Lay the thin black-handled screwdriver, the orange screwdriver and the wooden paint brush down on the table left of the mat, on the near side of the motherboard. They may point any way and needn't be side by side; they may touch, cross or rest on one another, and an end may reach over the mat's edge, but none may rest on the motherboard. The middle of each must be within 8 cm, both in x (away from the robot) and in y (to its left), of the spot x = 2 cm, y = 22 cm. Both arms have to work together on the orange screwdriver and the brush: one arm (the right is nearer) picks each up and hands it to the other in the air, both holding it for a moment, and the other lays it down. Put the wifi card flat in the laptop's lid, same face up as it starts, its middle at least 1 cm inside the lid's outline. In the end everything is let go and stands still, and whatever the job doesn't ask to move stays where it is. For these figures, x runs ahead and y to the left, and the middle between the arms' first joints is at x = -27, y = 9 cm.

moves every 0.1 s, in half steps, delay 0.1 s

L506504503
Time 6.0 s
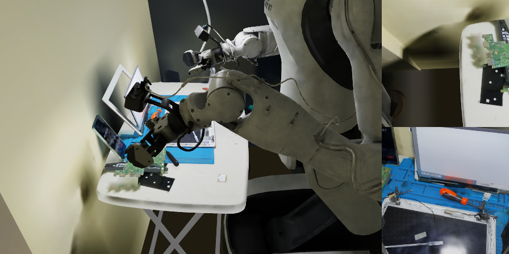C535 R491620514405528483482501598121e628593544 L465615396419557514516498599120e586601358

L511508505500500498500
L524520513499500494500
L535528519499500490500
L548538528498500486500
L552540529498500486500
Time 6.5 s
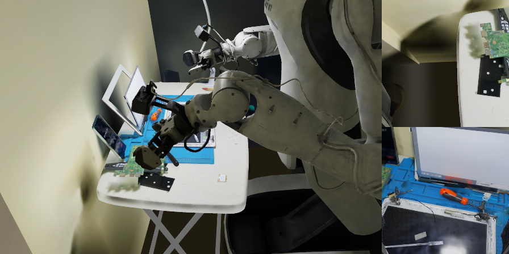C535 R491620514405528483482501598121e628593544 L471620398421561513515499599120e589601358

L555544533500500486500
L557544531500500486500
L557544533500500486488
L557542533500500486488
L557542533500500486482
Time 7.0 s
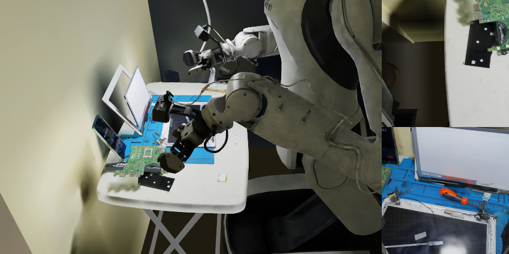C535 R491620514405528483482501598121e628593544 L484630405429570511514498599113e595601360

L557542531498500486489
L555544531498500486484
L555544533500500486489
L557544533500500486484
L559544530500500486490
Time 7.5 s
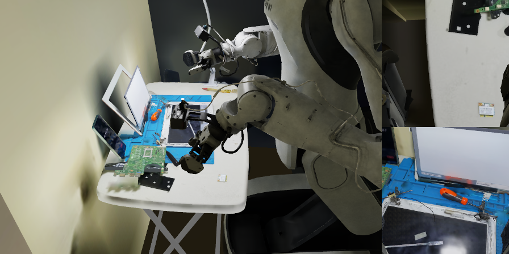C535 R491620514405528483482501598121e628593544 L497641412437577510514498599088e600601362

L559546530498500484485
L556546529498500484489
L555544531500500486493
L554542529500498486500
L537528519499500490500
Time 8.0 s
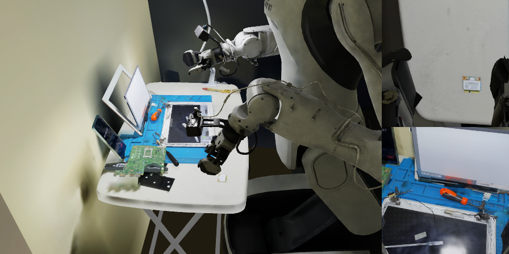C535 R491620514405528483482501598121e628593544 L510651419447584508513498599071e604601365

L530524516499500490500
L530524514499498490500
L528522514501500492500
L524518511499500490500
L521516509498500488500
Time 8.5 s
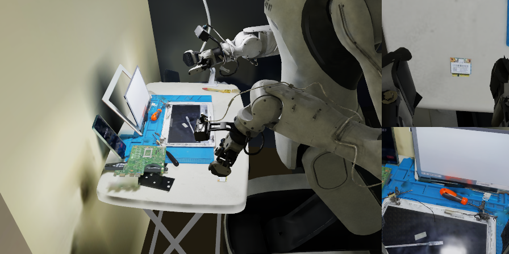C535 R491620514405528483482501598121e628593544 L517657423454589507512498599071e605602368

L511508509499500492500
L507506507499498492500
L509508507498498488500
L509508507498500488500
L507508507498500488500
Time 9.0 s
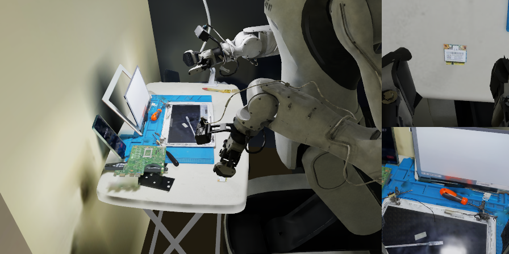C535 R491620514405528483482501598121e628593544 L521660424463593506511498599071e603604370

L507508507498500488500
L505506505499500490500
L505504503499500494500
L503502504
hold
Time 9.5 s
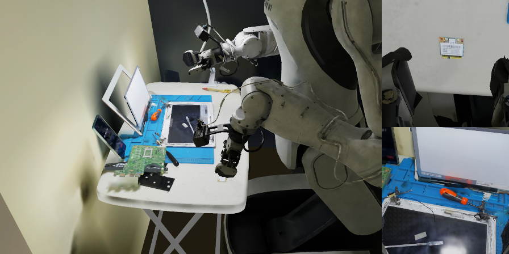C535 R491620514405528483482501598121e628593544 L523661425471596505511498599071e600606372

hold
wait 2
L500508500
L500514500
L500526500
L502536500
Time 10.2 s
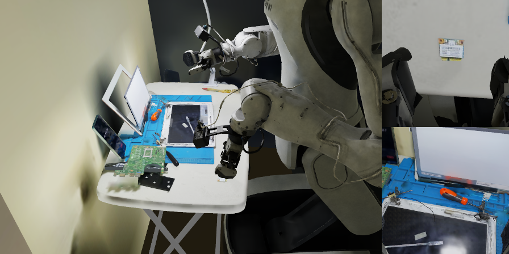C535 R491620514405528483482501598121e628593544 L522663426471595505511498599071e600606372

L504540497500502498500
L502540498
L499530496
L502520498
L502512498
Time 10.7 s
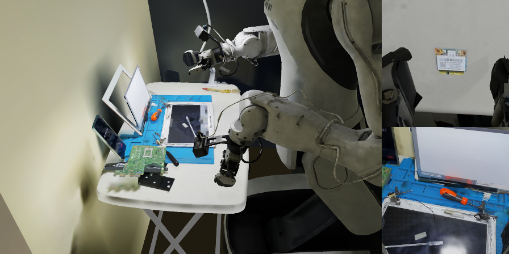C535 R491620514405528483482501598121e628593544 L523671425471596505512499599071e600606373

L502508500
L500504500500500500460e493500493
L500502500500500500460e493500493
L498500498500500500460
L500500498500498500476
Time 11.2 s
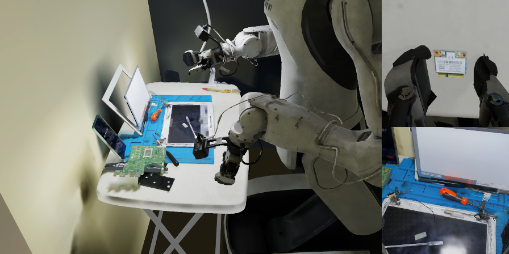C535 R491620514405528483482501598121e628593544 L523673426472596505512498599033e600606373

L499500496500500500488
L500500498500500500489
L500500498500500500489
hold
L500488498
L500474498
L498456500
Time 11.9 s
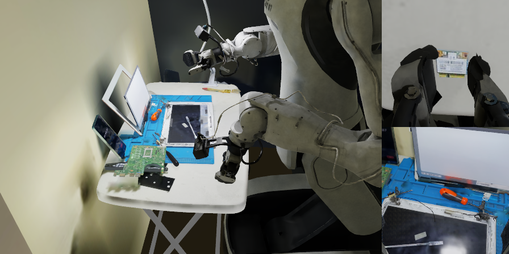C535 R491620514405528483482501598121e628593544 L523672425472596505512498599027e600606372

L496446503
L494450503
L497460505
L499478504
L499492504
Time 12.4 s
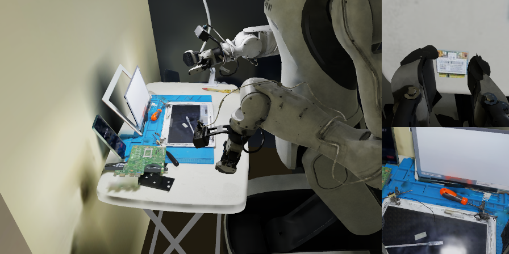C535 R491620514405528483482501598121e628593544 L523661425472596505512498599027e598606371

hold
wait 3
L495498509
L492498513500504500490
L482502529500510500490
L475504540500512500490
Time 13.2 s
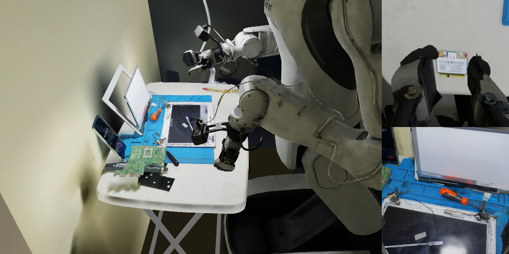C535 R491620514405528483482501598121e628593544 L521661427472596505514498599027e596606372

L467502553500516500490
L462502558500518500490
L456502563500518500490
L458502562500518500490
L460502562500520500490
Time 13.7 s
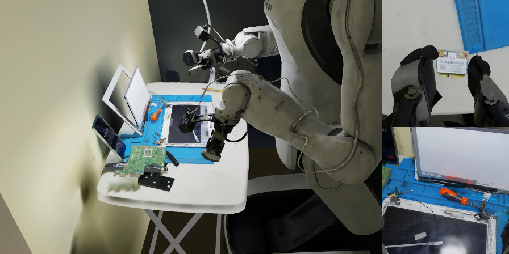C535 R491620514405528483482501598121e628593544 L512661440473596509528499596027e585610380

L460504560500520500490
L460502560500518500490
L458502562500518500490e436496533
L458502562502518500490e434492533
L456502559500520502490
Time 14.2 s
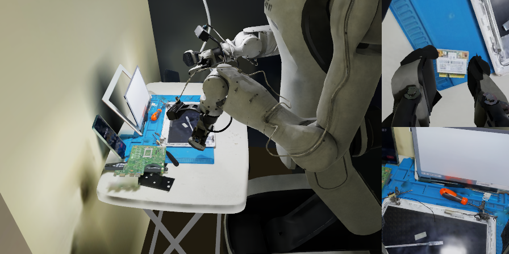C535 R491620514405528483482501598121e628593544 L503662456475596514543498590027e571611390

L458502560500520500490
L458502562500518500490
L458502560500516502490
L462504560500518500490
L468512549500516500490e452478531
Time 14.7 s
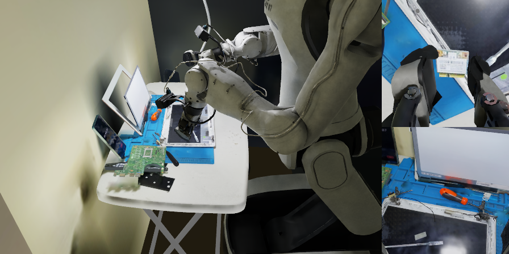C535 R491620514405528483482501598121e628593544 L493663471478596518558498582027e558608400

L473520538500512500490e459480522
L482528519498506500490
L491532511
L501528506
L503518504
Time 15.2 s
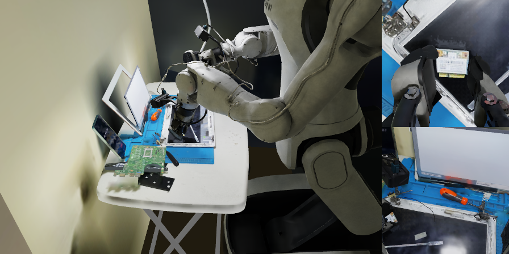C535 R491620514405528483482501598121e628593544 L487669477478596519563498578027e551604405

L503508506500502500517e492496497
L503504504500502500517e491496495
L498502498500502500513
hold
hold
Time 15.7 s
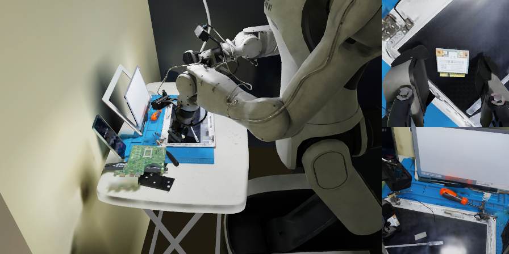C535 R491620514405528483482501598121e628593544 L488670478479596520564498577042e550604405

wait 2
L500488500
L500476500
L498458502
L498448502
L498454502
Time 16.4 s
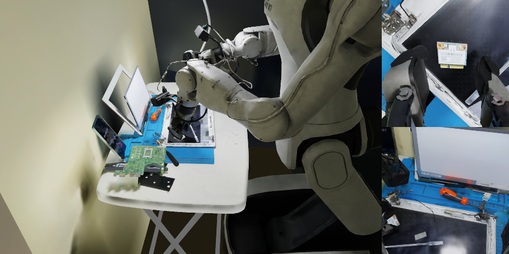C535 R491620514405528483482501598121e628593544 L488665477480596519564498577042e550603404

L498464500e480490485
L498480498e482492486
L496490499
hold
hold
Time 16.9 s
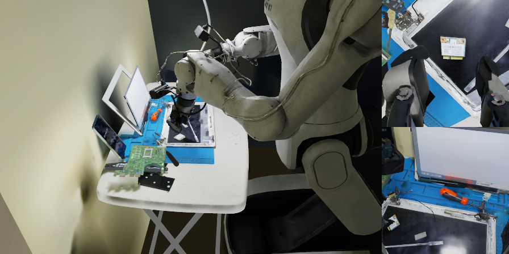C535 R491620514405528483482501598121e628593544 L488659477479596520564498577042e547602402

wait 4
L501500492500502502500
L500500484
L501504464498506502500
L499504452501510504500
L499504436501510506500e500498423
L498502430501512506500e498492415
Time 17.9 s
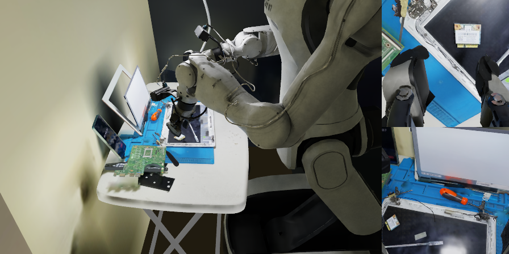C535 R491620514405528483482501598121e628593544 L488659470478595521568499574042e548603394

L496500426499514508500
L494498430501512508500
L500502456502506502500
L499502462500506502500
L499500464501510506500e499482452
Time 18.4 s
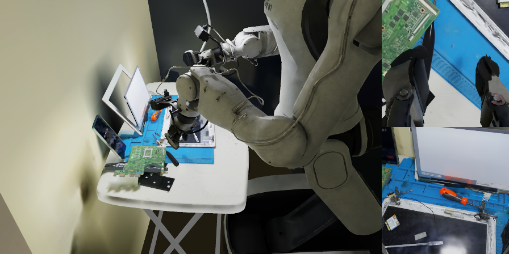C535 R491620514405528483482501598121e628593544 L487659455476594524574503567042e550601377

L497500464501508504500e497480452
L498500470501510504500
L497498476503512506500
L500502482501506504500
L500502486501506504500
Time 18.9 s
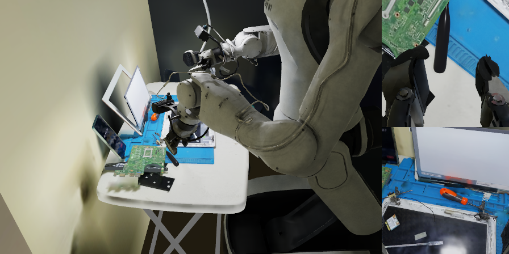C535 R491620514405528483482501598121e628593544 L487659448474593527580505560042e550598368

L500500488501512506500e498486474
L502502484501514506500e500484470
L500500484501514506500
L498500486501512506500
L500500488501510506500
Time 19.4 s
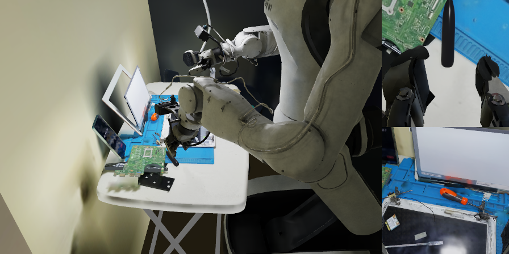C535 R491620514405528483482501598121e628593544 L487659444472591530585509552042e551595363

L501500492501508504500
L501502494
hold
hold
hold
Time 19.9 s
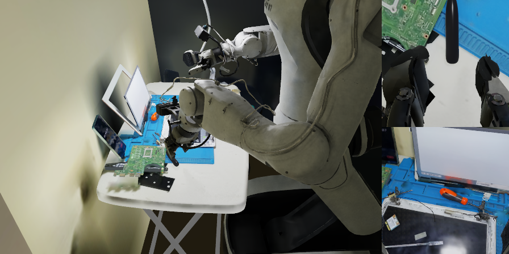C535 R491620514405528483482501598121e628593544 L486659443471591531587511548042e552594360

hold
L500508500
L500516500
L499532496500500500489
L500542498500500500489
L499546496500500498492
L500544498
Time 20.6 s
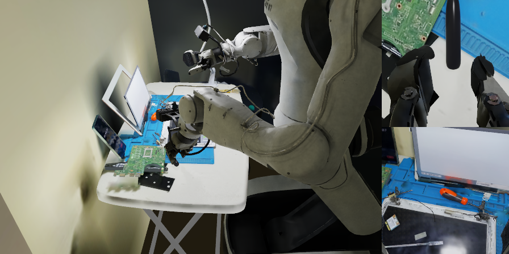C535 R491620514405528483482501598121e628593544 L486665442471590532587511548033e552595361

L500532498
L502522500
L500510502500500500469
L500504500500500500469
L500502502500500500481
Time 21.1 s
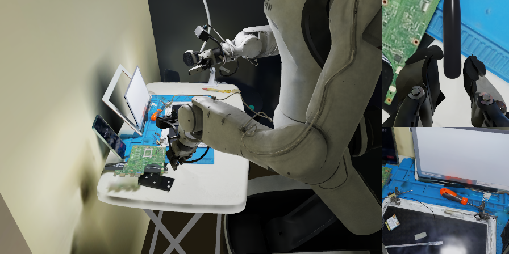C535 R491620514405528483482501598121e628593544 L486671442471590532587510548017e553596362

L500502502500500500486
L500502502500500500486
L500502500500500500486
L504500501500496500490
L506500503500494500490
L517498510500486500490
L526498515500476498490
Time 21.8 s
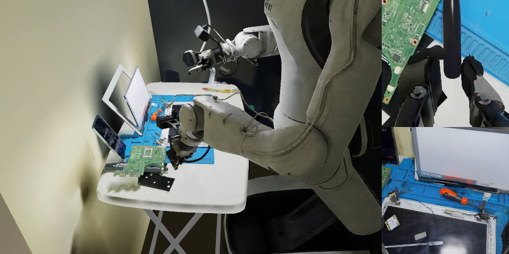C535 R491620514405528483482501598121e628593544 L486671442470590531585511552015e554597363

L536496525500470498490
L539496531500464500490
L537492531502468500490
L534490528504476497490
L520476513502484500490
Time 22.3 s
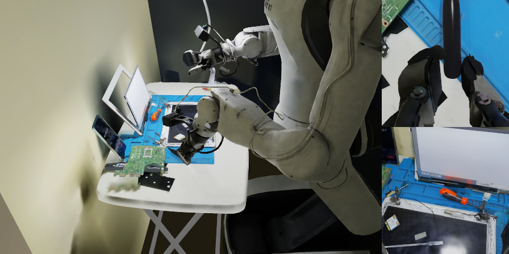C535 R491620514405528483482501598121e628593544 L494670447463590521567511573015e559602368

L515464504500492500490
L509456493
L506454485
L500460484
L496470488
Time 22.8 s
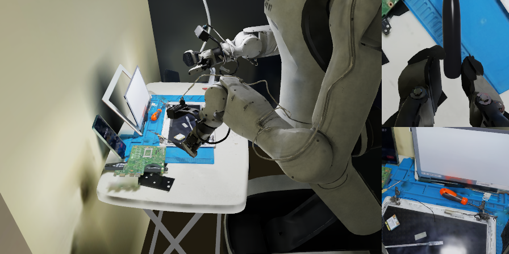C535 R491620514405528483482501598121e628593544 L498662446462591519563511577015e560602367

L497484492
L495492497
L496496499
L496496499
L496496499
L496496499
L498496498
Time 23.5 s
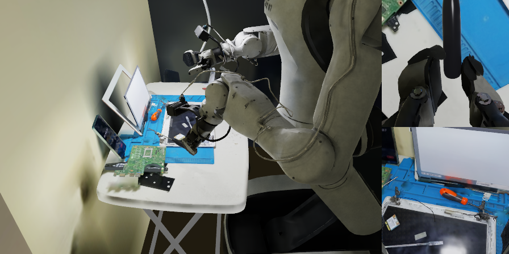C535 R491620514405528483482501598121e628593544 L497659445462590519563511577015e560601366

hold
hold
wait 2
R506504503 L503496495
R513508506499502496500 L507494489500504500490
R526518513501504492492 L515486478502510500490
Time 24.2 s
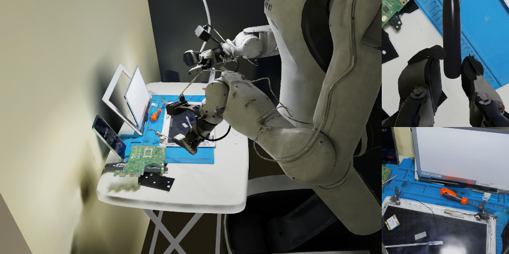C535 R491620515406528483482501598121e629592544 L498658445462590519563511577015e560600364

R537520517501504490492 L524482466500514500490
R550528523500506488486 L528480456500516500490
R554532527500506486490 L534480451500520500490e517456431
R556536529500506484487 L535488445500520500490e522450428
R557534531500506486491 L537494446500522500490
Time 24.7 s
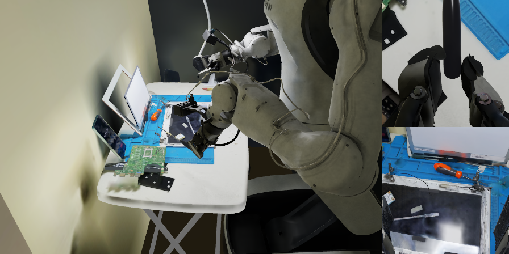C535 R502627520408538487487503599104e636584543 L504653435465590524573510567015e564593351

R555534533500506486487 L539504444500520500490
R553536535500508484490 L538508442500520500490
R552536537502508484486 L540512442498520500490
R550534540502506486490 L540512442498520500490
R548536542500506486486 L539518446500520498490
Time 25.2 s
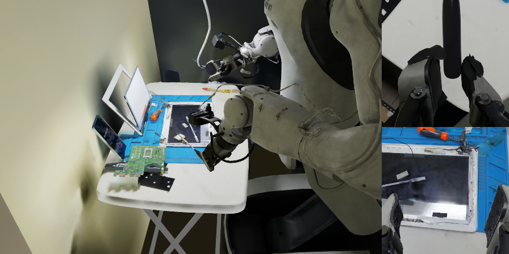C535 R515636528413549492493504600085e643573542 L513654421469590531585511552015e572579337

R547538546500506484491 L537524446500520498490
R545538548502506484487 L532528453498520498490
R543538549502506484491 L529532458498520498490
R541538551502508484486 L522526473500520498490
R540538553502508486490 L519522477498520498490
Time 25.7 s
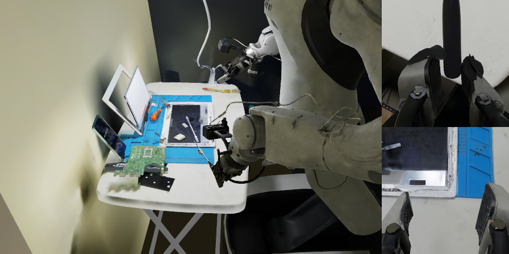C535 R526645539420560496499504600065e645567542 L520659411476590536593511536015e576568330

R538538553500506486486 L512516486500520498490
R536538556500506484490e503502490 L508512487500520498490
R532534558502506484493e501508490 L506510487498520500490
R526530557502508488500 L509512489498518500490
R515518536501504492500 L507510493500510500490
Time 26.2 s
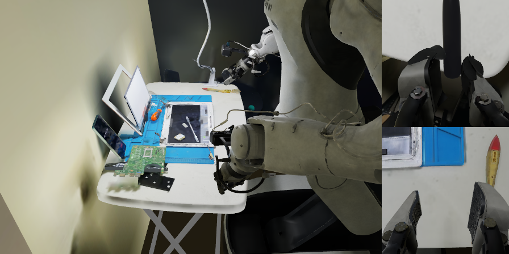C535 R535654552429570501505504600049e646566542 L522662408483590539598511518015e576565329

R512516529501504492500 L505508491500510500490
R510516531501504490500 L507508493500512498490
R510516529501504492500 L505506493500508498490
R505510524503504492500e495516497 L503504495500506500490
R507510521500506488500e495518497 L505506495500506500490
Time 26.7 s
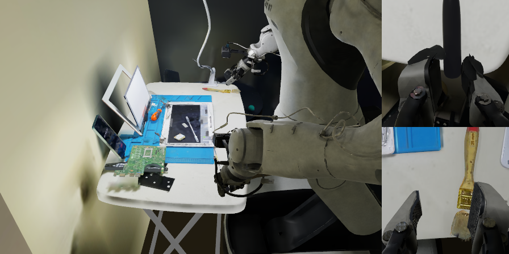C535 R538658560435576503509503600049e645567543 L523663406486590541599511510015e576565329

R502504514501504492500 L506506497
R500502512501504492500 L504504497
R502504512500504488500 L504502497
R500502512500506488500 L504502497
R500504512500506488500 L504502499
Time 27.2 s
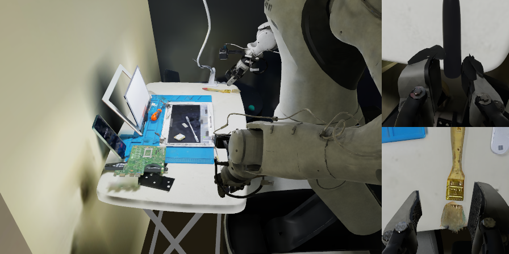C535 R540660563444583506514502599049e644569544 L523663406487590541599511508015e576564329

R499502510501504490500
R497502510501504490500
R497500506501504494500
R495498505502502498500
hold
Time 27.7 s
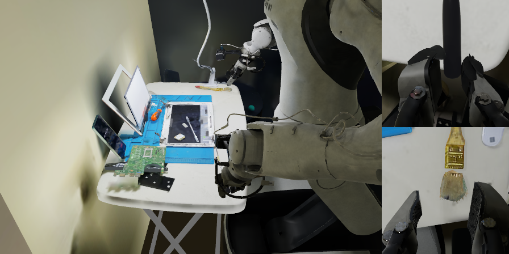C535 R541662565452587509518500598049e642572547 L524664406487590541599511508015e576564329

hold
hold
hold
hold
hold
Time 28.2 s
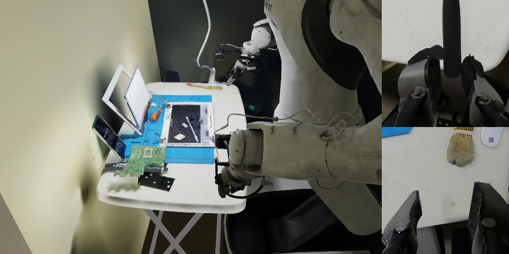C535 R541661566452587509518500598049e641572547 L524664406487590541599511508015e576564329

R495502505502500502500
R491504507503502504500
R480512515505506507500
R473520522510510511500
R469528522510510513500 L500504500
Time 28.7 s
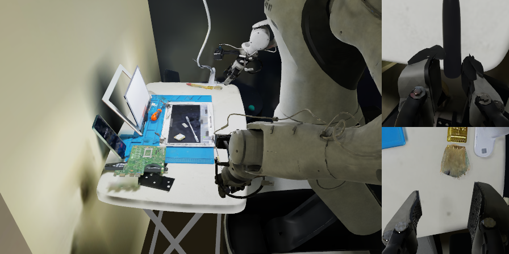C535 R537662568449585514521496598049e640574547 L524664406487590541599511508015e576564329

R468532520508510511500 L500508500
R476534515505508507500 L500518502
R481534509503504506500 L500526502
R490530503 L502528502
R496526501 L502528500
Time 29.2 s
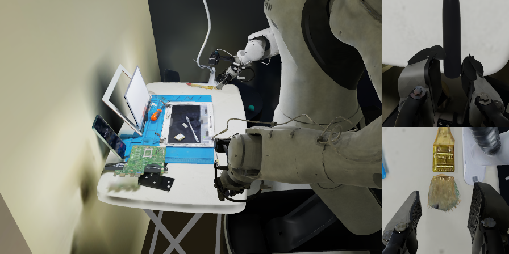C535 R531669573444580522527492596049e636582546 L523667406487590541599511507015e575567330

R500516500 L502522500
R502510500 L502514500
R502506500500500498460 L500506502500500500517
R502504498500500498460 L500502502500500500517
R500502500500500500464 L500500502500500500514
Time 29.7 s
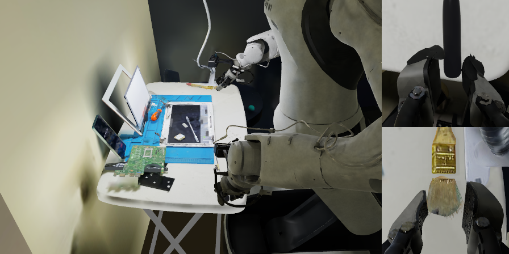C535 R530672573444580522527492596033e635584546 L524671406487590541599511507022e575569331

R502502498500500500470
R502502498500500500470
R502502500498500500470
hold
R506500499 L500488500
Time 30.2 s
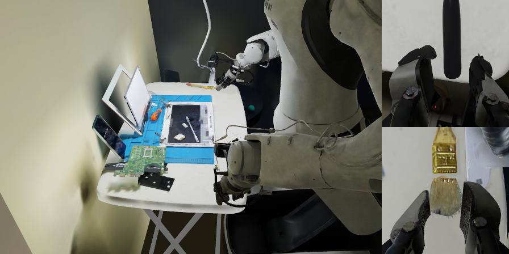C535 R530672573444580522527493596031e635584545 L524671406487590541599511507030e575569331

R512500498 L500478500
R524498495 L498460500
R531496492 L494448499
R541498488 L494452499
R543498488 L494464499
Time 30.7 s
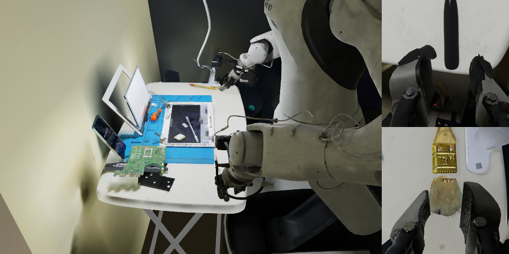C535 R535672571444580522527493596031e638581544 L524664406488590541599510508030e576565329

R529498492 L496478501
R524498495 L496490499
R523498493 L498496498
R525498492 L498496498
R514498496 L496496501
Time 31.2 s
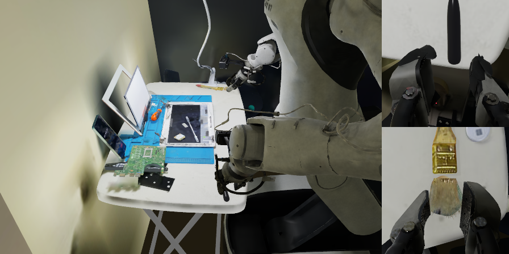C535 R542672569444580522527493596031e642577541 L524660406488590541599510507030e576562328

R512498496 L496498501
R511498494
R513498494
R509498495
R509500495
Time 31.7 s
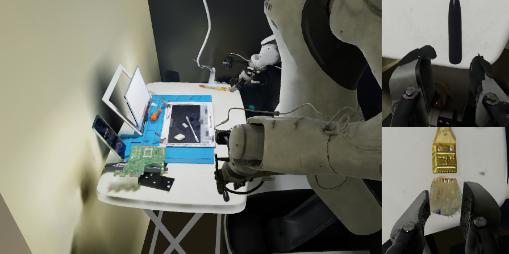C535 R546672569444580522527493596031e644574539 L524660406487590541599510507030e576562328

R509500495
R507500495
R505500495
R503500495
R501500496
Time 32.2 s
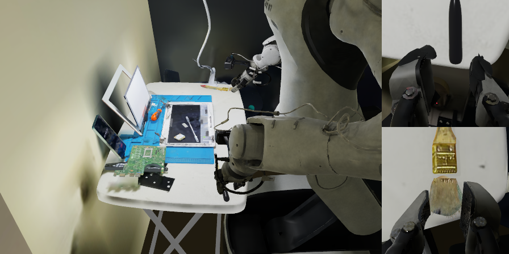C535 R547672568444580522527493596031e644573538 L524660406487590541599511507030e576562328

R502500498
hold
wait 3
R500500500500500500517
R500500500500500500517
R500500500500500500515
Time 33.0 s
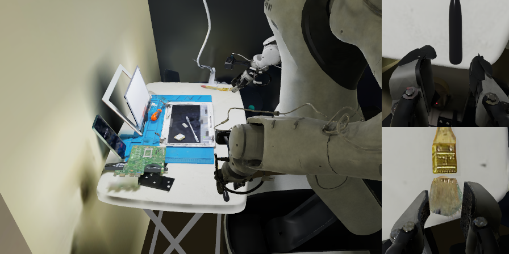C535 R548672568444580522527493596037e644573538 L524660406487590541599511507030e576562328

hold
hold
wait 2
R496498501500500498500
R490496501497500496500
R475492508495498495500
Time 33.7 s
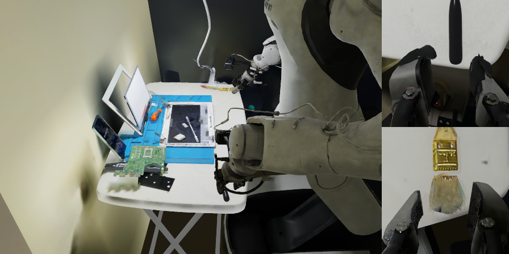C535 R548672567445581521527494596046e644573539 L524660406487590541599511507030e576562328

R465490513493496493500
R458492514491496493500
R456496514491496493500
R465500513495498495500
R475502511
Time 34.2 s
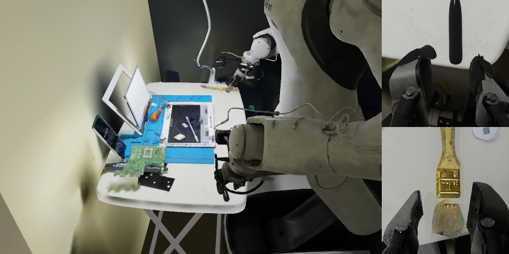C535 R541672569451586513524499597046e639577546 L524660406487590541599511507030e576562328

R487504506
R492504503
R496504503500500498460
R498502502500500500460
R498500502500500500466
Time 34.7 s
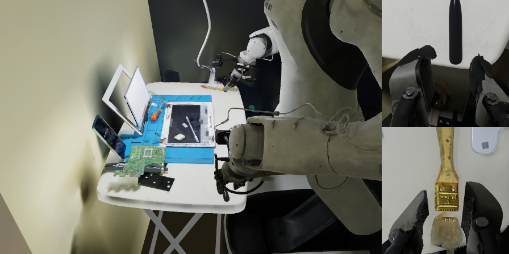C535 R538673570452587513524500597029e637579548 L524660406487590541599511507030e576562328

R498500502500500500478
R498500502500500500478
R498500502500500500478
R502486498
R503474495
R505456493
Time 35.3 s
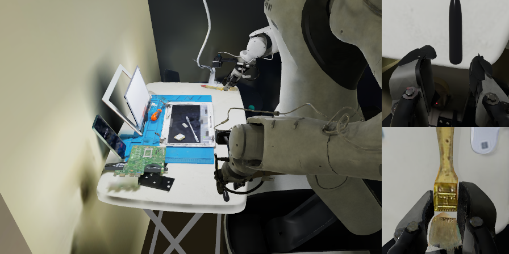C535 R539671570452587512524500597023e637578548 L524660406487590541599511507030e576562328

R509446491
R507452491
R507462493
R504480497
R502492500
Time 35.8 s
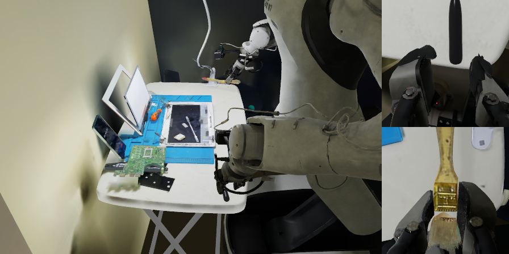C535 R540661568452587512524500597023e641573546 L524660406487590541599511507030e576562328

hold
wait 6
R497498494498498502490
R496494486497496505490
R490488471493490509490
R486482458490486514490
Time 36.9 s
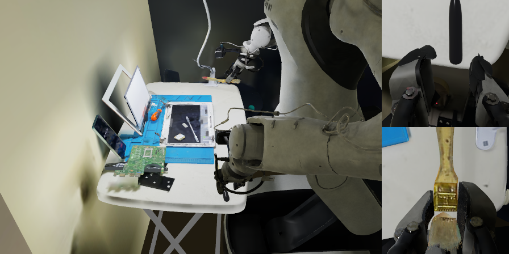C535 R539660566450586510522502598023e642572546 L524660406487590541599511507030e576562328

R482478446488484516490
R482476440486482518490
R481474436484482518490
R483476436484482518490
R481476434485480520490
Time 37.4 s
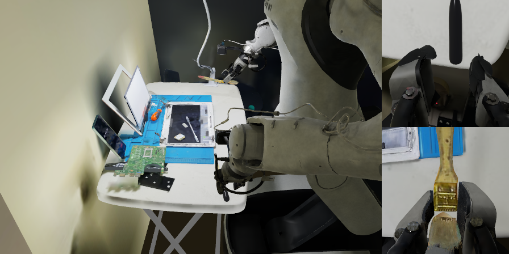C535 R534653551437577491506516599023e644569544 L524660406487590541599511507030e576562328

R481476434484482518490
R481478436484482518490
R479476434484480518490
R477478439486480518490e494518499
R475476437484482518490e492522499
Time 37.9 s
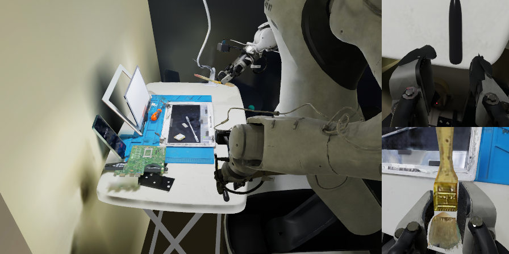C535 R529647535428562470485528595023e644569544 L524660406487590541599511507030e576562328

R475476439484484518490
R475476437485480520490
R473476437485480520490
R473476437484480518490
R473474435484480518490
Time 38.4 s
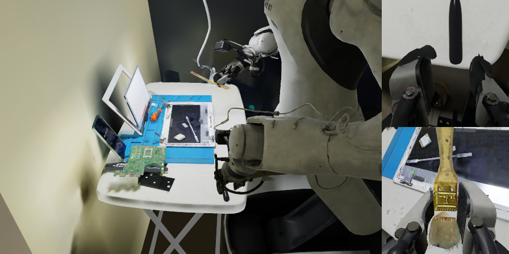C535 R522640519425544450464536586023e640575546 L524660406487590541599511507030e576562328

R473476437485480520490
R473476437485480520490
R473476437484482518490
R471474437485482520490 L497492505504500499500
R471474437485480520490e451540525 L493484511510500499500
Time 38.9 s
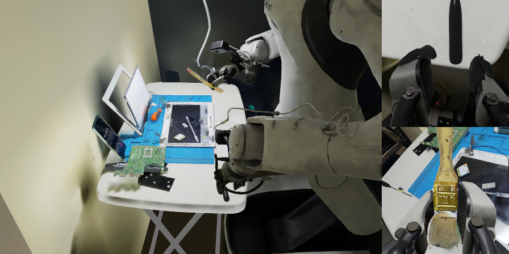C535 R516633503429523433444539573023e633585548 L524660406488590541599510507030e576562328

R469476440487480520490e444538532 L485466524520500501500
R471476437487478520490 L478454531526502500500
R474478441486480518490 L475446536528502500500
R475478449488484516490 L471444538531502502500
R480484460489488512490e449518527 L478456529524502501500
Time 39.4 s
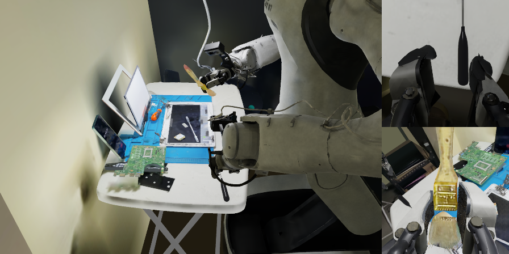C535 R509626488439503421427536558023e620595552 L520649415489579560599508508030e575560327

R480484460490488514490e442516534 L478458527524502501500
R482486454490484514490 L477450538530502500500
R482486460491486511490 L478456533524500501500
R479484463490486514490e441522510 L478456531524502501506
R476482457488486516490e429522512 L477448539530502500506
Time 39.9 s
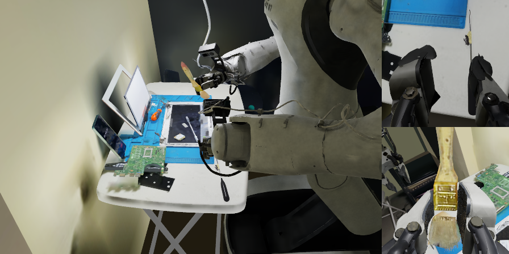C535 R504622478449489415417532546023e608601554 L515638423490563577600506507032e574561328

R481488462493486511490 L476456532524500501500
R483488466491486511490 L478456533524502501505
R483486466488486516490 L477446539530502500500
R484488472490488514490e437508509 L478454533526502500500
R487492480491488511490e432498521 L478456531526502500500
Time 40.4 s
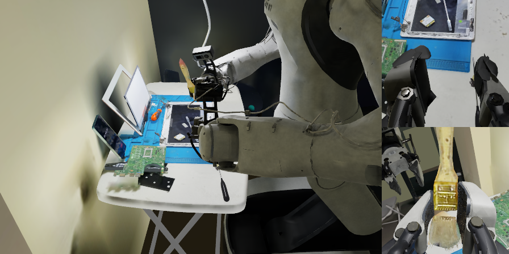C535 R500618469461475412409525533023e594606553 L510625432492542590600504507040e572566330

R494498483492484513490 L475448538530502500500
R494498485491486511490 L478456533524502499500
R492498489491488511490e443500500 L478454533526502500506
R495496491490486514490e434496505 L477446538530502500506
R495502493494486513490 L480456533524502501500
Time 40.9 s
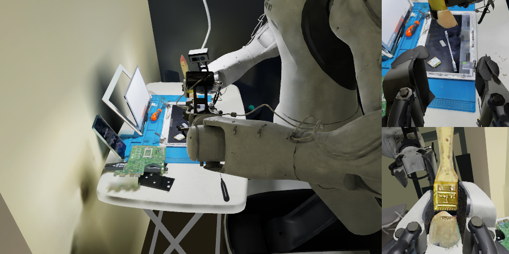C535 R498615465475462411404517520023e580607553 L505614441495519598600502505044e568573334

R495500493493486511490 L478454533526502500500
R495498491491488511490 L478452533528502500500
R495498493491490511490e437490499 L480456531524502501500e472516520
R495500495495492507490e447482511 L488476518514500500500e477500507
R497506496499492506490 L492482515510500499500
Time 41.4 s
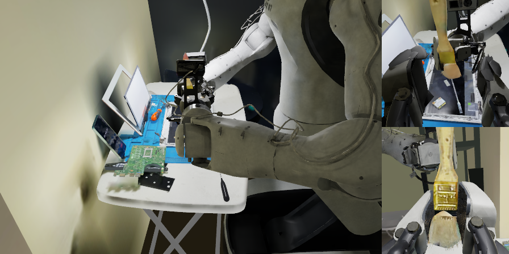C535 R497614463488453412401508510023e568607551 L500602449496497600600501504046e563579339

R498502498497494506490 L492480515512502498500
R497502496497494505490 L490476517514502500500
R497500496497494505490e464484505 L492482513510500501500
R497500496e463482509 L495486511508500501500
R500504498500496502490 L495488509508500501500e484494502
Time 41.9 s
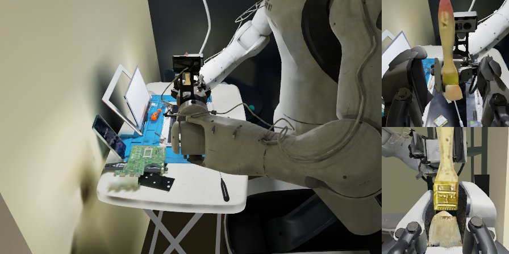C535 R497614462494450414400503505023e560605551 L498598452497488599600500503046e560581342

R500504500500496502490 L495488507506500499500e482490500
R500502498499496504490 L495492507504502499500
L495492507506500499500
Re476486503 L497492506
Re479486507 L501496504
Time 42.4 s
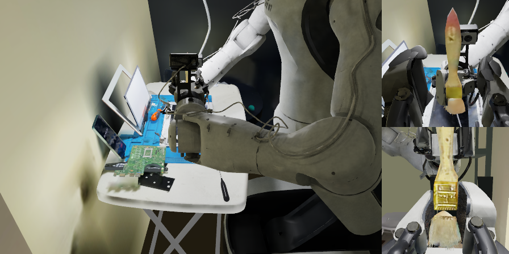C535 R497614462497448414400501502023e556604551 L497595454497482598600500503046e557581343

R500504502
hold
hold
hold
hold
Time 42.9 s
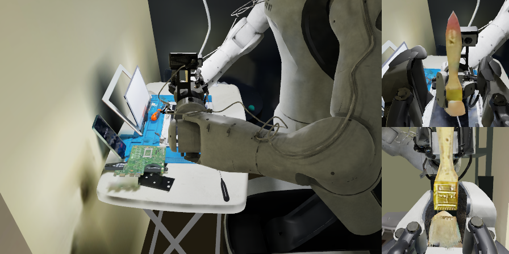C535 R497614462498449414400501502023e554602552 L496595454497482598600500503046e557581343

hold
hold
hold
hold
L501498504
L499498510
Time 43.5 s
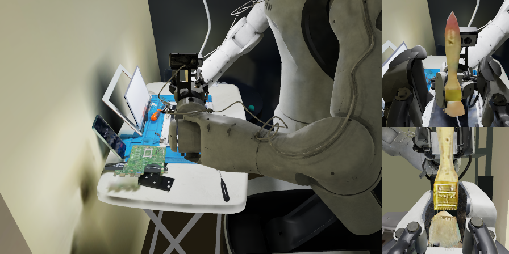C535 R497614462498449414400501502023e554602552 L497595454497482598600500503046e557582343

L501494522502500500500
L500492532
Re486490504 L501492536
Re484490504 L501494534
L499496524e481500511
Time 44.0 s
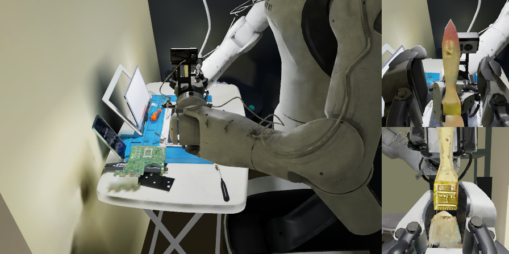C535 R497614462498449414400501502023e553601552 L497594461497481598600499503046e555584346

L500496516e483496506
L499498506502502502460
L498498502502502500460
L498502500500500500467
L500500498500500500485
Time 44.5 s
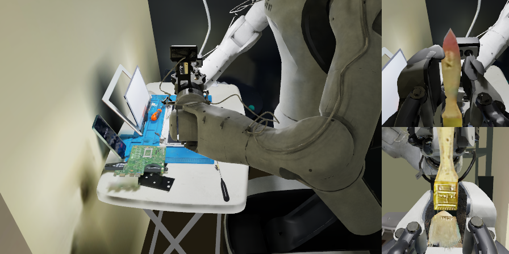C535 R497614462498449414400501502023e552601553 L497593464497480598600499503016e553584348

L500500498500500500485
L500500498500500500485
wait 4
R500500500500500500522
R500500500500500500522
R500500500500498500518
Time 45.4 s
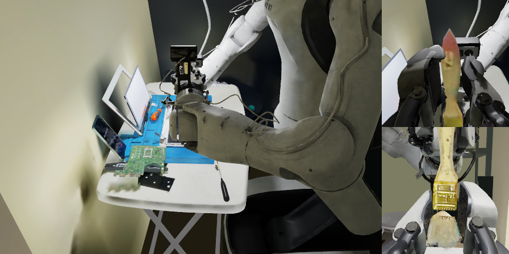C535 R497614462498449414400501502032e552601553 L497593464497480598600499503015e553584347

L500500502500500500486
L500500502500500500487
R502502498 L500500500500500500487
hold
R503502504504500499500 L499500494494500501490
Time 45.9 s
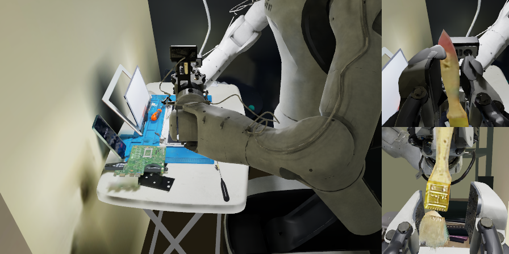C535 R497614462499449414400501501043e552600553 L497593464497480598600499503014e553583347

R501500510508502499500 L500502488490500499490
R499502522518504500500 L501506476482500500490
R498506531526504498500e510460557 L500514468474500500490
R495516535532506498500e508452561 L499528466465500499490
R492526531538504499500 L500538470462500499490
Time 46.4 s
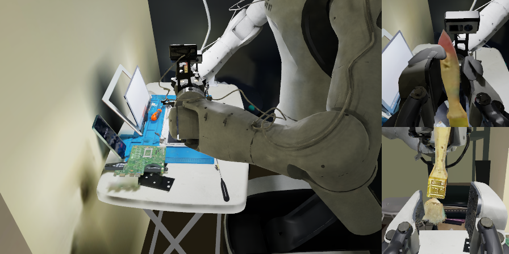C535 R496616466495463407400502504043e554595561 L497597459497497600600498503014e554578342

R489534526538504499500 L501550476462500499490
R485538522538506497500 L499556480462500499490
R483540521538506497500 L500560482462500499490
R481538521538506499500 L500558482462500499490
R477536523538506499500 L498558482461500497490
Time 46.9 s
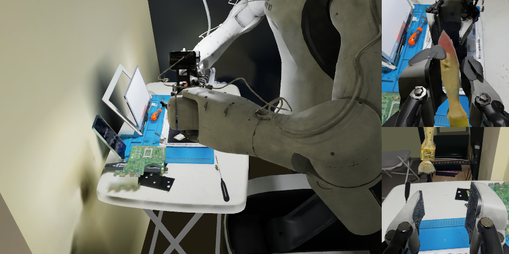C535 R493628472490498401401503510043e557586571 L497612453497532595600498504014e553572339

R477534523538506499500 L498558482462500499490
R475534526538506499500 L498558484460500500490
R477532525536506499500e490468516 L500556486461500497490
R474532528538506499500e488470514 L500556486462500499490
R476532530540504499500 L500558484462500499490
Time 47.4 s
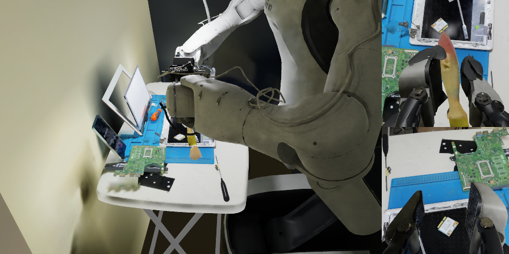C535 R488639478485533407401502516043e556580575 L496628448497564576600497506014e548570341

R474528528538506499508 L500558486461500497490
R474528528536506499508 L498558484461500497490
R472526530536504499507 L498560482461500497490
R470524530538506497500 L498560482461500497490
R470522528538506497500 L498560482461500497490
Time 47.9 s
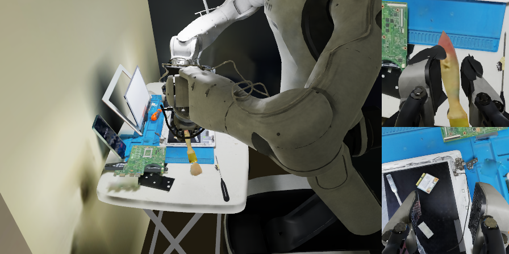C535 R481648487482565426402498521051e553576576 L496644443499587548600497507014e540572348

R472520528536504499500 L498560482462500499490
R468520531536504499500 L496556484465500499490
R468520531538506497500 L498550486471500498490
R466518533538506499500 L496536488480500499490e488518532
R466516533538506499500 L497528490488500500490
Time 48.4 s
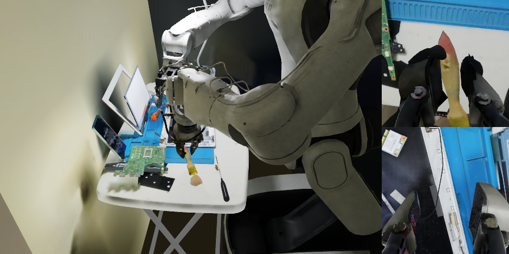C535 R474655496482587454403492525052e546576572 L496658439500598521600498508014e533576359

R468514531532506498500 L499520494
R473510522524504499500 L499516494
R482506517516502500500e488510484 L502510498
R487506512508500499500e494510489 L502510498
R487506512506502499500 L502514498
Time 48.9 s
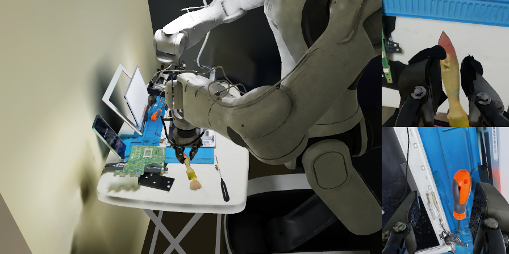C535 R468658503482595476404488525052e539577566 L495662438500599517600498508014e533578361

R491504511 L502512498
R491502507 L502510498
R489504510 L500510498
R487504510 L502508498
R489502510 L502506498
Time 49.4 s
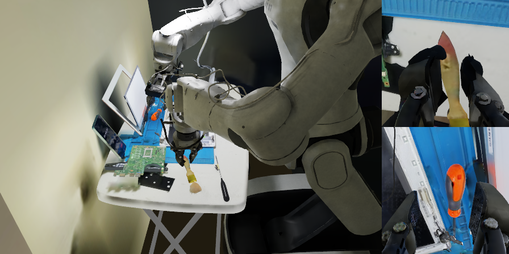C535 R466660506482596478404488526052e538578565 L495664437500599517600498508014e533579361

R489502510 L500504500
R491504509
R493502505
R494500503
hold
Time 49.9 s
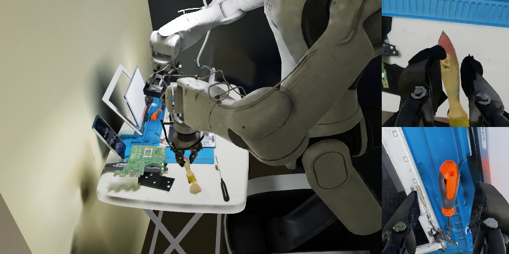C535 R465661508482596478404488526052e538578565 L495665437500599517600498508014e533579361

hold
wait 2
R498508500 L500504500
R498514500 L500508500500504500490
R498530502 L502518500500508500490
R498542502 L502524500500510500490
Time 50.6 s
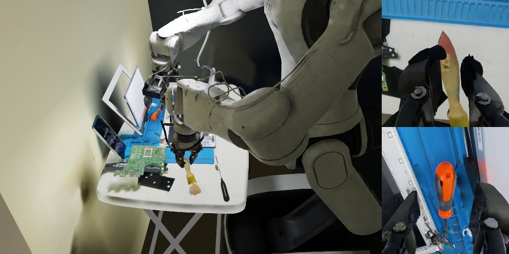C535 R463662508481596478404487526052e538578564 L495666437501599517600498506014e533579362

R500546502 L502528498500512500490
R500544502 L500528498498512500490
R500532502 L500520498498508500490
R502522502 L502512500500506500490
R502510500500500500460 L500506500500502500517
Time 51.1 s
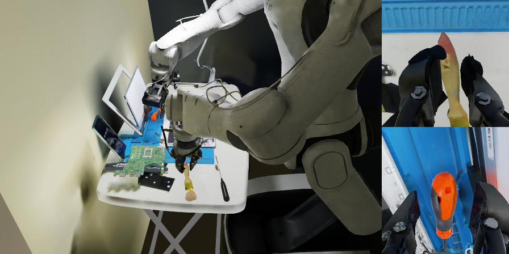C535 R462671508481596478404487526052e537581561 L495672437502599517600499496014e533580364

R504506499500500498460 L502504498500500498517
R502502500500500498460 L502502498500500498513
R502502502500500500475
R502502502500500500475
R502502502500500500475
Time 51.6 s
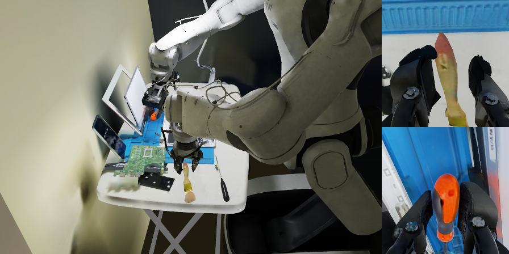C535 R462672508482596478404488526026e536581560 L495673437503599517600498496029e533580364

hold
R502500498 L498488500
R501500496 L498476500
R500498484500498500490 L496458501
R498494472500494500490 L496448499
R497492452500492500490 L494452501
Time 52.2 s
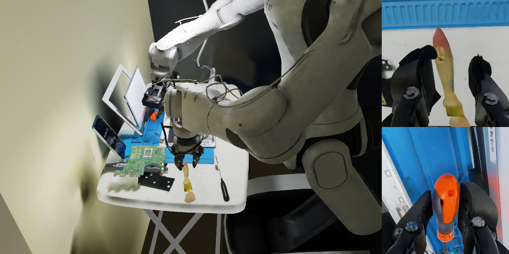C535 R462672507482596478404488525026e536581560 L496667437504599517600497495029e532579363

R493490447500492500490 L494462501
R493478448500494500490 L496478499
R495470460500496500490 L496492499
R494474473 L498498498
R496472482 L498498498
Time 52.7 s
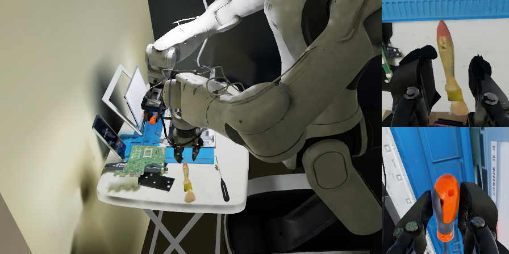C535 R463668496484596478403489520026e533582555 L496662437503599517600498495029e532577361

R496470488500498502490 L498498498
R495470491e502502502 L498498498
R493476493e504504501
R497482492
R499486494
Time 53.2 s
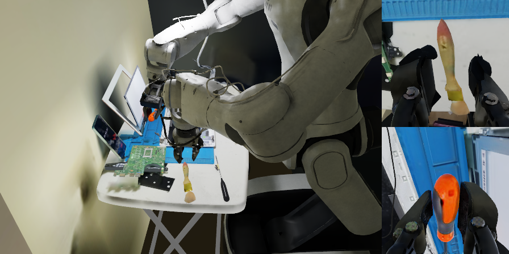C535 R462663494484596478403488519026e533582555 L496661437503599517600498496029e532577361

R499484494
R496482499
R494478497
R494484499
R496490499
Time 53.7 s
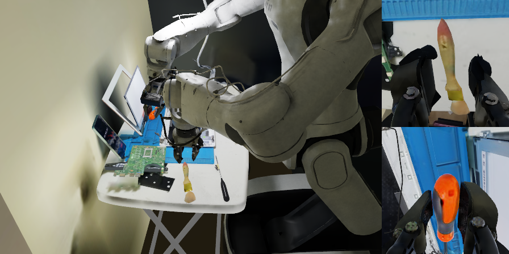C535 R463661493484596478402489519026e533581556 L496661437503599517600498496029e532577361

R496494501
R496494499
R496494499
R496494499
R496496499
hold
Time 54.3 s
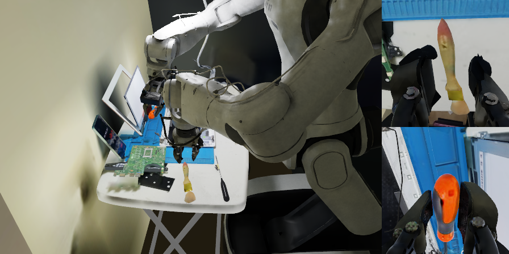C535 R463660493484596478403488519026e533581556 L496661437503599517600498496029e532576360

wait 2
R501496496494500503490 L500498502504498501500
R505494493490500503490 L501494504508498503500
R516488488484502504490 L503490508519496503500
R524484481477504507490 L506488511529494504500
R531478474469504510490 L508484511535490505500
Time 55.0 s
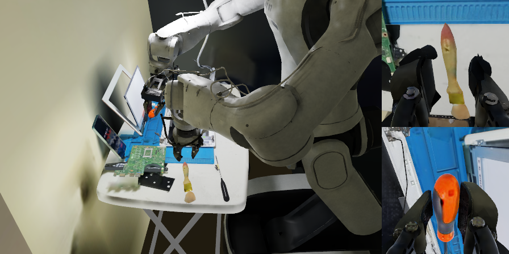C535 R463657490480593469403486521026e536581560 L495659438500596526600501498029e535576357

R535478473467504511490 L508482513537490507500
R537476473465502511490 L510480513537490507500
R537476473465504511490 L510482513537490507500
R537476473465504511490 L510482513539490507500
R538476470465504511490 L510482513539490507500
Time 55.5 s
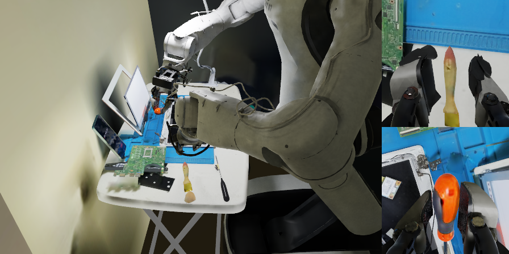C535 R470649482468576443406483530026e548581570 L496654442490582557599507508029e546576346

R537476473465504511490 L510482511537490507507
R538476470465504511490 L510482511537492507507
R538478470467504511490 L510482511537492505508
R538478470465502511490 L507484509537490505500
R538476470465502511490e539518503 L507486509537490507505e538520497
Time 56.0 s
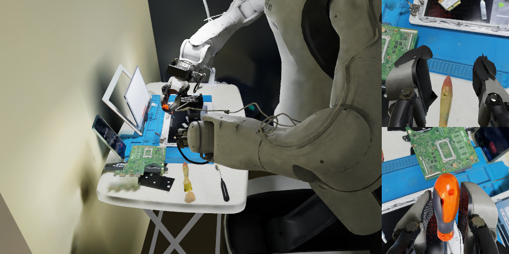C535 R478641474458549423409484539026e558582574 L497647446479556581598509518038e556576340

R537478473465504509490e538522499 L509486509537490507500e535524501
R538476469465504509490 L507486509537488505505
R538478469465504509490 L508486511537490505500
R538476469465504511490 L508484511537490507500
R536480469465504511490 L508484511537490507500
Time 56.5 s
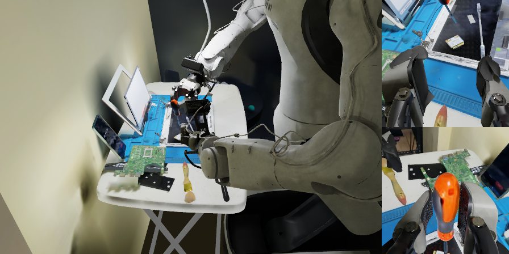C535 R485632467451517414413487547026e565587574 L498641449469523592595508530044e562582341

R534484471467504509490 L510488511535492505500
R531488476473502506490 L507490509529494504500
R526492480480502505490 L505494507523494503500
R514498488488502502490 L503496504512496502500
R514498488490500501490 L505498503510498503500
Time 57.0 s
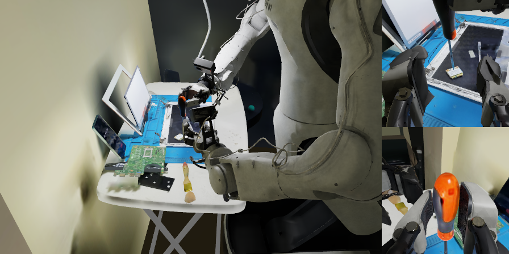C535 R492627461448492415415492552025e569593569 L499637451462498593593503538044e564589346

R515496490488500502490 L503492504512496502500
R514496488488500502490 L503496506512496502500
R513498490490500503490 L503496504512498502500
R511498490492500503490 L502496502510498503500
R511498490492502501490 L505496503510498501500
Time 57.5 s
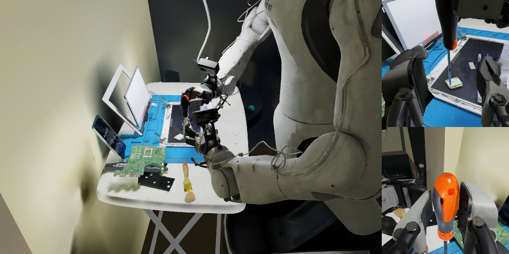C535 R494624459448482416416494553025e569596567 L499636452460487591592502540044e565592349

R513496490490502501490 L505496503512496500500
R511500492494500501490 L502498502508498501500
R508506497
R504504499
R504504499
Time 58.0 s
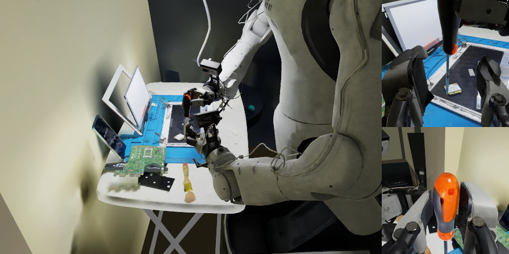C535 R495623458448478418416496555025e570598565 L500635452459482589591500542044e566594351

R504504497
R504504497
R504502499
hold
hold
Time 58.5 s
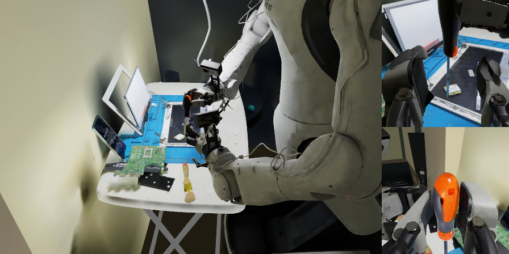C535 R495624457448478418416496554025e570598565 L500635452459481589591500542044e565594352

hold
L499500506
L496500513
L489500524
L482500531498500502500
L481498535
L480498533
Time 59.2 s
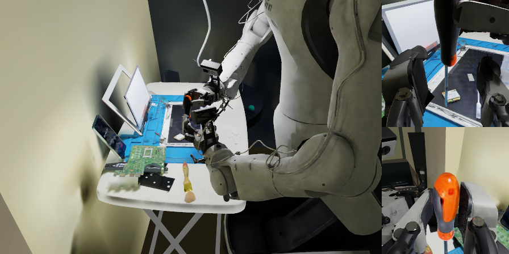C535 R495624458448478418416496554025e570598565 L498635457460481590591500541044e564596354

L485498524
L488500514
L493502505498498500460
L496500501498498500460
L498498500500500500469
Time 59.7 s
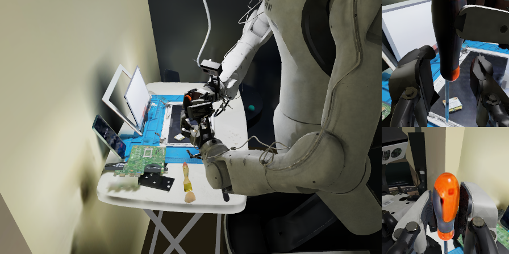C535 R496624458448478418416496554025e570598565 L495635461459482589591501542027e562597358

L503498504500502502479
L503498504500502502479
L503498504500500500479
L502498502
L502498502
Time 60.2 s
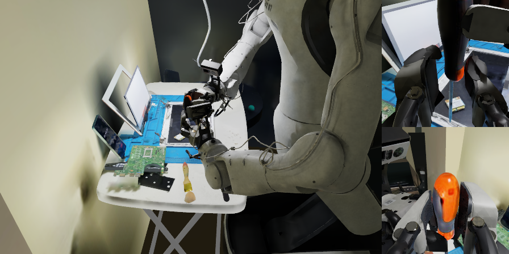C535 R496624458448478418416496554025e570598565 L495635461459482589591501542022e562597358

L502498502
hold
R500500498500500500522
R500500498500500500522
R500500498500500500518
L497504496
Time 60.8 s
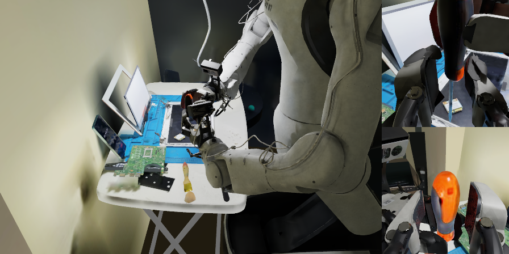C535 R496624457448478418416496554044e570598565 L496635462459481589591501541022e562597357

L497504496
L497502496
L498502498
R503500506 L499502494496500499490
R506500511 L501502490492502497490
R512496529 L507500481483504496490
R516490540 L511500474475504495490
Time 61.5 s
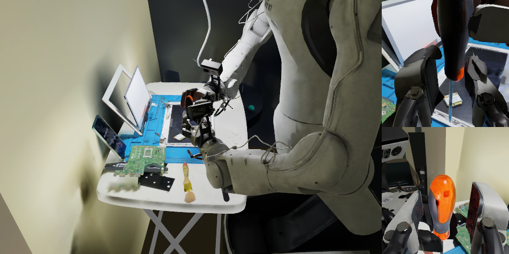C535 R496624459448478418416496554045e571597566 L496636460460487591591501541022e562595355

R514478555 L512504470471506492490
R510468561 L512506470469506492490
R507474548 L509502479477506495490
R504472544 L511510478477506493490
R505464552 L513522474468508490490
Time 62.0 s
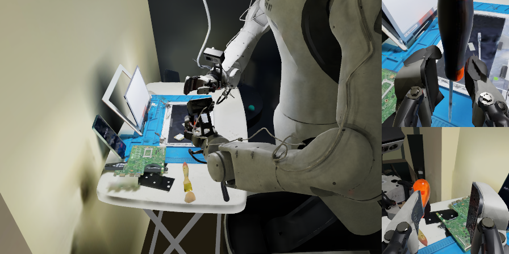C535 R498618471448478418416496555045e574588575 L499639454464512592593505536022e563586344

R502470544 L512524468462508491490
R502482528 L510522468462508491490
R502490512 L512522468462508491490
R501496506 L512524468462508491490
L512524470464508491490
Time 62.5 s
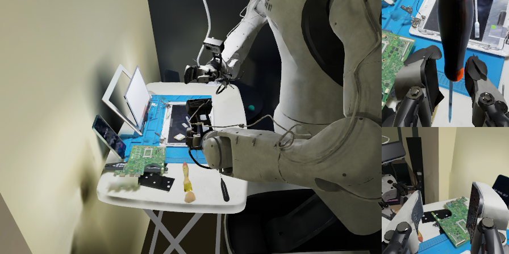C535 R498613479448478418416496555045e575581580 L502647445473546584596507528022e562578339

L512524470464508491490e494490497
L512524468462508489490
L508520469464508491490
L508520471464508491490
L510522472462508491490
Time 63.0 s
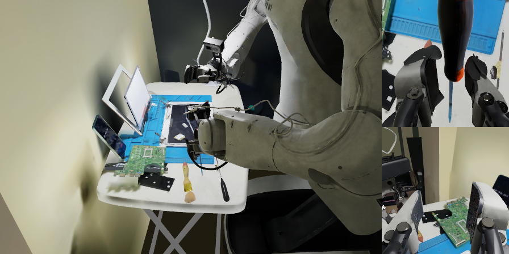C535 R498613479448478418416496554045e575580580 L505655436484575565598505519022e559575338

L513522474464508491490
L511524474464508491490
L510526472464510491490
L510526472464508491490
L507532477471506492490
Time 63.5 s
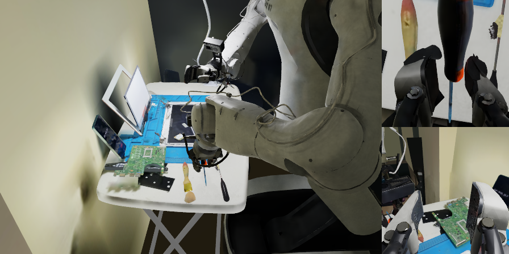C535 R499613479448478418416496554045e575580580 L508662428495593536599501511022e552577343

L506536483477506493490
L504538487485504496490
L503538494492502497490
L501528496
L504520499e507514507
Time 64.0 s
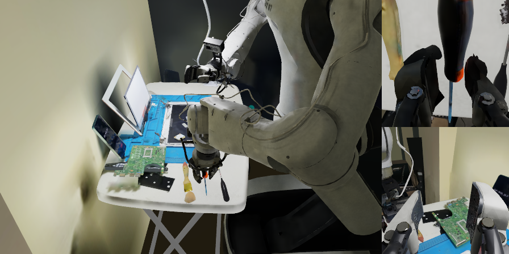C535 R499613479448478418416496554045e575580580 L509671425500598522600498508022e548581348

L502510500500500500514e508510503
L502504500500500500512
L500500500500500500509
hold
hold
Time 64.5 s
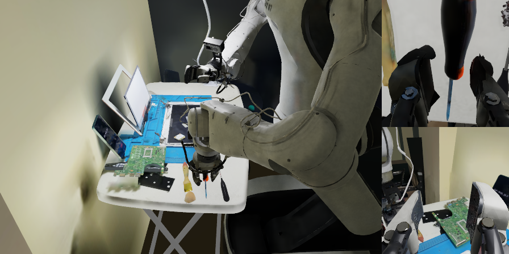C535 R499613479448478418416496554045e575580580 L509672425500598522600498508032e549582349

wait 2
L500488500
L500476500
L497450494
L494436489
L492444489
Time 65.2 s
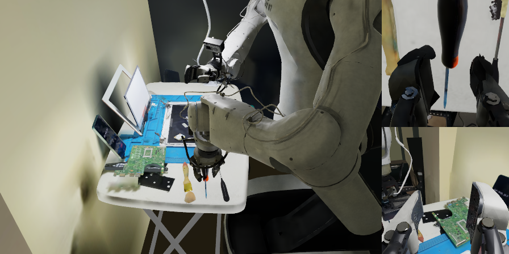C535 R499613479448478418416496554045e575580580 L510666425501598522600497508032e549580347

L494454489
L498460488
L497464490
L497470492
L497474492
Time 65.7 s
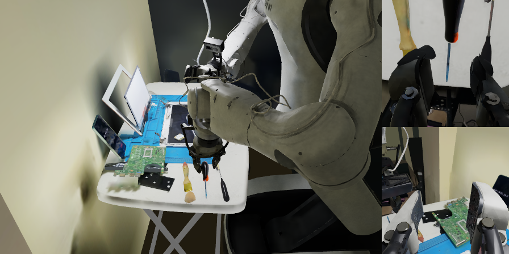C535 R499613479448478418416496554045e575580580 L510656422501598522600497508032e550575343

L497480492
L497484492
L497484492
L497482492
L497482492
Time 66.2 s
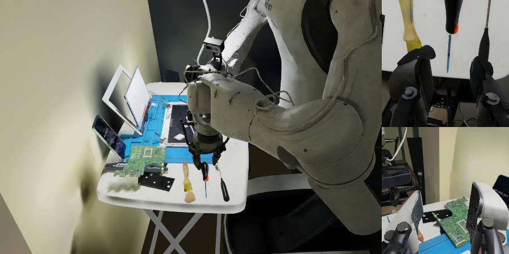C535 R499613479448478418416496554045e575580580 L510652421501598522600498508032e550573341

L497488494
L498496498
L500498498
hold
hold
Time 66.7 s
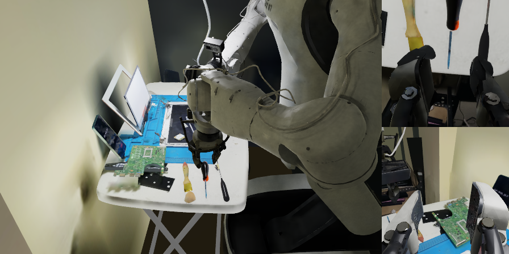C535 R499613479448478418416496554045e575580580 L509650420500598522600498508032e550572341

hold
hold
hold
hold
hold
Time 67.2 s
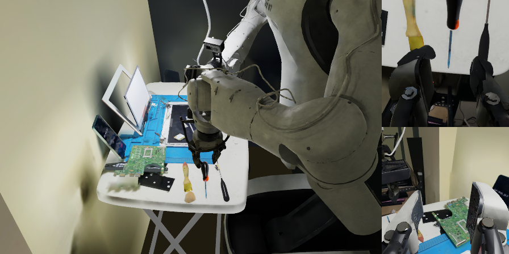C535 R499613479448478418416496554045e575580580 L509650420500598522600498508032e550572341

hold
hold
hold
hold
hold
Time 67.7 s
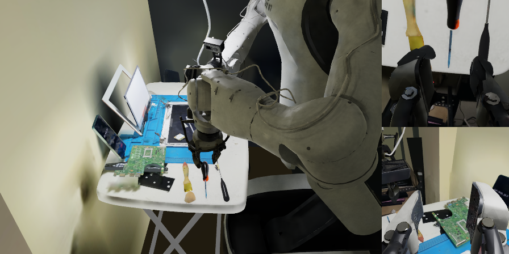C535 R499613479448478418416496554045e575580580 L509650420500598522600498508032e550572341

done
